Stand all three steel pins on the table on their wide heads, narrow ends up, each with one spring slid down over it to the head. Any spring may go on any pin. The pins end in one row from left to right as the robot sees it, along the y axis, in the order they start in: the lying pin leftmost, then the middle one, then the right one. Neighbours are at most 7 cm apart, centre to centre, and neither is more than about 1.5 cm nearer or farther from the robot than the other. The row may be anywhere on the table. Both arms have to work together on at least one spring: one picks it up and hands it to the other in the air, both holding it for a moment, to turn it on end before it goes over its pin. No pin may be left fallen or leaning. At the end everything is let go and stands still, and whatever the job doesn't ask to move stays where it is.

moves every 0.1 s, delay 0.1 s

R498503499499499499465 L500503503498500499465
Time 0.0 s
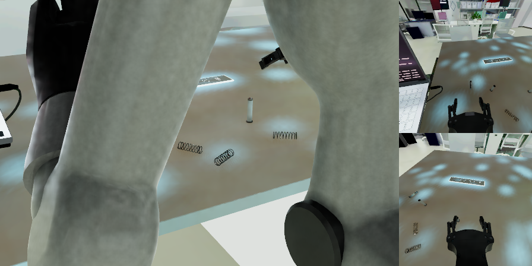C524 R540570511450558564579500562070e623560415 L442567460473558577594500534070e471557339

R496507498498499498465 L499505506497500499465
R492513495496497497476 L499509514494501498477
R489518493495496495493 L499514518491501497494e486499531
R487521492494496494500 L498514523491501496500e477494534
R486521493494495494500e499497519 L496515524490501497500
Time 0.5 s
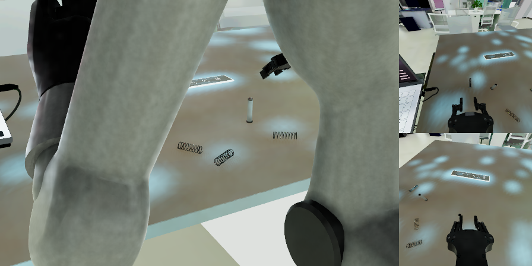C524 R537577509451566558576499565035e622560419 L441573465476567570594499533035e468557348

R487518494494495495500e500496522 L495515524489501498500
R492515497495495493500 L496515523489502498500
R493510497494495494500 L495515523489501498500
R496507499494496494500 L494516523489501498500
R499505503496496493500 L495515523489501498500e478475537
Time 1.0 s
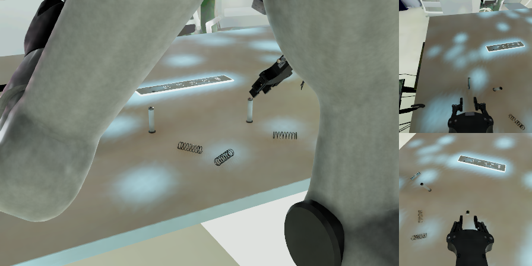C524 R531586504453577544570502571035e623557430 L441583476482581555595500531035e455549365

R498504503497496494500e508481533 L495514522489501497500e481473537
R500501504499498496500 L494506514494501499500
R499502505 L496505512494501499500
R497505502499499499500e504490513 L499510512491501498500
R497504501e507487515 L499504510494500499500
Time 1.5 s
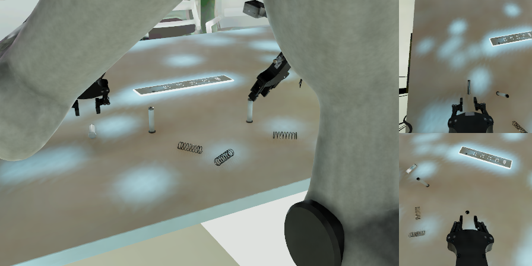C524 R530588505457582538567501574035e626551441 L439590484487590541596500530035e448539380

R501502506 L498501507493501499500e490475520
R498504504 L500505506490501497500e488466526
R498504503 L492501508490500498500
R498502502e507486513 L494501507490501498500
Re509483516 L499502506492501498500e499468525
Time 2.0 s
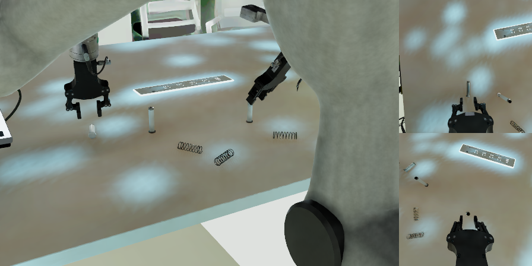C524 R529590506457582537567501574035e627547446 L439593487493596527596499528035e445527392

R503499504 L496502505494501500500
R501499502 L497504503
Re505489509 L498505501
Re506486511 L499505500
R502499503 L500504500e496488502
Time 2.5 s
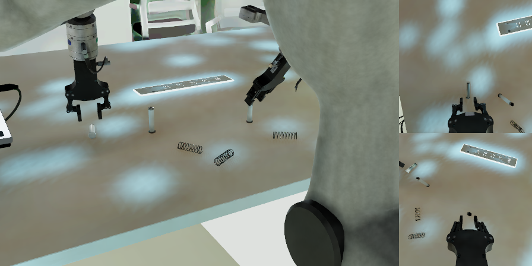C524 R529590506457582538567501574035e630542450 L439595488495598520596500527035e445518399

L501502500e495488502
L494498500
L497499500
hold
hold
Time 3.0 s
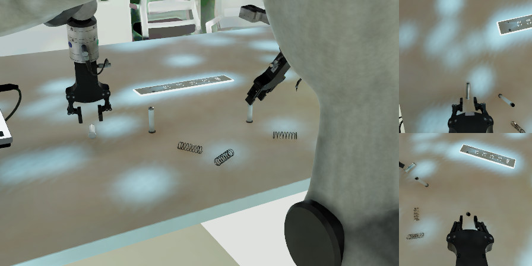C524 R529590506457582538567500574035e631541451 L439596488495598520596500527035e444516400

hold
hold
hold
R499502502 L500503501
R498505503 L500505501500501501500
R497504502 L501505501
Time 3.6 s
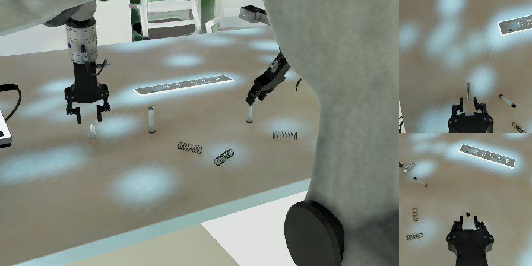C524 R529591507458582538567500574035e631540452 L438596489494598520596500527035e444515400

R496504501e500492508 L502506501500501500500e499491503
R496505502e500491509 L501507501500502499500e499489504
R500503505 L497504500
R498503503 L499504501
R497505502 L502506501500501500500
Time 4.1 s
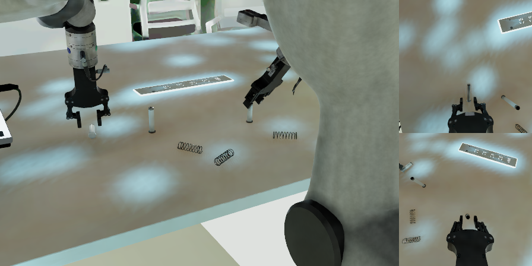C524 R528593508458582538567500574035e630538454 L438599489495598520597500525035e445513401

R496504501 L501506501
R496504501e498496506 L501507500500502500500e501492504
R495505502e498495506 L502508500e501491505
R498504502 L498504500
R498501501500500500465 L500505501500501501500
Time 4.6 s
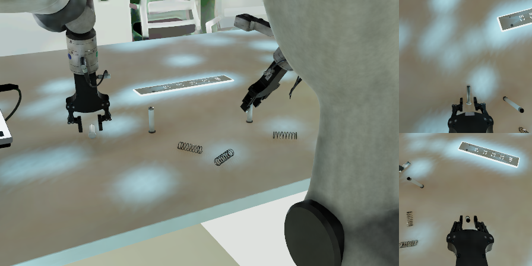C524 R527596509458582538567500574035e629537456 L438602489495598521597500523035e445511403

R498500499500500500465 L501506502500502500500
R499500499500500500477 L502506501
R499500499500499500489 L501505499
R499500499500499500489 L502505499e502495504
R500500500500500500489 L502506499e502494505
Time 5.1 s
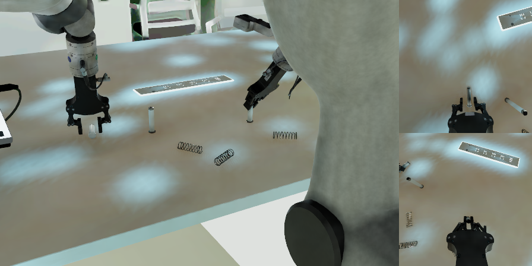C524 R526596509457582538567500574011e629537456 L438604490496598521598500521035e446511404

Re502494504 L499503500
Re502493505 L500504500
R500500500 L500500500
R500500500 L500500500
hold
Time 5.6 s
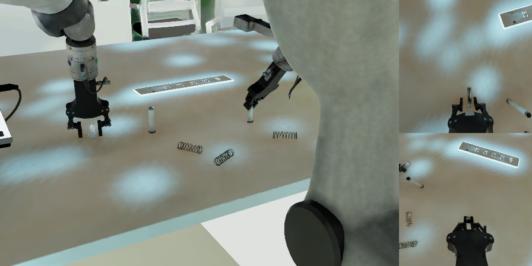C524 R526596509458582538567500574011e629536457 L438605490495598521598500521035e447510405

hold
hold
hold
hold
hold
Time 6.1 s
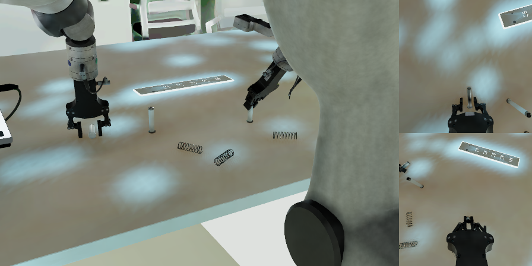C524 R526596509458582538567500574011e629536457 L438605490495598521598500521035e447510405

hold
L501500501
L502500501
R498496500 L502499501
R496492499 L502499501
R487490498 L503499502500500499465
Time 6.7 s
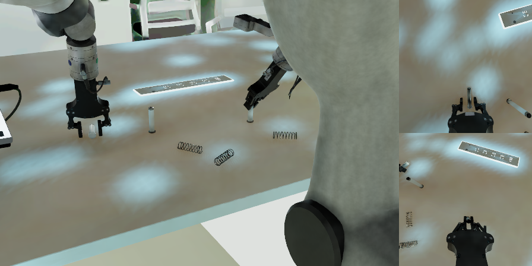C524 R526595509458582538567500574011e628536458 L438605490495598520598500521035e447510405

R480490498 L502499502500500499465e502494504
R473493496 L500499501500500500478e501493503
R471496496e476505508 L498499501500501501489
R469498494e474505508 L501499501500500500489
R469497496 L502500500500500500489
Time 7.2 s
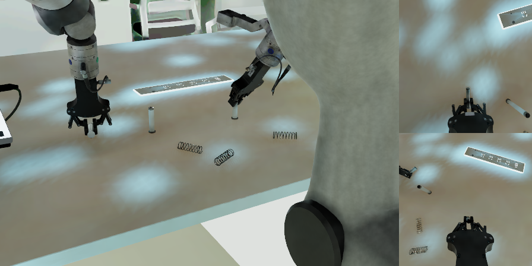C524 R516593507458582538567500574011e620539460 L438605490495598520598500521012e447508406

R468498495 L501497499
R468499494 L500493499
R469499494 L501485499503502500490
R469499494 L505480499505504500490e481480486
R469499494e472499505 L508480496509508500490e475479477
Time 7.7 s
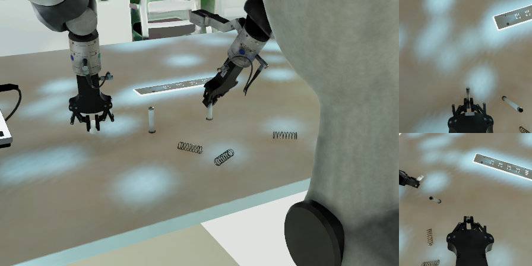C524 R501593505458582538567500574011e606542461 L440601490496597523598499519012e444506403

R469498494e472497505 L510482493512512501490
R470498496 L513487489512513500490
R470499495 L515488489513513500490
R475502496 L516488489513513499490
R479504496 L515488488512512499490
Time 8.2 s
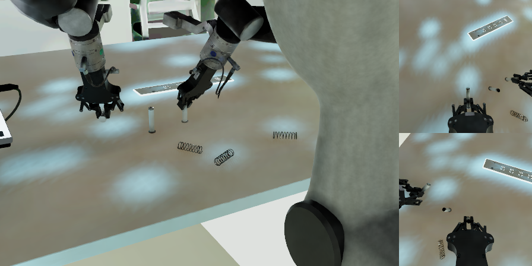C524 R487593502458582538567500574011e593542462 L447593488503590544600498496012e433499389

R488506498 L515488489513512500490
R494505498 L516488488513513500490
R498503500 L516489487512513500490
R498502500 L515489489513513500490
R499500499500500500521 L516489489513513499490
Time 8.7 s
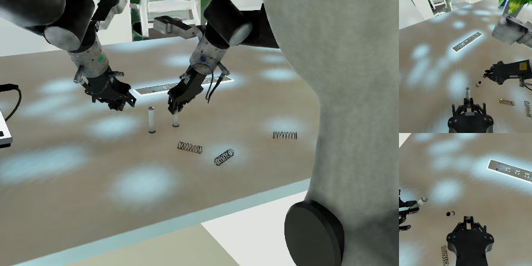C524 R483596502458582538567500574011e589542462 L456586483516576563596502472012e427498376

R500497499500500500521 L516491487512512499490
R502490496500499501517 L516492487512512499490
R505484495 L517492487512513499490e497507480
R509479493499499503500 L516492487512513500490e498507482
R511476490497497506500 L517491488512512499490
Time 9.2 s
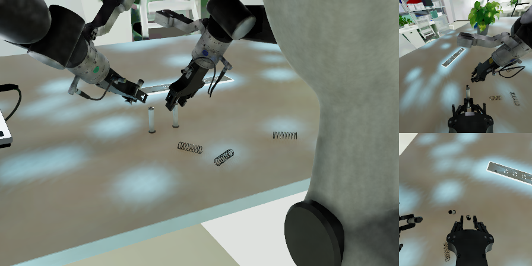C524 R484591500456582538566501575031e592541462 L465579479533559574587512451012e425499366

R516477488496495511500e540494505 L517490489512512499490
R518478487495493515500e550492503 L517492488512512500490
R522482488495492515500 L517493490511511500490
R522482488495493515500 L517496492509510499490
R522483488495493515500 L519500499506507499490
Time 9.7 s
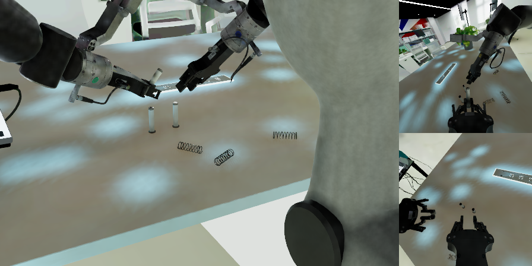C524 R491578493434571524554522581031e612538463 L474573475550541576574525438012e425501362

R522483487495493515500 L522504504503504500490
R523484487495493515500 L522504506
R521485487495493514500 L519504506
R515493494497496508500 L512503504
R512494495498497507500 L509502502
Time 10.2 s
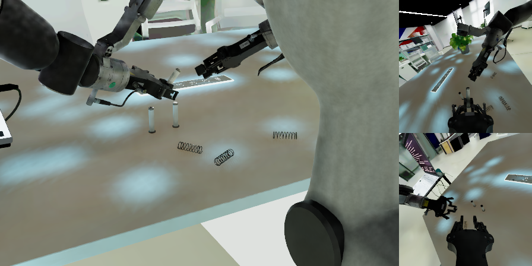C524 R499569485415551509534542584031e632532458 L483574477554538575571528435012e426503366

R510490492497496508500 L506502502
R511493493497496507500 L506501502
R506496496499498504500 L504501501e501505499
R503499498499499503500 L505501501e501505500
R500497497499498504500 L506503501
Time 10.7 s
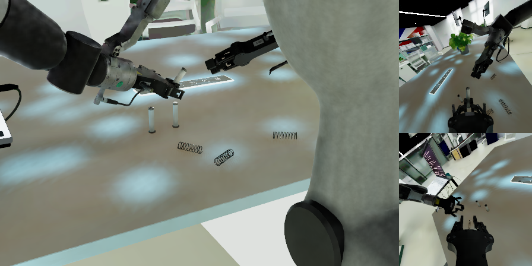C524 R503565482409541502524548584031e638529456 L485574479554538575571528435012e426505368

R498501499 L508502502
R496503500 L508502503
R496502499 L506501502
R495502500 L505502501
R494503501 L505502502
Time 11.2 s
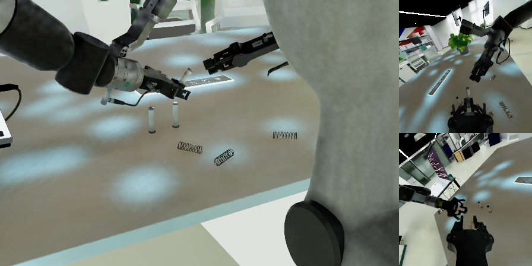C524 R502565482408539500521549584031e638530456 L488575480554538575571528435012e427506370

R495503500 L505502502
R496502500 L504501501
R498501500 L502501500
hold
hold
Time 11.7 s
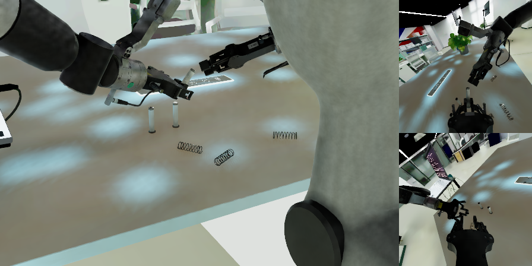C524 R500566482408539500521549584031e636531456 L489575480554538575571528435012e427506371

hold
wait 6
R497501500
R495502500
R490504499
R487506499
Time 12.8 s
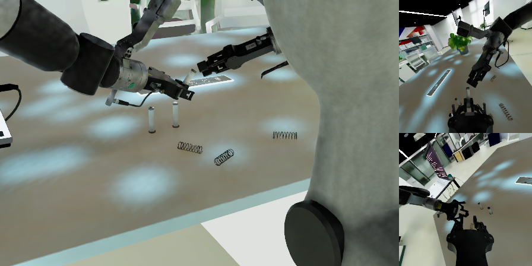C524 R498566482408539501521549584031e634532456 L490575480554538575571528435012e427506371

R484506498
R484506498500500501500
R488504498
R492503499
R496501500500500501469
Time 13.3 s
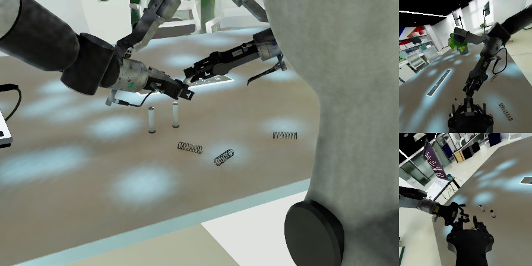C524 R492569481408539501521549584031e629536457 L490575480554538575571528435012e427506371

R498500500500500500469
R500500499500500500480
R501501501500501500489
R501501501500501500489
R501501501500501500489
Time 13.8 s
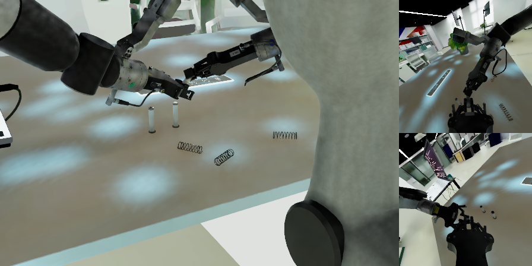C524 R491569481408538500521549584011e628537457 L490575480554538575571528435012e427506371

hold
hold
L499500500500500500524
L499500500500500500524
L499500500500500500519
R499499498 L498500500
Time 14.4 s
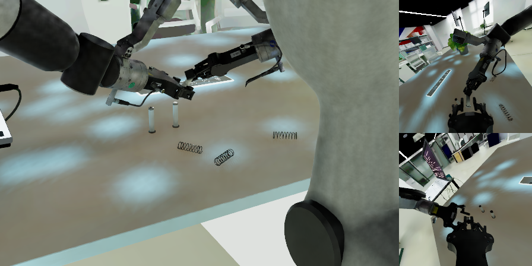C524 R492570482408539502522549584011e628537457 L490575480554538575571528435032e427506371

R499499498 L496498496
R499499499 L494497493
R495501500501500499490 L490494487499499500500
R492503500501501497490 L486493483
R485507502502502493490 L480494483497497499500
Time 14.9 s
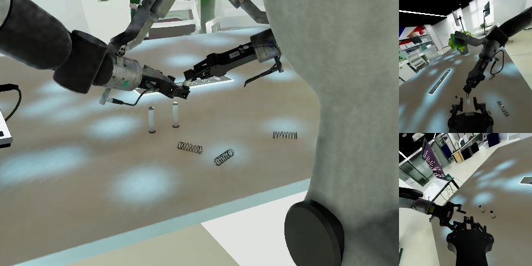C524 R491570482408540502523548584011e627537457 L487573477554538575571527435034e426504366

R479510503503503491490 L477496483496494499500
R474510502504503490490 L475497484495493499500
R473512502504503489490 L474498485494493499500
R471511502505503489490 L473497486494492499500
R471510502505503489490 L473497485495492498500e501496474
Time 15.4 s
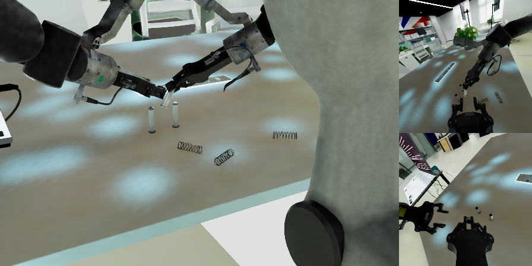C524 R481578484418556511537537585012e613541460 L474571469546544577578521441034e424500354

R471510502504503490490 L474498485495492498500e502497474
R472511503504504490490e455507497 L474499485494492498500
R473512502504504489490e453505495 L475498485494493498500
R472510501503504489490 L474496486495492499500
R481504500502502494490 L484496492497495500500
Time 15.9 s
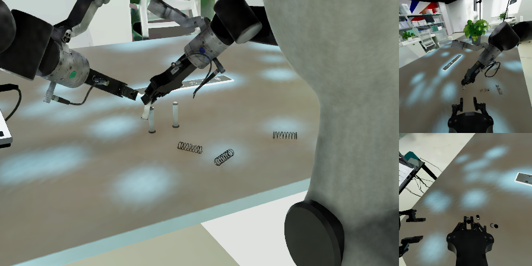C524 R468585487432570522550522584012e592544460 L461571461537551578586513451034e425497343

R484503499503501494490 L487497494497495499500
R487508503504503490490 L486497493496494499500
R487503500502502494490 L489497495497496499500
R490501499502502494490 L493497497497496499500
R494504502504504490490 L492498496496493499500
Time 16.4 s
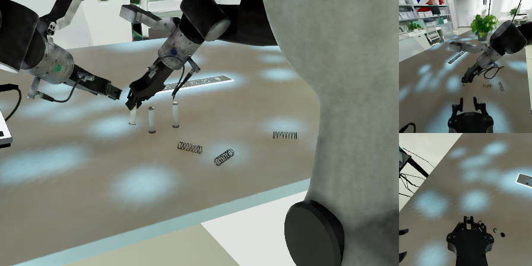C524 R462588487443577528556511582012e578543458 L454570457531556577590508458034e426495338

R490502499504502491490 L492498496495492499500
R490502499503501493490e478487501 L493498497495493499500
R494504501502501496490e487487505 L494497498495493499500
R494502503 L494497497495493499500
R498503502 L497497498498496499500
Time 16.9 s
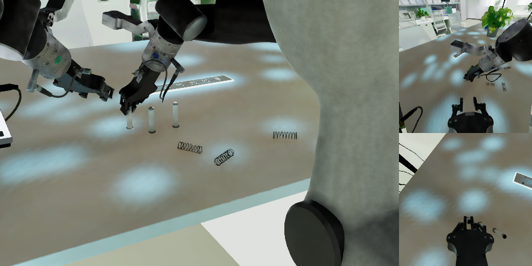C524 R458591487454582534560501580012e568539457 L450570455521563575595503470034e427494335

R497503501 L496498499498496499500
R496504501 L494499498496494499500
R497504500e496493504 L496498498496495499500
R498502500e497492505 L498497499498497499500
R500500504 L499498500
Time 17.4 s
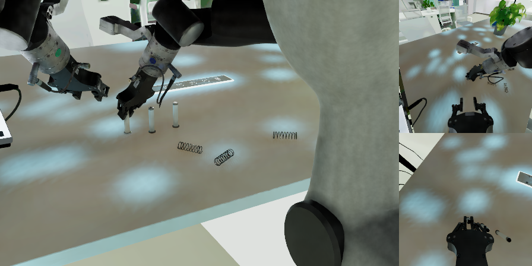C524 R457593487454582534560501580012e567538458 L448570454516567573598500478034e427494335

R500499503
hold
hold
R500502501
R500505501
R500506500
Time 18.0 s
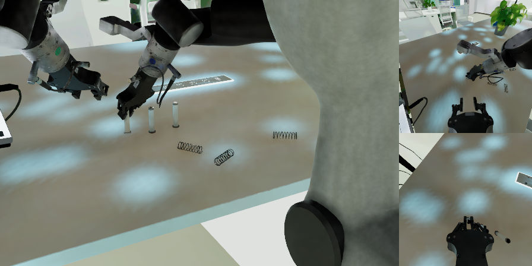C524 R457593488454582534560501580012e567537458 L448570454516567573598500479034e427494335

R500505499
R500505498
R500506498
R500506499e498495503
R500505499e498495503
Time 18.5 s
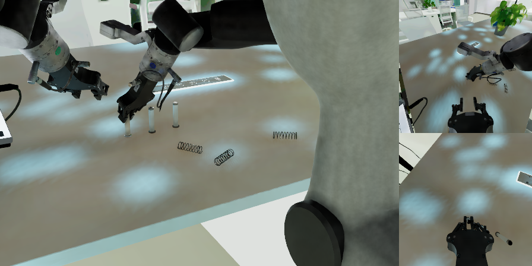C524 R457595488453581535560501580012e567537458 L448570454516567573598500479034e427494335

R500500500500500500490
hold
hold
hold
R500500500500500500520
R500500500500500500520
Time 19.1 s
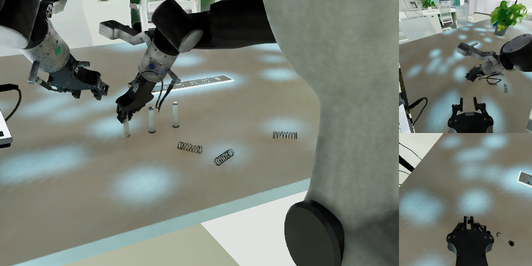C524 R456595488453581534560501580012e567536459 L448570454516567573598500479034e427494335

R500500500500500500517
R501499499
R502495498
R504492497
R509487496500499499500e510497508
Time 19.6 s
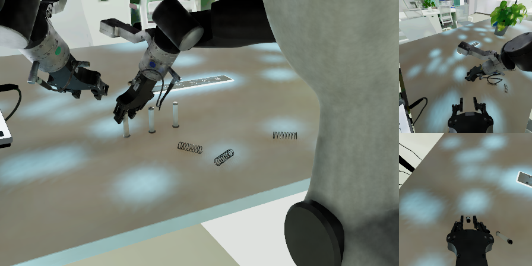C524 R457594488453581535560501580030e568536460 L448570454516567573598500479034e427494335

R514483495e514497510
R520486498500497499500
R524493499499495498500
R530500501499496496500
R530501500500496496500
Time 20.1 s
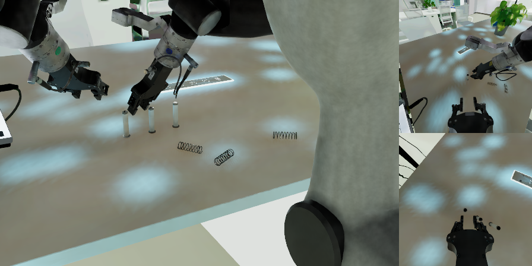C524 R466588486454583531556500583030e576535464 L448570454516567573598500479034e427494335

R530502500499495497500
R531503501499495497500
R532503501499495497500
R531503499499495496500
R531503500499495496500
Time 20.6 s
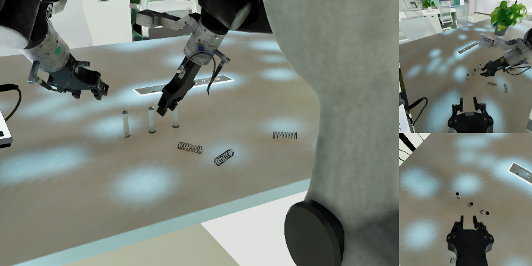C524 R481589485456586526549498587030e589534468 L448570454516567573598500479034e427494335

R531502500499495497500e527484511
R532503500499496497500e527481512
R531501503500496496500
R530501502499495496500
R531501501499495496500
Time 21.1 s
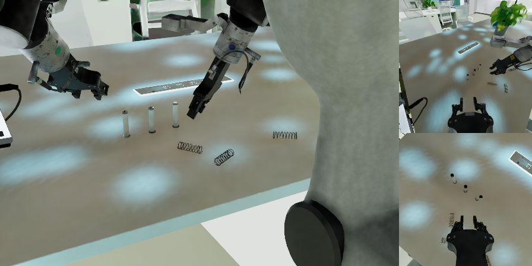C524 R497590485460589520541498591030e602528472 L448570454516567573598500479034e427494335

R531501502500495496500
R531502500499495497500e524478506
R531502500499495497500e524474506
R532500504500495496500
R531500503500495496500
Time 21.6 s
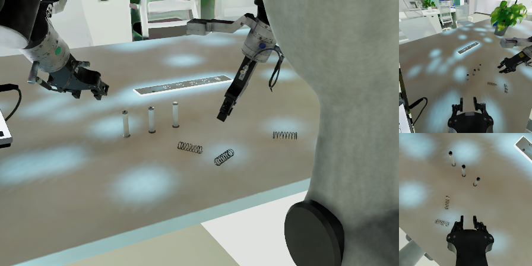C524 R512592484463592514533498595030e615520473 L448570454516567573598500479034e427494335

R531501502500496496500
R531501501499496496500
R532502500499495497500e521477499
R532502501499495497500e520475499
R532500503500496496500
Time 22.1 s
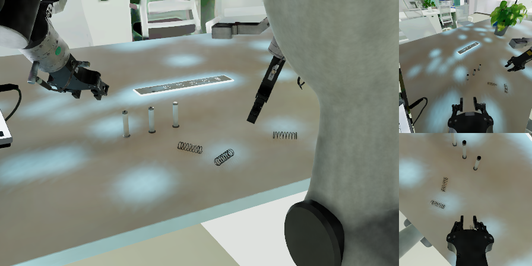C524 R527593483467594509524499597030e625513472 L448570454516567573598500479034e427494335

R530500503500496496500
R530501501499495496500
R519500501500497498500
R517500501500498498500
R517501499499496497500e507485499
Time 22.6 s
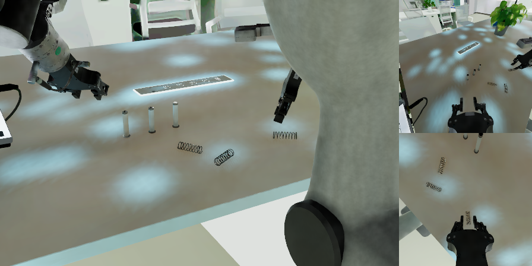C524 R540593484472596507517498599030e633506470 L448570454516567573598500479034e427494335

R514501501499498497500e504486500
R509498503500497498500
R509499501499496498500
R510500501499496497500
R509501501499496496500
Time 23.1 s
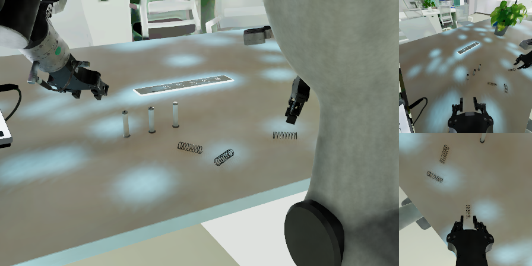C524 R546593483476597503510499599030e635502469 L448570454516567573598500479034e427494335

R507502501500496497500e496490504
R504503501500497498500e495490504
R502504502
R500506502
R500506500
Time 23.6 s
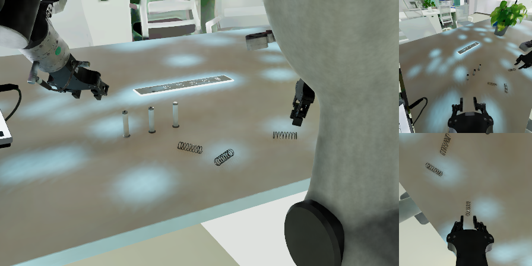C524 R549595484479598501506500600030e634499470 L448570454516567573598500479034e427494335

R500505499
R501503499
R501502500e498495502
Re498495502
R500499502
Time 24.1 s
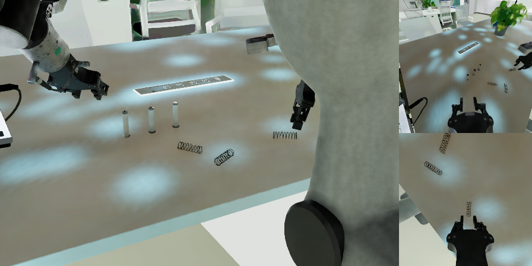C524 R549596483479598501506500600030e633499471 L448570454516567573598500479034e427494335

hold
hold
hold
R500504499
R498506500
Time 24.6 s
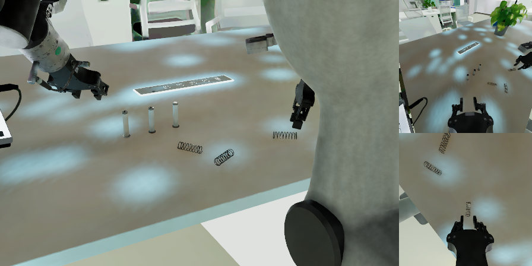C524 R549596484479598501505500600030e633498471 L448570454516567573598500479034e427494335

R499505500
R500506499
R499507499
R499506499
R499506499500501500500e495496503
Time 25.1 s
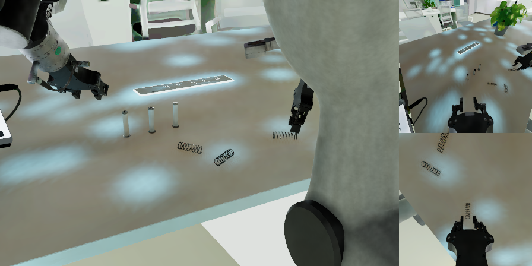C524 R548599484479598501506500600030e632499472 L448570454516567573598500479034e427494335

R499507499e494496504
R499504501
R499504501
R498506500
R499505499
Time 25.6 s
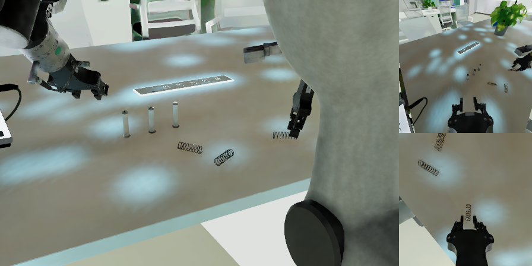C524 R548601484479598502506499600030e630498473 L448570454516567573598500479034e427494335

R500506499499501500500
R499507499
R499506499
R500504499
R500504500
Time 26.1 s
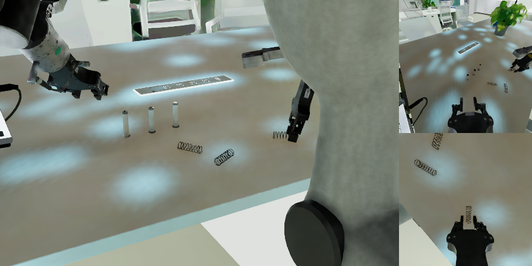C524 R547604484479598502507500600030e629499473 L448570454516567573598500479034e427494335

R500505499e495496503
R500505498e495496503
R500500500
R500500500
hold
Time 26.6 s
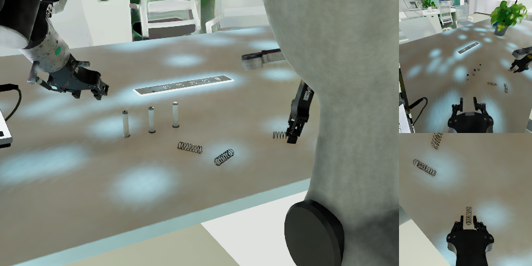C524 R547605484479598501507500600030e628499474 L448570454516567573598500479034e427494335

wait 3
R501500501
R501499501
hold
R500499501500501500469
R500499501500501500469
R500499501500500500481
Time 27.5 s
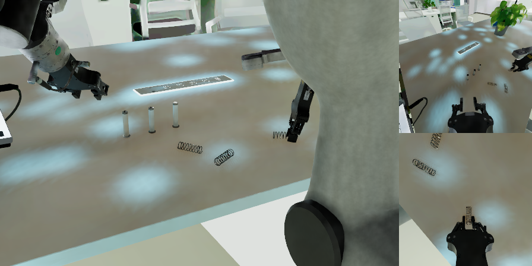C524 R547605484479598501508500600017e628498474 L448570454516567573598500479034e427494335

R500499501500500500486
R500499501500500500486
R500499501500500500486
R499495500
R499491500
R493485499501499502490
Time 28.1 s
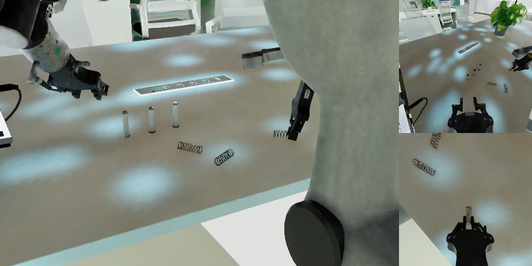C524 R547604484480598501508500600015e628498474 L448570454516567573598500479034e427494335

R489481499501499504490
R481482500502498507490 L503499502500500499500
R476485500502497509490 L507498504499501498500
R473487499502496510490 L515496508499502495500
R472487498502496510490 L519494512499502494500
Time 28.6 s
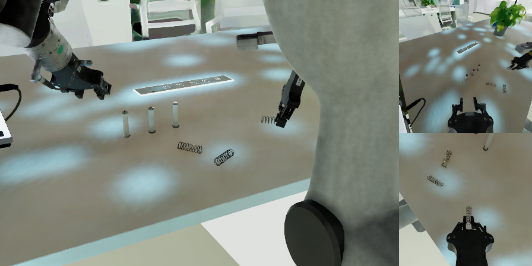C524 R539596484469595503505498600015e629496473 L450569455518567572598497479034e426494336

R471487498502496510490 L522494514498502493500
R471488497502496510490 L524494515498502492500
R472489496502496510490 L524493516498503492500
R473489496502496510490 L524494515498503492500
R472489497502496510490 L524493516499502493500
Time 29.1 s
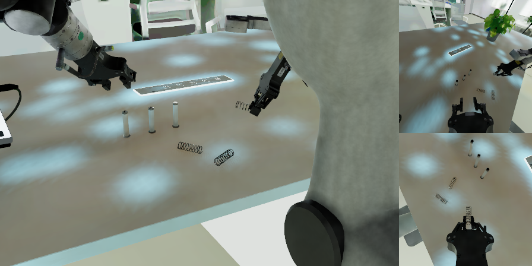C524 R525589484452588505499494600015e628497474 L462567461530567568595482476034e425495344

R472489497502496510490 L525494515498502492500
R472490497502496510490 L525494515498503492500
R473490497502496510490 L524494515498503492500
R473490497503496510490 L524494514498502492500e500510518
R473490498503496510490 L524495514498502492500e501511518
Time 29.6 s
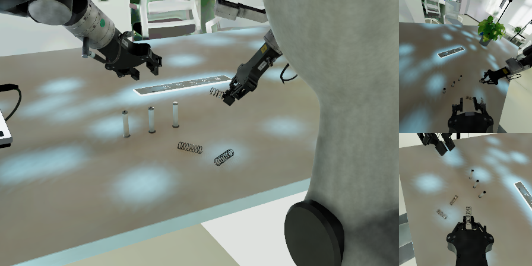C524 R510583484436577505494488599015e625499475 L474563468542564565591467473034e424496354

R484495497501497505490 L515499508499502495500
R487496498501497505490e498509500 L511499506499502495500
R484494498501497508490e499511499 L511498506498502494500
R489498496500498506490 L509499505498501495500
R493499496501497506490 L506500504499501496500
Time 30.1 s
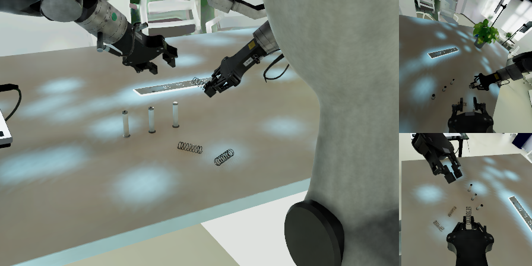C524 R501578484427568504491484598015e623502475 L481562472551560561586457471034e424499360

R491497498502496508490 L506501503498501494500
R493499498501497509490 L507502504498501495500
R494500497501497509490 L506503505
R495502497502497509490 L506504505
R495501498502497508490 L504505504
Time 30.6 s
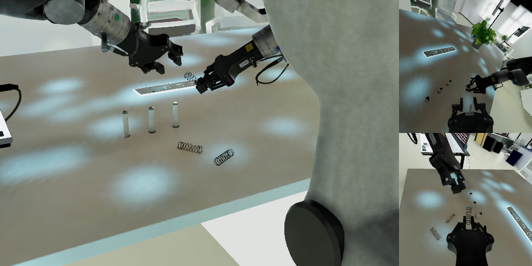C524 R496576483416555502488478597015e623504475 L484562474555558559582451471034e425500363

R498503498500498505490 L503504503
R496502498500497505490 L503504503
R494500497501496507490 L504505504
R496501497501497506490 L503504503
R498503497501498504490 L502504501
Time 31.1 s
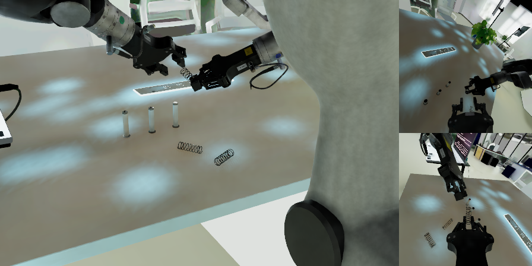C524 R494574484410544499487474596015e623507475 L486563476555558559582451471034e425501365

R499503497 L501503501
R500503497 L501503500
R500502497 L501502500
R500502497 L501502500
R500502497
R500501498
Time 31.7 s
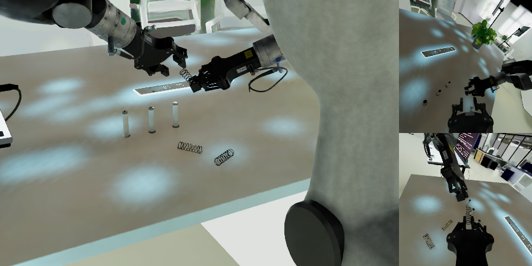C524 R493575483409541499486472595015e622508475 L486564476555558559582451471034e425501366

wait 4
L501501501
L502502502
L505505504
L507507507
L509509508
L509510509501501499500
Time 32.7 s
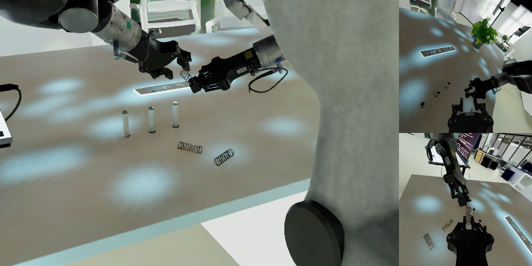C524 R493575483409541499486473595015e622508475 L488566479555558559582451471034e426503369

L509509509
L508509508
L506506506
L504504503
L502502502500500501466
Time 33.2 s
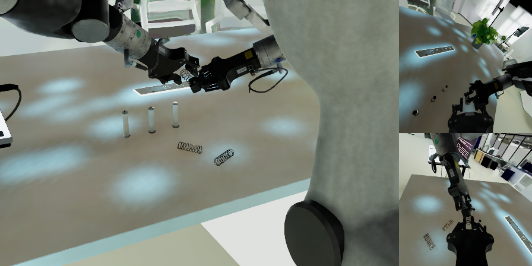C524 R493575483409541498486473595015e622508475 L492570482556557559582450470034e428505374

L501501501500500500466
L500500500500500500478
L501500500500500500485
L501499500500500500485
L501499500500500500485
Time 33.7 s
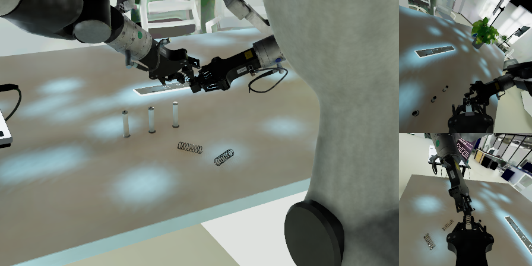C524 R493575483409541498486473595015e622508475 L492571483556558560582451471016e428506374

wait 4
R500500500500500500521
R501500500500500500521
R501500500500500500517
R501500500
R504498500
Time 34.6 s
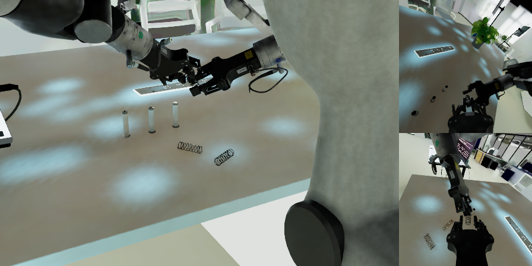C524 R494575483409541498486473595034e623508474 L492571482556558559582451471016e428506374

R508496500
R513494503 L495501499501499501490
R515492506500501500500 L491502499501498503490
R509495512499503498500 L483505496501495506490
R502498517497504497500 L478507495502494508490
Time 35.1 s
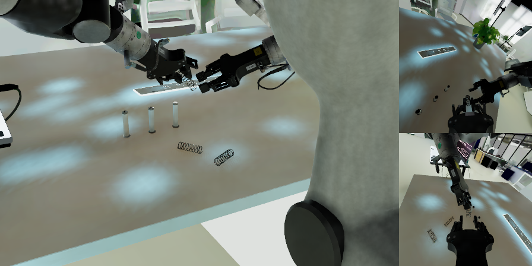C524 R499574484409542499486474596034e626507473 L490571482553558562584453472016e427505373

R494500523497505496500 L474508493502493508490
R488502526497505496500 L473509493502493509490
R485502526497505496500 L472510492502493509490
R486503526497505495500 L473510491502493509490e498505483
R486503526497505495500 L472510491501492509490e499506483
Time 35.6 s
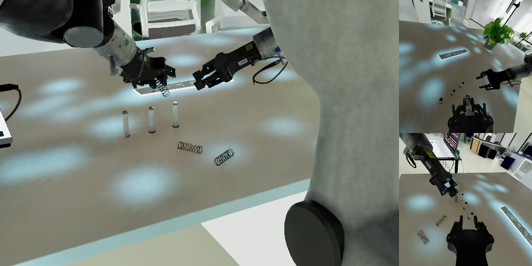C524 R496576495413550504493482598034e621506475 L476574480535562570593469481016e426504366

R486503526497505496500e483507504 L473509492501492509490
R486503526497505496500e482508503 L476507494502493509490
R487505523496506496500 L481506494502493508490
R492502513498503497500 L490506495501496505490
R493500510498503497500 L494505495501496506490
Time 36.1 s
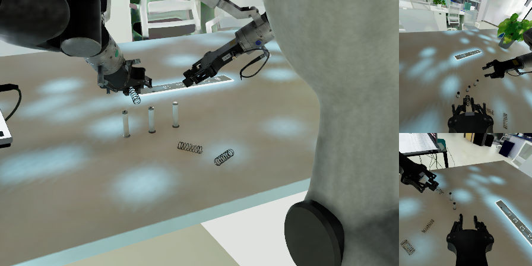C524 R490579507418557508501488599034e613509477 L464576478516564576598484493016e425506360

R493501514497505496500 L491505496502494508490
R493498510499503498500 L497505496501496505490
R495497508499503498500 L497505497500496504490
R496499509497505496500 L496504498501495506490
R495498509497506496500 L498505499501496506490
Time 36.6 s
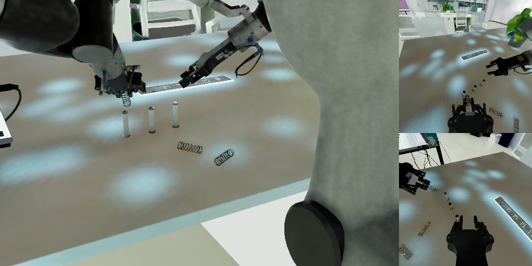C524 R488581511423563510507493599034e608508478 L460577477501562578600495502016e426507361

R494497508497505496500 L501507500501498504490
R495498508497505496500 L501507503
R494497509497505496500 L500509503
R496497506498503497500 L500506502
R496496506499503498500 L501505500
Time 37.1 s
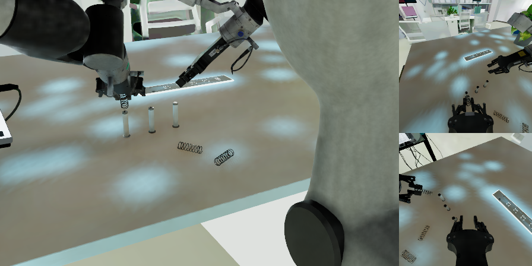C524 R487582514430570512515498599034e603508479 L459579479496561579600500505016e426509363

R496498507498505497500 L500505501
R496498506498504497500 L499504500
R496496504499502499500 L500503499
R498496504 L500503499
R499497503 L500503499
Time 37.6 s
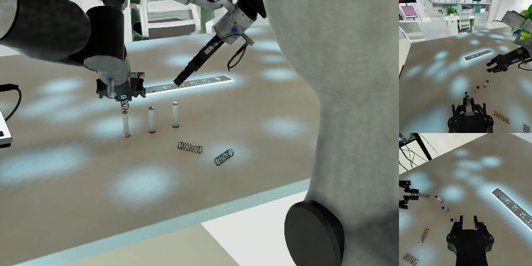C524 R486582516433573513520500598034e600507480 L459580479496561579600500505016e426509364

R499497502 L500503499
R498497501
R498497501
R499498501
hold
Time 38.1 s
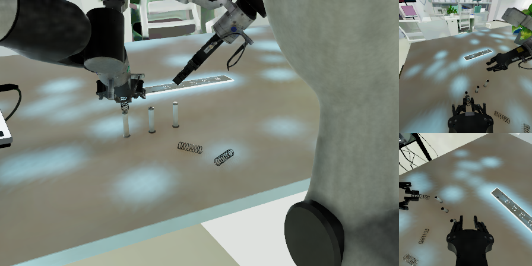C524 R485581516433573514520500598034e600507480 L459581479496561579600500505016e427509364

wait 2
L500501502
L499503503
L499504504
L498505505
L498504505
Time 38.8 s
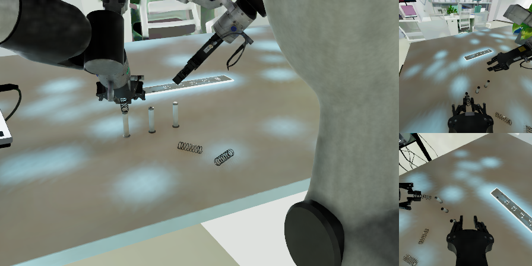C524 R485581516433573514521500598034e600507480 L459582480496561579600500505016e427510365

L498504505
L498504505
L499503504
L499502504
L500501505
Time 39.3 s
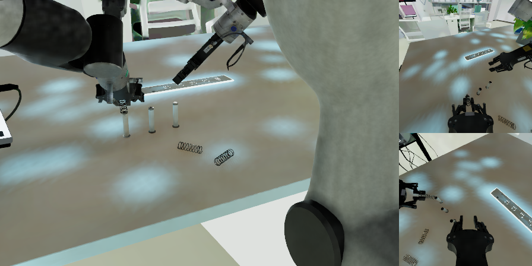C524 R485581516433573514521500598034e600507480 L458584483496561579600500505016e427511367

L500500506499500500490
L500498507
L499495508496499499490
L499495507493499499490
L498493508492500500490
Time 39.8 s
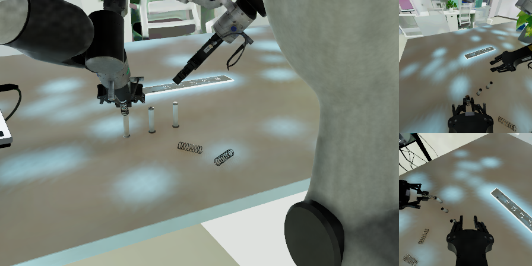C524 R485581516433573514521500598034e600507480 L458585484496566575600500505016e428511370

L498494507491500500490
L498494508491500500490
L499494508491500500490
L499494507491500500490
L499495507492500499490
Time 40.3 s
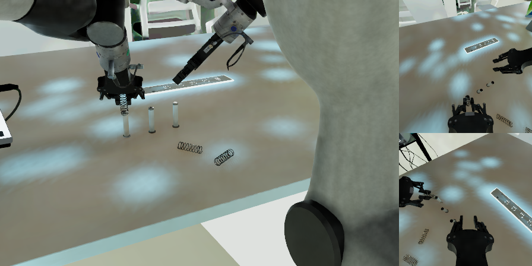C524 R485581516433573514521500598034e600507480 L458585486497579562600500505016e429508378

L499496507492500499490
L499496506492500500490
L500495506492500500490e507500516
L500496506492500500490e507501515
L500499505493499499490
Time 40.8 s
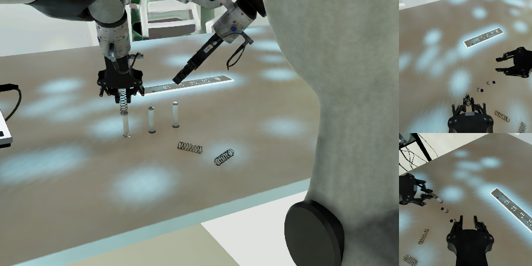C524 R485581516433573514521500598034e600507480 L458585488498588548600500505016e432506386

L500500504493500499490
L499499504494500500490
L500500504495500500490
L500503502496500500490
L500505501497500500490
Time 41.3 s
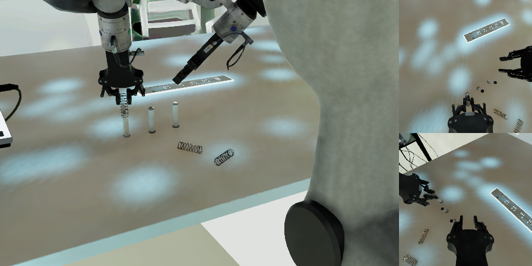C524 R485581516433573514521500598034e600507480 L458586489498593537600500505016e436506392

L500503500
L501504499
L500506499499500500490e501494504
L500506499e501493505
L499502501
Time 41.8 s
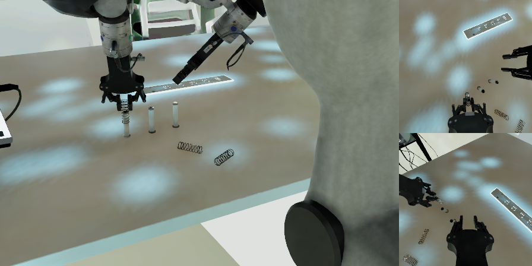C524 R485581516433573514521500598034e600507480 L458590488498594534600500505016e437505394

L500504501
L500503500
L500505499
L500506500
L500506500
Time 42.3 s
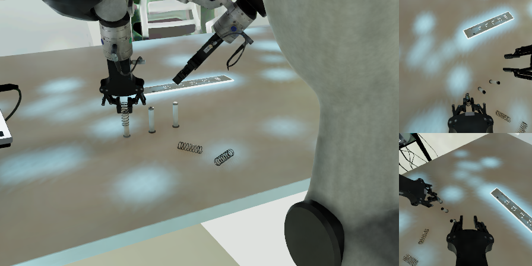C524 R485581516433573514521500598034e600507480 L458591488498594535600500505016e437505395

L500505500
L500506500
L500505500
L500505499
L500506500e501498503
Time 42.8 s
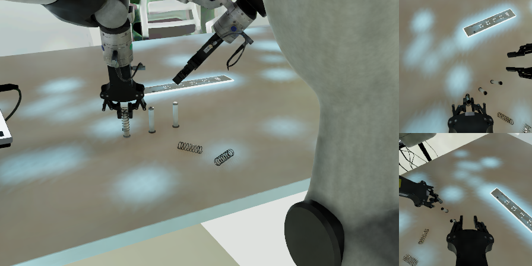C524 R485581516433573514521500598034e600507480 L458594488498594535600500505016e438506395

L500505500e501497503
L499501501
L499500501
hold
hold
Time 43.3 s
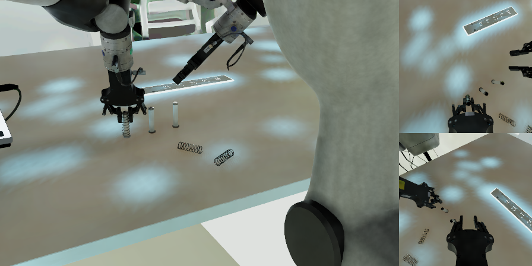C524 R485581516433573514521500598034e600507480 L458596488498594534600500505016e438506396

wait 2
R503499499 L500499500500500500516
R507498497 L500499500500500500516
R514496492500502500500 L500499500500500500513
R519494489 L500498500
R522494486500502501500 L500494499
R524494487 L500490498
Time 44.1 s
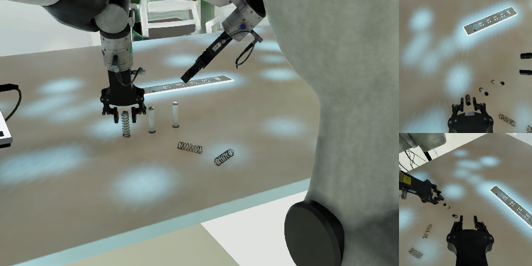C524 R491579513433573516523500597034e607506479 L458596488498594534600500505030e438505396

R525494485500502501500 L501484497500501500500
R526494486 L502479496500503500500
R525495484499502501500 L505483496500509500500
R525495485e530502489 L507489496500513500500
R525494485500502501500e529502487 L508497494499516501500
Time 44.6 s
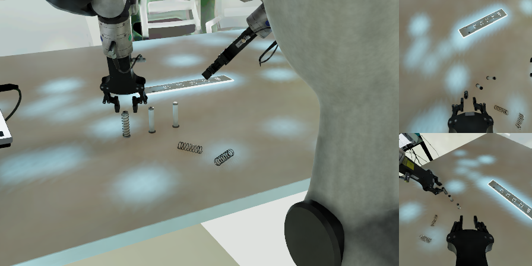C524 R503575507433572519526500596034e622504475 L460589486501594534600500496030e436502394

R526495486500502501500 L509500494499518502500
R525495485500502501500 L510501494499518502500
R524494486500502501500 L510501494499518501500
R520496487500502502500 L510501495499519501500e502483506
R517497490500502502500 L510501495500519502500e504482508
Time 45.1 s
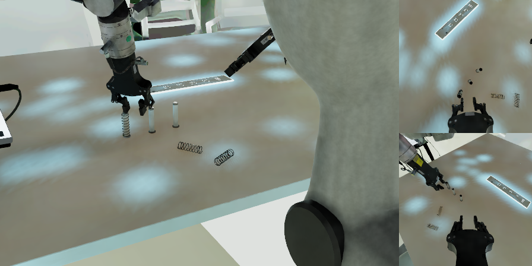C524 R515571500432570522530499595034e635503469 L465589483510595530593502464030e436497394

R513499491499502501500 L508500496500518502500
R509499494500502500500 L510501495499518502500
R507499494500502501500 L509501496499518502500
R507499494500502501500 L510501496499519502500
R507500494500502501500 L509501496499519502500
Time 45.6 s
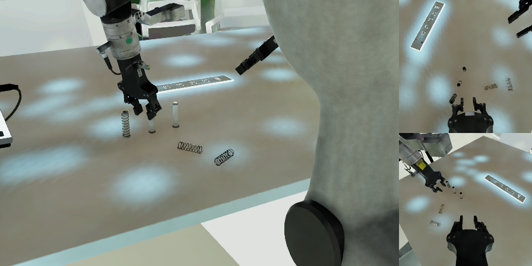C524 R521570498432568525534499594034e641502465 L470590480517595525575503434030e438490398

R506500494499502501500 L509501496499518501500
R507501494499502501500 L508501496500518501500
R507500495 L508502495500518502500
R505501496500501500500 L509502495499518502500
R503502496 L510501496499519502500
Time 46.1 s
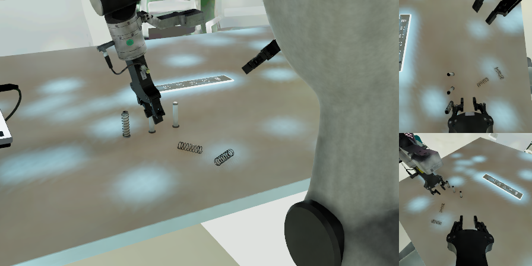C524 R524569496431567527537500593034e644501463 L475591477523596517549503413030e441487402

R501502496 L510501496499519502500e506501506
R501502497 L510501495499518502500e505503506
R500502498 L512502496500518500500
R500502498 L512502495500519500500
R500502498 L509503494499518502500
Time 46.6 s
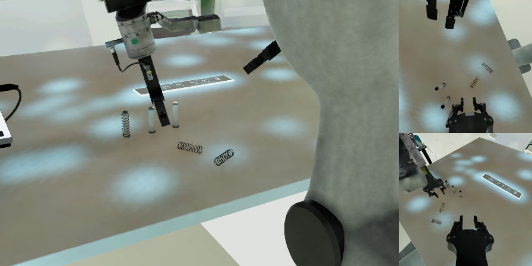C524 R525569496432567528537500593034e645501462 L480591475524597507516504401030e444486406

R500502498 L509502495499518502500
R500502498 L509501496499519501500
L508501496499519502500
L508502497499518502500e507506507
L508501497499518501500e506507506
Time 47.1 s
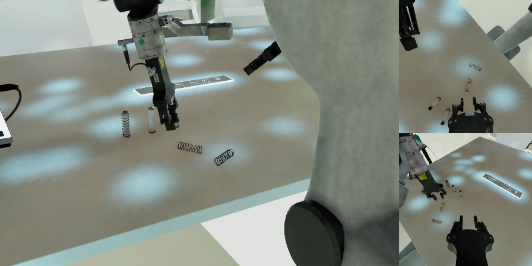C524 R525569495432568528537500593034e645501462 L484592472522597497482502402030e449486410

L509502497499517500500
L508502498500517501500
L506504498500513501500
L504506497499509501500
L502508498499505500500
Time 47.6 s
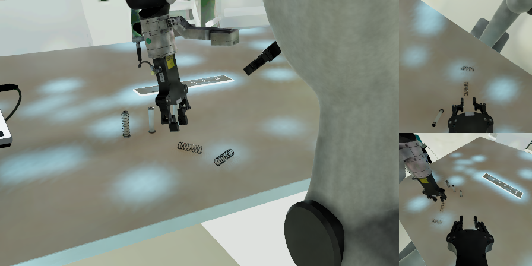C524 R525569495432568527537500593034e645501462 L488593471519598491456501410030e452488413

L501508499
L500507499
L501505499
L501503499
hold
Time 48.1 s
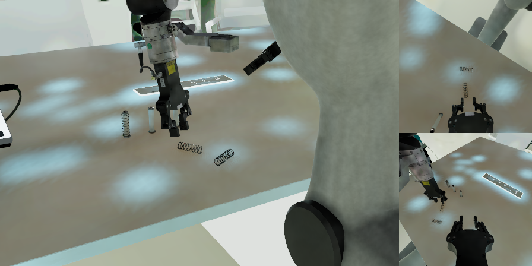C524 R525569495432568527537500593034e645501462 L488596470519598490453500412030e454489414

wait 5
L501504501
L503507501
L505512501500499500500
L506516501
L505517500
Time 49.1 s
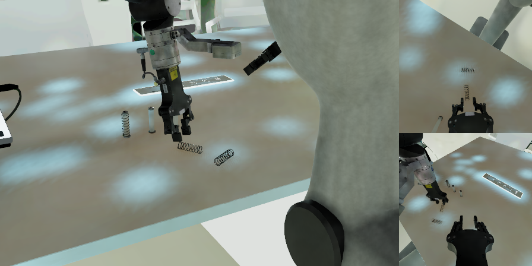C524 R525569495432568527537500593034e645501462 L489599471519598490454500411030e455492415

L504514499
L503509500e500512499
L502505500e498510498
L502502500500499499469
L500500500500499500469
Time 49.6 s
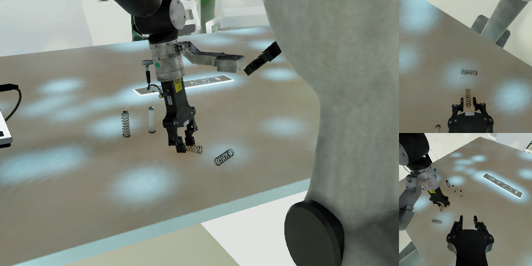C524 R525569495432568527537500593034e645501462 L491605471519598490453500412025e456497415

L500499500500499500481
L500499500500500500485
L501499500500500500485
L500499500500500500485
L500495500
L500491501
L500485503501497498490
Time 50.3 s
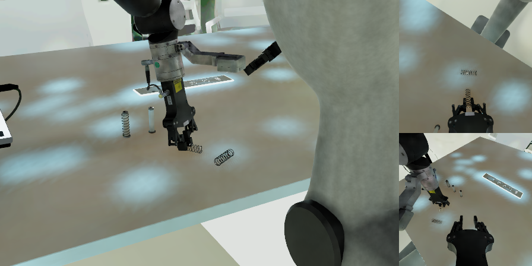C524 R525569495432568527537500593034e645501462 L491604470519598490454500411016e455496415

L500481503502494496490
L498482504504491493490
L499485505506488490490
R497498498498500501500 L498488504506486489490
R493497496496500502500 L498488504505486489490
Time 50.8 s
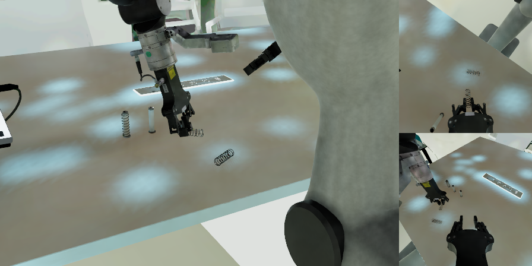C524 R524569495431568527537501593034e644501462 L491596472531595500468510406016e448493409

R485494493493498503500 L498488504505486488490
R480492491491497504500 L499489503506486488490
R476490491490497504500 L499490502505486488490
R475489490489497504500 L499490502505486488490
R474488489488497505500 L499490503505486488490
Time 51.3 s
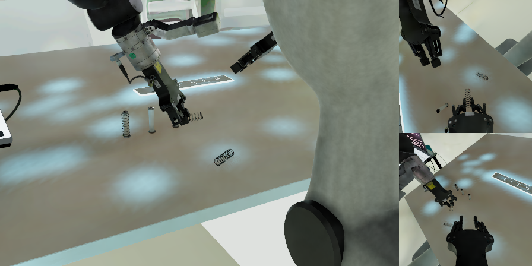C524 R516567489427567513533518593034e640502466 L491590475548586519496524403016e437495397

R475489489488497505500 L499490502505486488490
R478491491489497504500 L499490502505486488490
R481492493489497504500 L499490502505485488490e488514473
R486493496489497504500 L499491502505485488490e490515473
R490496498490498504500e493509503 L499491502505486488490
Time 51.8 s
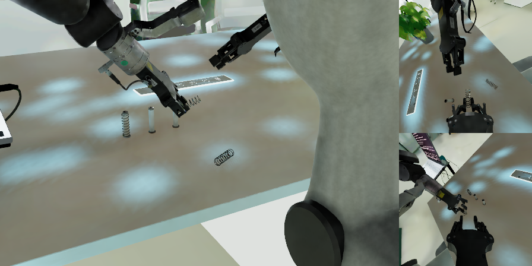C524 R505563483421562494525541588034e633505470 L490584477557571541526532409016e431499385

R493499500493499503500e494509502 L499491502505486488490
R494503499495499501500 L499490502505486488490
R494503499 L499491501505487489490
R494502500 L500492501504489490490
R496502500 L501495500503492492490
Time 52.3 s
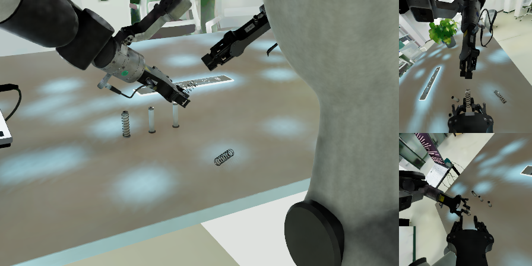C524 R501563482420558487522549584034e630507471 L489579479557554562554532422016e428504374

R496503501 L500495501503492493490
R496503501 L500494501503492493490
R497503501 L500495501502493493490
R498503501 L500497501502494494490
R498503501 L500497501502495496490
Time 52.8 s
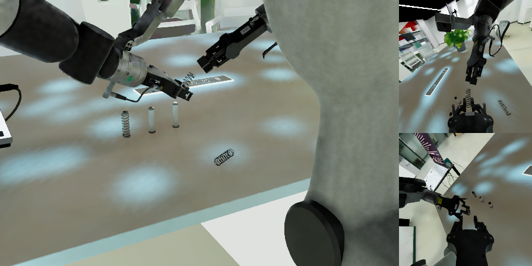C524 R499564482420558487522549584034e628508472 L489575481554543572568528432016e427507370

R499502501 L501499499501497498490
hold
hold
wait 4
R498501500
R496503500
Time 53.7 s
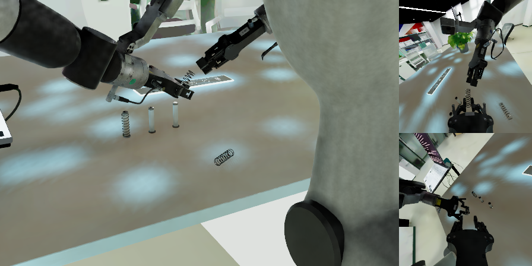C524 R499565482420558487522549584034e627509472 L489575480552541575571528435016e427508369

R491506498
R488508497
R487509496
R487510497
R490508498
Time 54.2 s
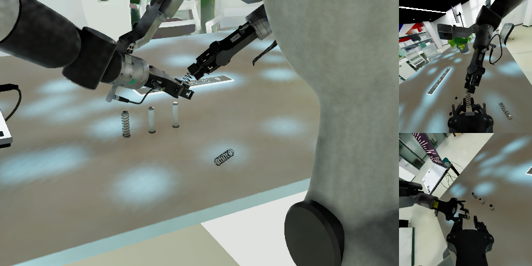C524 R494568482420558487522549584034e623510474 L489575480552541575571528435016e427508369

R492505498
R496502499500500501466
R499500499500500501466
R500500499500500500477
R501501502501500499486
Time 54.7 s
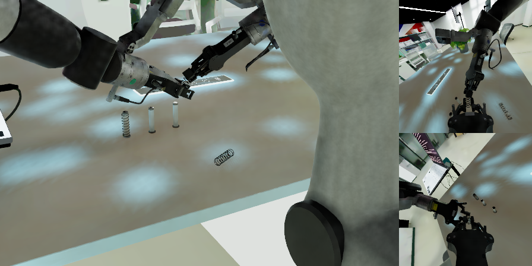C524 R491570480419557487521550584015e620512474 L490575480552541575571527435016e427508369

R501501502500500500486
R502501502500500500486
R501501502
R501501502
R501501501
R501501501
R501501501 L499500500499500500520
R501501501 L499500500499500500520
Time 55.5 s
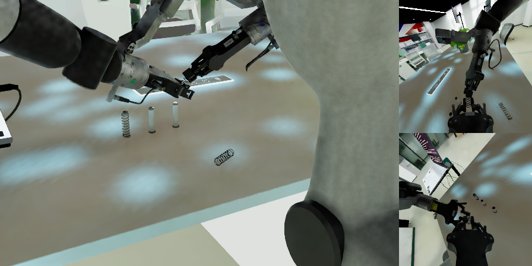C524 R491570481419557486521550584015e620512474 L490575480552541575571527435017e427508369

L499499500500500500516
R498498496
R498498496 L497498497
R498498497 L495496494
R499501501502502499490 L491494490
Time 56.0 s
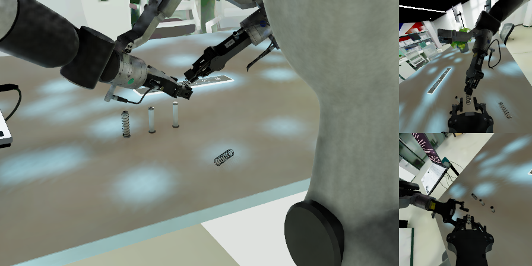C524 R492570481419558487522549584015e621512474 L488575480552541575571527435034e427508368

R500503505504504498490 L488493487499499500500
R501506510508507498490 L482497493497496500500
R502509515512509497490 L479502500496495499500
R503511515514510495490 L477505507495494499500
R502510514514511495490 L474506512495492499500
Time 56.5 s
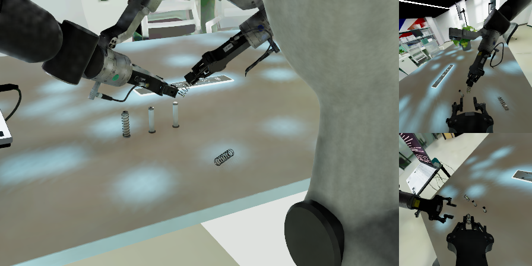C524 R492574487422562505534535587015e621513474 L480574477548544576575523438034e426505363

R500508509514511495490 L475506514495492499500
R500507507513511495490 L476507514494492499500
R499505504513511496490e487515499 L476506514494492499500
R499505503513510496490e484517498 L477506514495493499500e502506505
R497505500509507497490 L476506514495493499500e502507506
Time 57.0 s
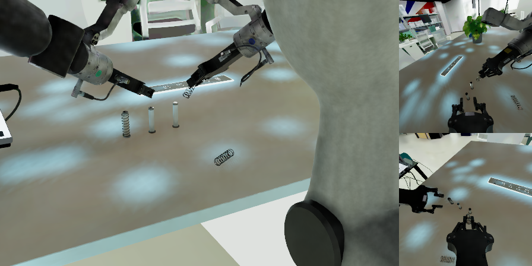C524 R494577494433563538555508583015e616517474 L466577484538551577584516448034e426505366

R496504502506505498490 L477509512494492498500
R496506503503503499490 L477509512494492498500
R495506503 L478508512495492499500
R497504503 L487504508497496499500
R498502502 L490502507497496499500
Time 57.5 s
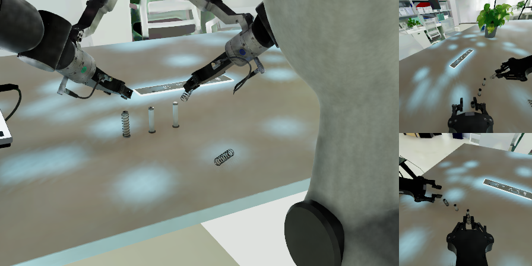C524 R492580495437562547560500580015e611521474 L454581490528558576591510459034e427507369

R498502502 L487503508495493499500
R499502501 L492501507497495499500
L496500505497496499500
L494502504495494499500
L494501506495492499500
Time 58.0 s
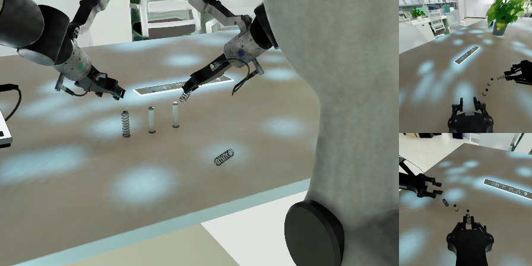C524 R491580495437562547560500580015e610521474 L449583492522563574594506467034e428507372

L495500505495492499500
L496500504495493499500
L496500505495493499500
L498500504497496499500
L498500504497496499500
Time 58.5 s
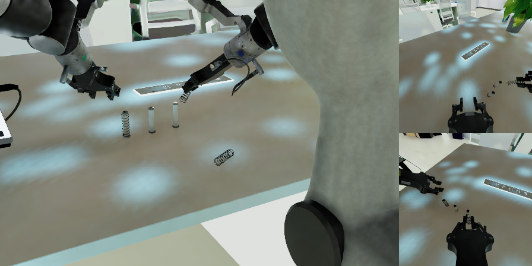C524 R491580495437562547560500580015e610521474 L446584494513570571598502480034e428507375

L496501503496494499500
L498499504497495499500
L499499503498497499500
hold
hold
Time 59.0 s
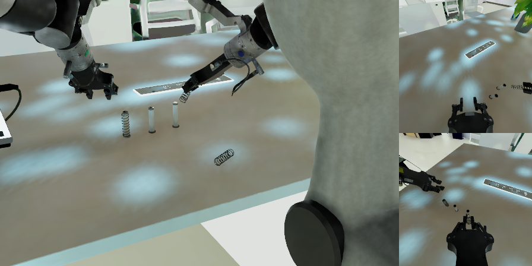C524 R491580495437562547560500580015e610521474 L444585495508573568599500488034e429507377

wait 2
R498501502
R497502503
R495502504
R495503504
R496502504
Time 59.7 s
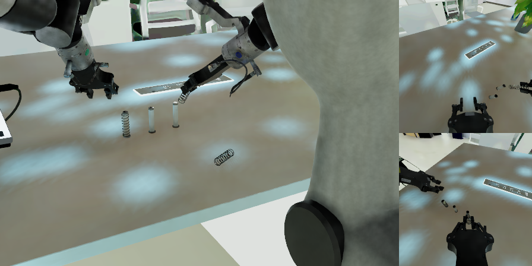C524 R490582497437562547560500580015e609522474 L444584495508573568599500488034e429507378

R495501504
R494501504
R496500503
R496499503
R495498504
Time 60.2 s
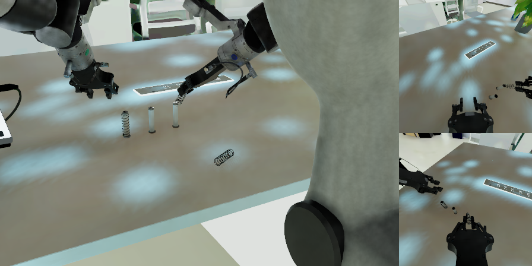C524 R489583498437562547561501580015e607522474 L444584495508573568599500488034e429507378

R494497504500500499490
R494496505499500498490
R494495505497500496490
R495495505495500494490
R494494505495500493490
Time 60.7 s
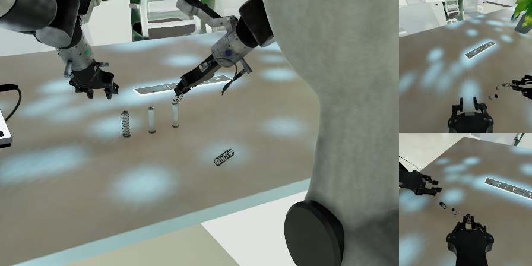C524 R487583499441567544560501580015e603521475 L444584495508573568599500488034e429507378

R495494505495500492490
R495494504495500492490
R495495504495500493490
R495496504495500493490
R496497504495500493490
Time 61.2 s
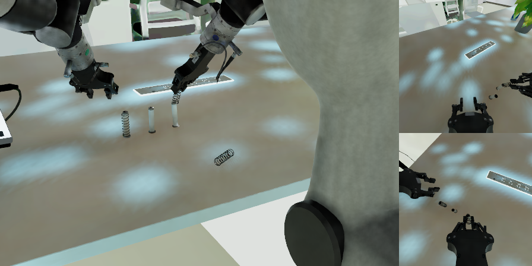C524 R485583500451579536560501580015e596518477 L444584495508573568599500488034e429507378

R496496504496500493490
R496497503496500493490e483498499
R496497503495500494490e483499499
R496499502495500494490
R497500502496500494490
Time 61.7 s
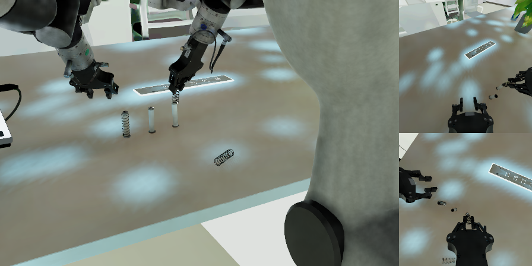C524 R484583502462588528560501580015e588516477 L444584495508573568599500488034e429507378

R500500500500500500490
R500500500500500500490
R502502499
hold
R499498501
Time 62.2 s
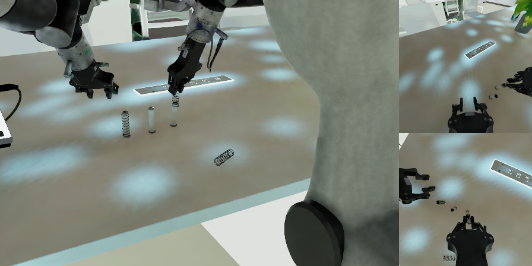C524 R484584501465590526560501580015e586515477 L444584495508573568599500488034e429507378

R500497500
R500496500
R500493500
R500491501
R501491499501500501490
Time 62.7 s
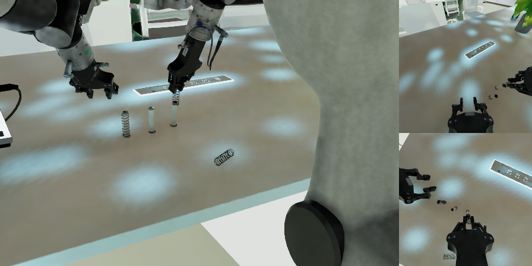C524 R484583501465590526560501580015e586515477 L444584495508573568599500488034e429507378

R503492498502500502490
R506494496503500505490
R509497495505500507490
R510502493505500508490
R509503493505500508490
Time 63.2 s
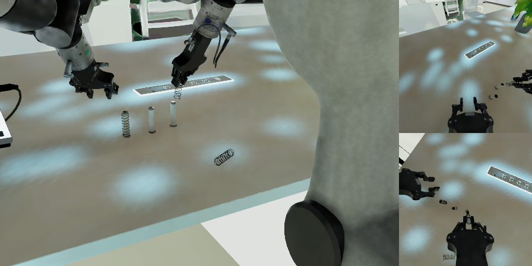C524 R486579500458585532560500580015e593516477 L444584495508573568599500488034e429507378

R509504493506500508490
R508504493506500508490
R508505492506499508490
R508504493506499508490
R506504495502500504490
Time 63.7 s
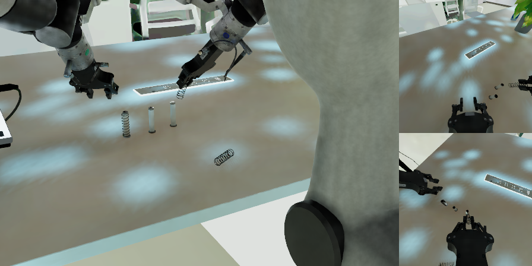C524 R489579498445573542560499580015e603520476 L444584495508573568599500488034e429507378

R506504495502500504490
R505501496505500507490
R506505495503500504490
R504505495502500503490
R503500496503500504490
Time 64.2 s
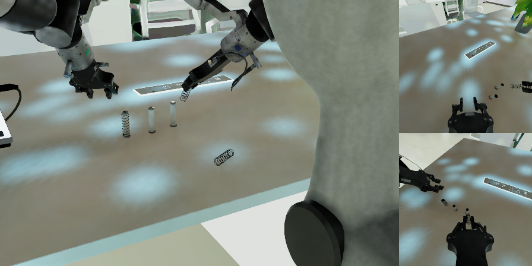C524 R491579496439565546560499580015e609522474 L444584495508573568599500488034e429507378

R504503496
R502503498
hold
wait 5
R499501501500500501490
R497501502
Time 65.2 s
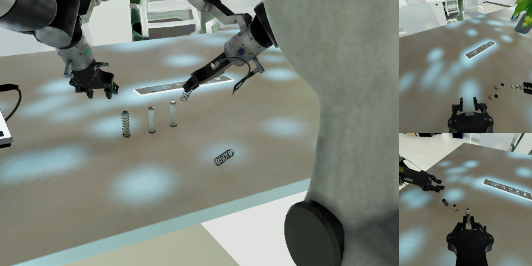C524 R492580495437562547560500580015e611523473 L444584495508573568599500488034e429507378

R496503504
R494502504
R494501503
R494501503
R494501504
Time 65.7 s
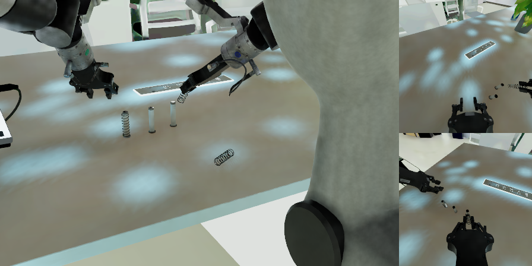C524 R490582497437562547560500580015e609523473 L444584495508573568599500488034e429507378

R495500504
R494499504
R493500504
R494499503
R495498503
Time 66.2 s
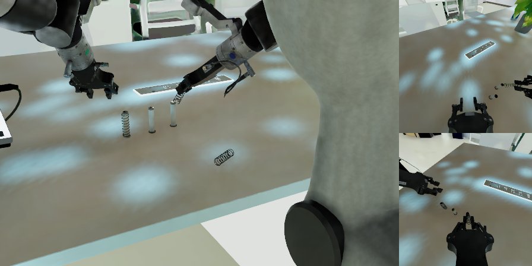C524 R488583499437562547560500580015e607524473 L444584495508573568599500488034e429507378

R495498504
R494497504
R493496504499500499490
R493495504497500496490
R494494505495500494490
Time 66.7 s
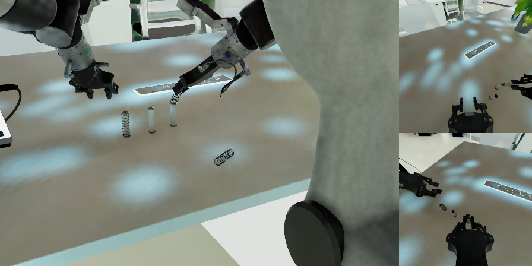C524 R486583500439564546560500580015e604523474 L444584495508573568599500488034e429507378

R494493505495500493490
R494494505495500492490
R494494504495500492490
R494494505495500493490
R495495504495500493490
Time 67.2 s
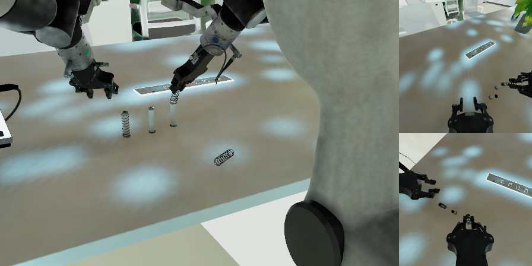C524 R484583501449577538560500580015e597520476 L444584495508573568599500488034e429507378

R495495504495500493490e483498500
R495496504496500494490e483498499
R495497502495500494490
R496498502495500493490
R495496504496500494490
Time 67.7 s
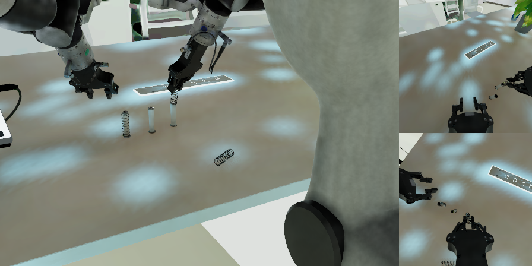C524 R483583502460587530560501580015e589518476 L444584495508573568599500488034e429507378

R496498503496500494490
R496498502497500495490
R496499502497500495490
R498501501497500496490
R498503501498500497490
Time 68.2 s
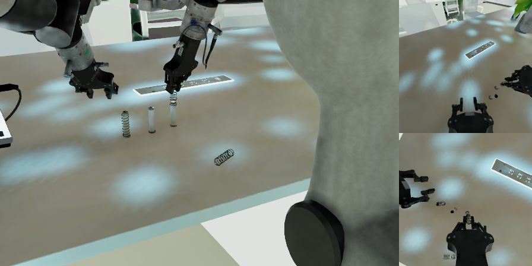C524 R482584503469592523560501580015e581515476 L444584495508573568599500488034e429507378

R500505500499500497490e492492501
R499503499e495490502
R499501502
R499503501499500500490
R499504500
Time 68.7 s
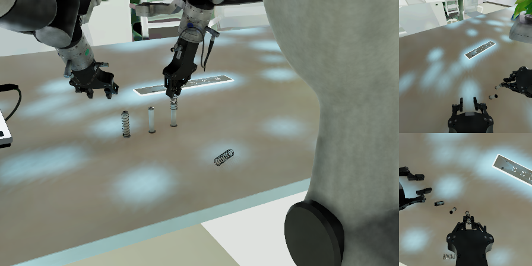C524 R482587503472594521560500580015e578513476 L444584495508573568599500488034e429507378

R500505499
R500507498
R500505499e497495501
R499505499e497494501
R499503502
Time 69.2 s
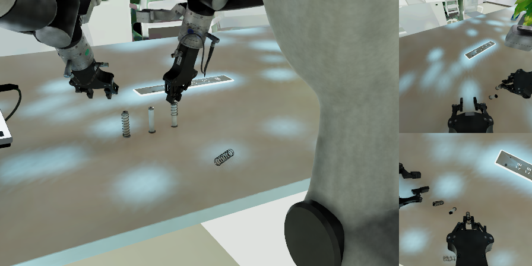C524 R483590502472594520561501580015e578513476 L444584495508573568599500488034e429507378

R499502501
R499504500
R499506499
R499505499
R499505499
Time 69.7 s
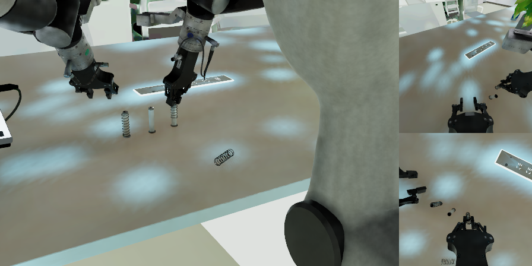C524 R483592503472594521561501580015e577513476 L444584495508573568599500488034e429507378

R499506499
R500505499e497496500
R500503499e497495501
R499500502
R498499501
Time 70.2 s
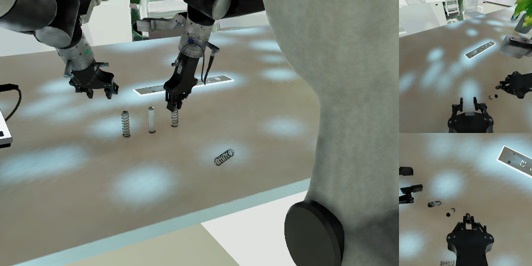C524 R483595503472594520560501580015e577513475 L444584495508573568599500488034e429507378

R498498500
R499498500
R499498500
R499498500
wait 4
R500500500500500499516 L502499496
R500499500500500499516 L504497493
R500499500500499500514 L506494486501501500500
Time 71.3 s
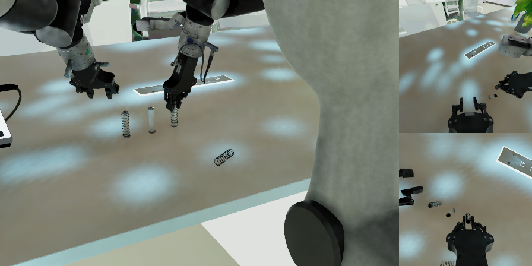C524 R482594503472594520560500580021e576512475 L445584494508573568599500488034e429507377

L508492481
R502495499 L509491477501501500500
R502491498 L512490475
R504484497500498500500 L511490474501501499500
R506480494500496500500 L511489475
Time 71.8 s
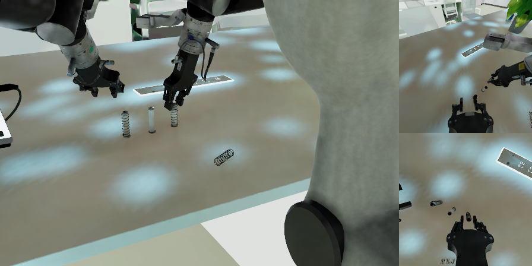C524 R483592502473594520559500580030e578511476 L450580484510572569599500486034e426505367

R509485490501491499500 L510490475501501499500
R511492486501486499500 L512490475501502499500
R514499482500483499505 L510491475
R516502481500482498505e515485506 L511491475501501500500e500500474
R516504481500482498500e512483505 L510492478502501500500e501500476
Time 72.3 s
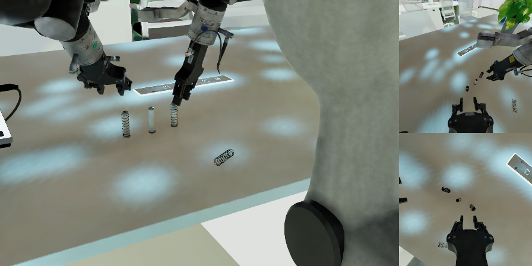C524 R488588494470594514540499592033e585507479 L455574472512571570599500484034e425502356

R516502483502481498500 L508495481
R517503482501481497500 L505496486501501500500
R516503480500481497500 L504498490
R515502481500481498500 L503499491501501500500
R516503481501481498500e504477502 L504500491501502500500
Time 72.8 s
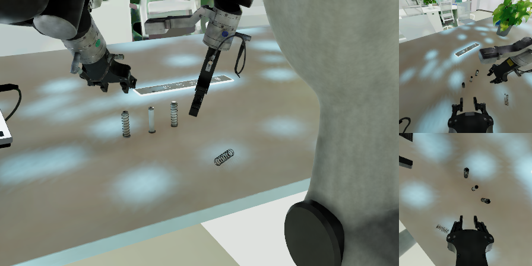C524 R496589484470595504506497600034e590501480 L458571466513569572598500482034e425501348

R515503481501482498500e502476501 L504500491
R515501483501481498500 L504500491500501499500
R515502481500481498500 L504499492
R516503481501481498500 L503500492501501500500
R515503480501481498500 L502500494
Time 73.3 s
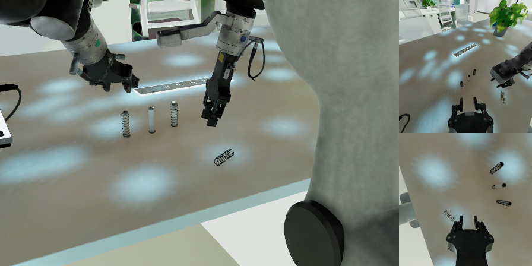C524 R503591473474596495472497596034e591492481 L460569462515567573598500480034e425500344

R515503481500481498500 L502502494
R513502483500481498500 L502502496
R511502486501482498500 L501502497
R506501492501489498500 L500502498
R505501494500488498500 L500502498
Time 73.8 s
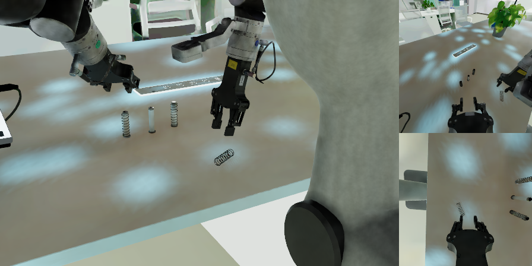C524 R509592465479597488443498582034e590486480 L460569461515567573598500479034e425500343

R505501493500483498500
R505501495501482498500
R504501495501482498500e493498499
R504503497501486498500e495502500
R502505495500491499500
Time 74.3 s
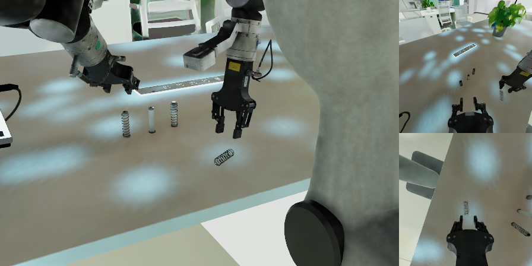C524 R512593462486598485422499562034e586483479 L460569461515567573598500479034e425500343

R502506496499495499500
R502508498
R501507500
R501505499
R501503499
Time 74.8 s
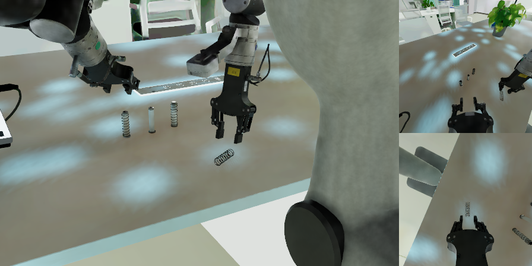C524 R512595461488598483418500557034e584484479 L460569461515567573598500479034e425500343

R501502499e503506501
R501502499e503505501
R501501498
hold
hold
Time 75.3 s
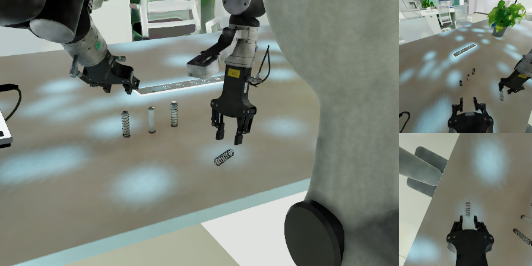C524 R512596461488598483418500557034e584486480 L460569461515567573598500479034e425500343

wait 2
R500504500
R499507500
R499513499
R499517498
R500517498
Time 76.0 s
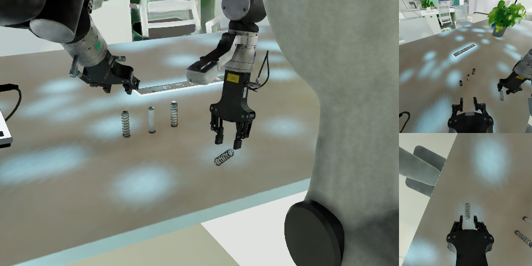C524 R512599461488598483418500557034e584488480 L460569461515567573598500479034e425500343

R499514498
R499510499e501511501
R500506499e502509501
R500502499500500500465
R500501500500500500465
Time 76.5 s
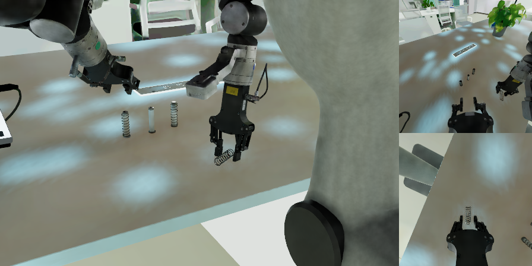C524 R511604460489598483418500557029e583492480 L460569461515567573598500479034e425500343

R500500500500500500477
R500500500500500500485
R500500500500500500485
R499500500500500501485
R499496500 L503499502500501498500
R500492500 L507498504499501497500
R498485503500502502490 L512495509498501494500
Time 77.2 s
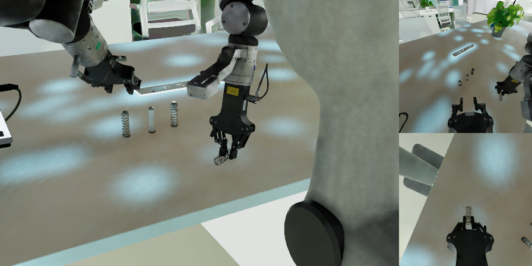C524 R512604460488598483417500557016e584492480 L462570461517567572598498479034e425500343

R496480506499504505490 L517492513499502491500
R492480510498506510490 L519490516499503490500
R490482513497508513490 L521490516498503490500
R491484514496510514490 L522489517498503490500
R491486513495511515490 L522489517498503489500
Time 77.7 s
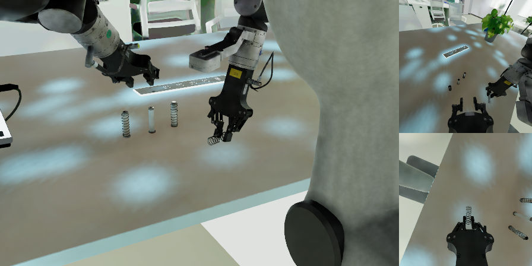C524 R508595464472594481424490564016e594491481 L472567466532566568595481475034e425502350

R491487512495511515490 L521490517497503489500
R492487512495511515490 L520490516497503489500
R492487512495510515490e530516496 L516491514498502489500
R492488513495510514490 L512493511498502490500e502509512
R491488513495511514490 L509496508498502491500
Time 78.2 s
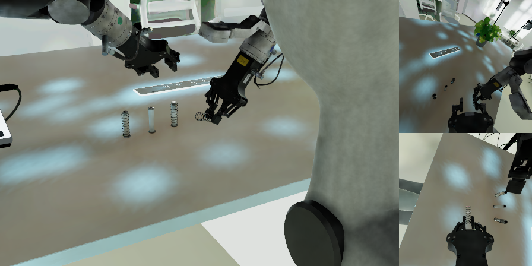C524 R503588471444581482442477578016e609496480 L482563472548562562587460472034e425504359

R491487512495511515490 L507498506498502491500
R492488512495510515490 L505501505499501494500
R493489512495510514490 L504502506
R493489513495510514490 L505502506
R494490511496509512490 L504502505
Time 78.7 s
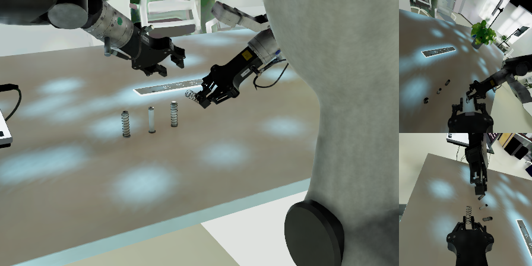C524 R497581477422561488464472589016e618502477 L485563475556558560582451471034e426507362

R496494508497507508490 L502502504
R496494506497505507490 L502502503
R496494506498504507490 L502502503
R497496507498505506490e505510496 L502502503
R497496505498504505490e505510496 L501502503
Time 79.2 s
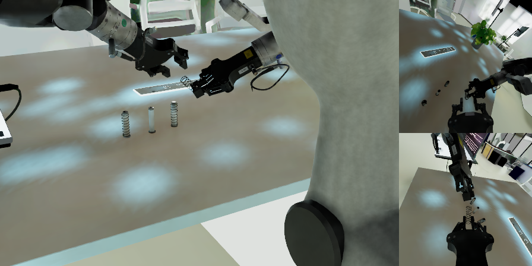C524 R495577481413548494478472593016e621505476 L486564476556558560582451470034e426508364

R498498504498503504490 L501502502
R498497505499503504490 L501502502
R498496505499504505490 L501502502
R499498503499503503490
hold
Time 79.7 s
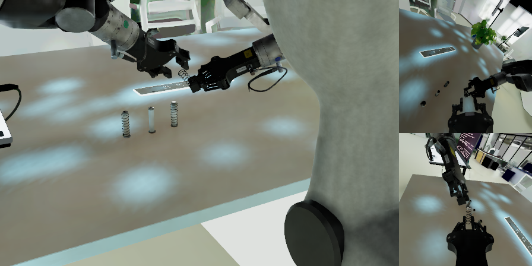C524 R493575482409541498485472595016e622509474 L487565477556558560582451470034e426508365

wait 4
L501501501
L502502503
L506505506
L508508508
L509509508
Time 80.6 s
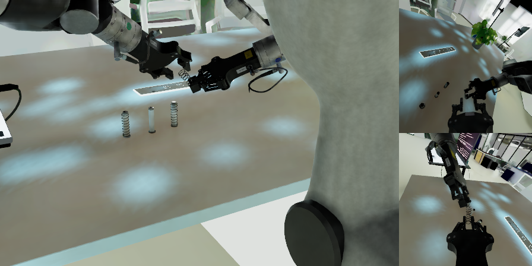C524 R493575483409541498486473595016e623509474 L488566479556558560582451471034e427509367

L509509508
L507506506
L505504504
L502502502500500500465
L501501500500500500465
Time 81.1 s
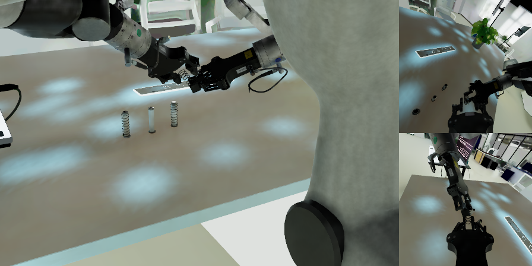C524 R493575483409541498486473595016e623509474 L492570482556558560582451471028e428511371

L501500500500501499478
L503499499500501499486
L503499499500501499486
L503498499500501500486
L503498499
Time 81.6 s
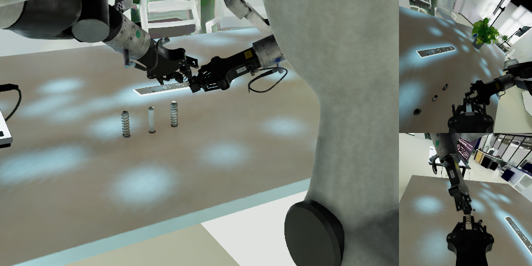C524 R493575482409541498486473595016e623509474 L491570482555558560582451471015e428511371

L503499499
L502499500
L502498500
R500500501500500500520 L502498500
R501500501500500500520 L502499500
R501499501500500500516 L502499500
R500498499 L497500501
R504497498 L497500501
R508495499 L497500501
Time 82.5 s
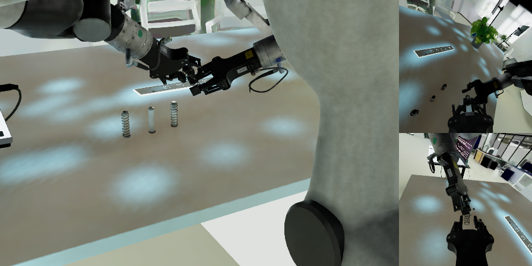C524 R494575483409541499486473595034e623509474 L492570482556558559582451470015e429511371

R513493502 L494502501500498502490
R516492504500500499500 L491504501501496503490
R513496513499502498500 L486506500502494507490
R508500520498504497500 L480511499502492510490
R502503526497505496500 L478512499503491511490
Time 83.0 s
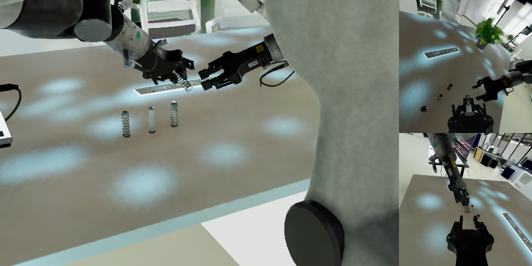C524 R500573486410543500487475596034e628506473 L487571483547560564587458475015e428511370

R499503529496505495500 L477514499503490512490
R496503529497505495500 L480513498503490513490
R496503529497505496500 L484511498502491512490
R496503528497505496500 L490508498502491512490
R496504529497505495500 L493506498503490513490e505513501
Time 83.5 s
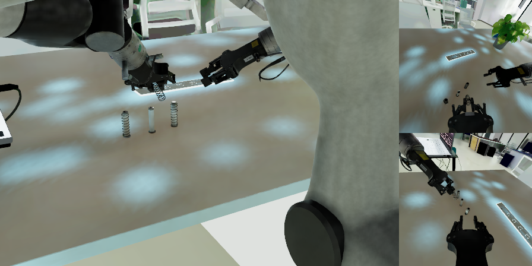C524 R500576501414551505495483598034e624506474 L475576483519564574598481491015e428513367

R495503529497505496500e488506503 L499505498503492511490e506515503
R496503529497505496500e487507503 L500505499503493509490
R498504515497503497500 L501503500502496505490
R498503511497502497500 L503505501500498502490
R498503514497503496500 L500505502500498503490
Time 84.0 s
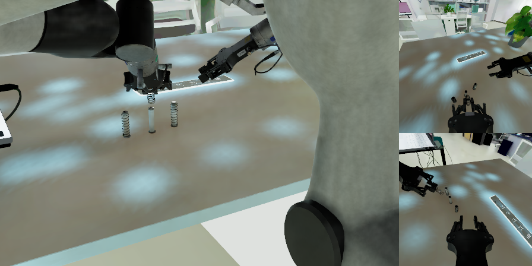C524 R499579513419558509502488599034e618507476 L472578483499562578600498503015e430517369

R497499512499503498500 L500504501
R497498508498503498500 L501505502
R498500508497505496500 L500506504
R497499509497505496500 L501506503
R497498508496505496500 L501505502
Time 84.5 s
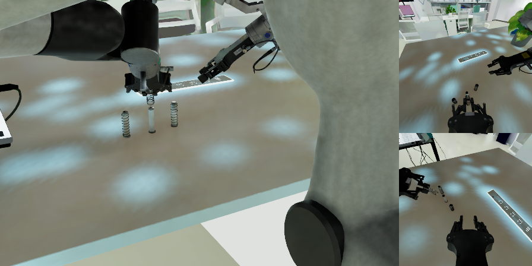C524 R499580518424564511509493599034e615507477 L472579485496562579600500505015e431519371

R498499509496505496500 L501504501
R497498508497504496500 L501503500
R497498505499503497500 L501502499
R497497505499503498500 L501502499
R498499506497504497500 L501502499
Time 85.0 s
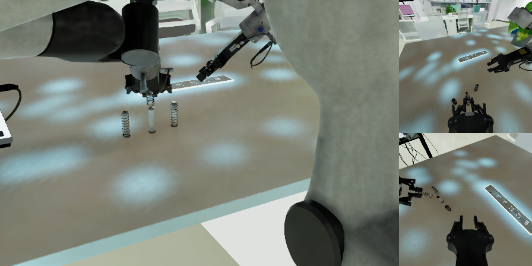C524 R499581521430570513517498599034e611506478 L472580486496562579600500505015e431519371

R498499506498503497500
R497498504499502498500
R498498502
R498497501
R499497501
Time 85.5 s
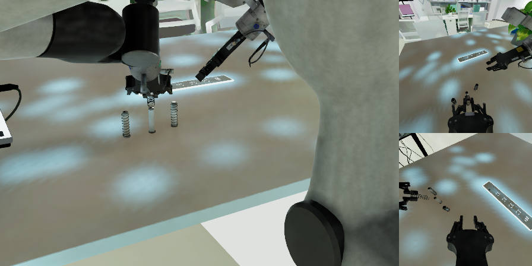C524 R498581523434573514521500598034e609506479 L472581485496562578600500505015e431519371

R499498501
hold
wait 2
L499502502
L499503504
L499504505
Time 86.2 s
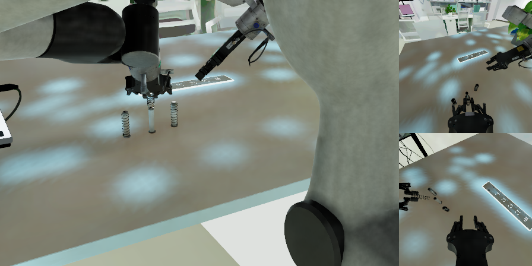C524 R498581523433573514521500598034e609505479 L472581486496562578600500505015e431519372

L499504505
L499504504
L499504504
L499504505
L499503504
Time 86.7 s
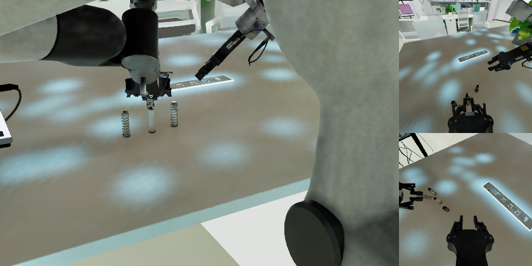C524 R498581523433573514521500598034e608505479 L472583488496562578600500505015e432520373

L500501504
L500500505
L500499506
L499497507498500500490
L499496507494500500490
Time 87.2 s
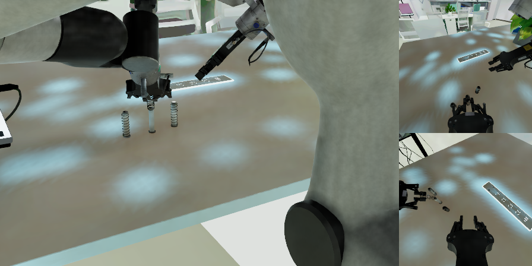C524 R498581523433573514521500598034e608505479 L472584490496563578600500505015e433520376

L499494508492499500490
L499494508492499499490
L499494507491500499490
L498495507491500500490
L498495507491500500490
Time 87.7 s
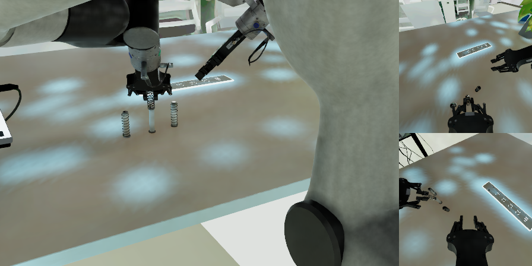C524 R498581523433573514521500598034e608505479 L472584492497575566600500505015e435518382

L499496506491500500490
L499496506492500500490
L499496506492500499490
L499497506492500499490
L499497506492500500490e509499515
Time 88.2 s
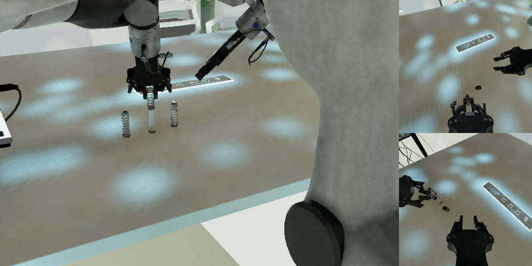C524 R498581523433573514521500598034e608505479 L471584494498585553600500505015e438515390

L499497505492499500490e510499515
L500499504493499499490
L500499504494500499490
L500500503494500500490
L500502503495500500490
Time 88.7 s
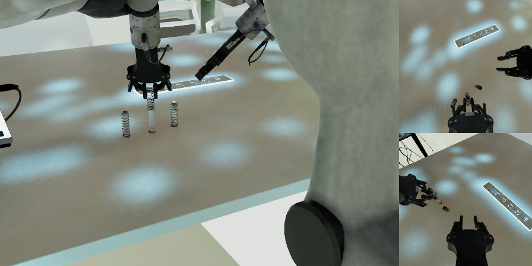C524 R498581523433573514521500598034e608505479 L471585495498592540600500505015e442514397

L500504502496500500490
L499505500e502490507
L500503500e500488505
L497502501499500501490
L498504500
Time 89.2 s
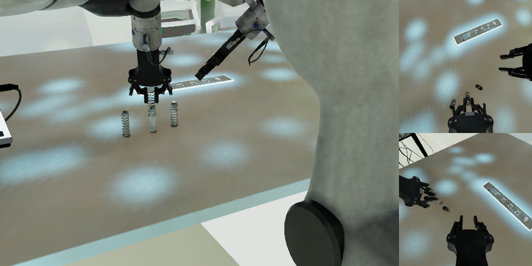C524 R498581523433573514521500598034e608505479 L471588495498594535600500505015e444511401

L500503500
L500504500
L500507500
L500506500e501495503
L500505500e501494504
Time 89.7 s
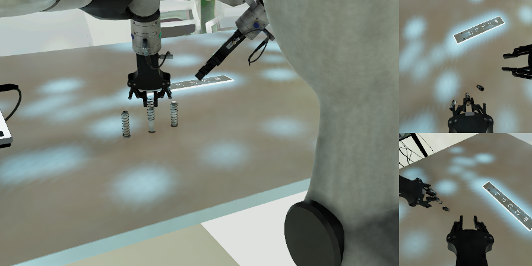C524 R498581523433573514521500598034e608505479 L471590495498594535600500505015e444512401

L499503501
L499502501
L500504500
L500506500
L500505499
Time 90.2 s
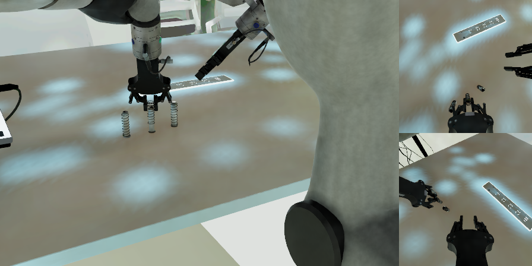C524 R498581523433573514521500598034e608505479 L471593495498594535600500505015e444511402

L500505500
L500507500e502497503
L500505500e501496503
L499501501
L500500501
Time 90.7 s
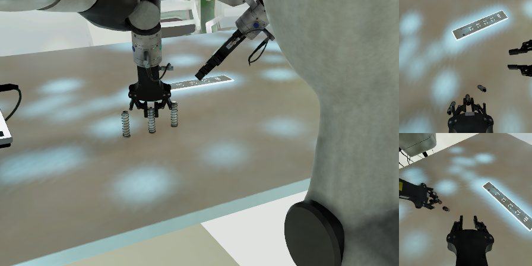C524 R498581523433573514521500598034e608505479 L471596495498594535600500505015e445511403

L500500501
hold
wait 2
L500499500499500500517
L500499500499500500517
L500498500500500500514
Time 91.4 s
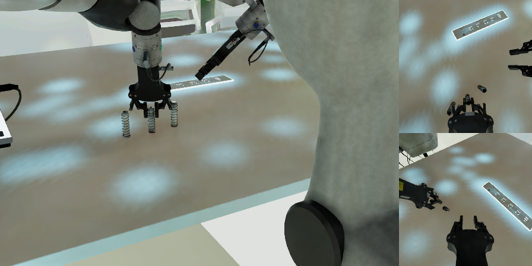C524 R498581523433573514521500598034e608505479 L471596495498594534600500505022e445511403

L499498500
L499494499
L500491498
L500481495501500499500
L499474491503500499500
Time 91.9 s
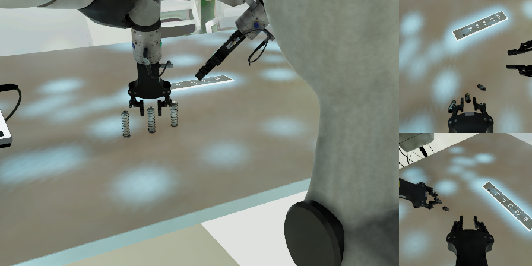C524 R498581523433573514521500598034e608505479 L471593494498594534600500505030e443509401

L496467485508500500500
L496464478511500501500
L494464473513500501524
L495465473514500500524
L495474479511500500516
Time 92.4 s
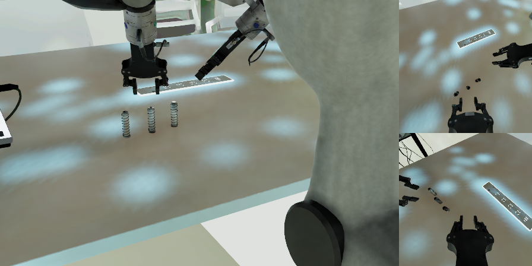C524 R498581523433573514521500598034e608505479 L470577485497587550600500505045e433505387

L497484485507500500500
L499493492
L500498497
hold
hold
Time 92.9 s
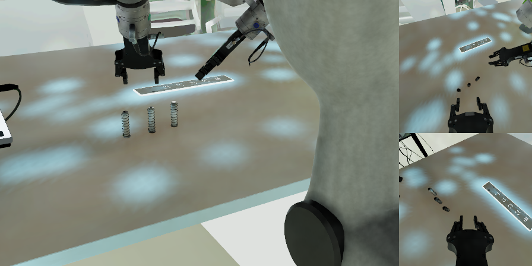C524 R498581523433573514521500598034e608505479 L469571480497582557600500505054e428504377

hold
hold
hold
hold
hold
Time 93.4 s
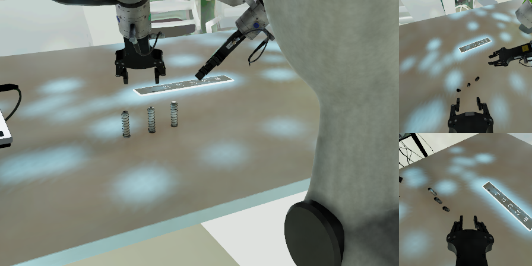C524 R498581523433573514521500598034e608505479 L469571480497582557600499505054e428504377

hold
hold
hold
hold
hold
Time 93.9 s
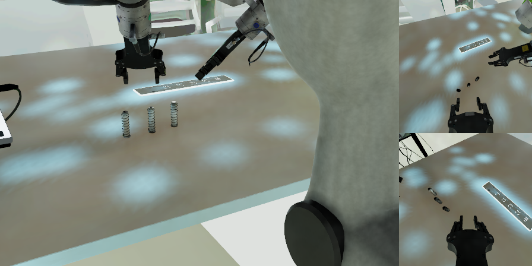C524 R498581523433573514521500598034e608505479 L469571480497582557600499505054e428504377

done
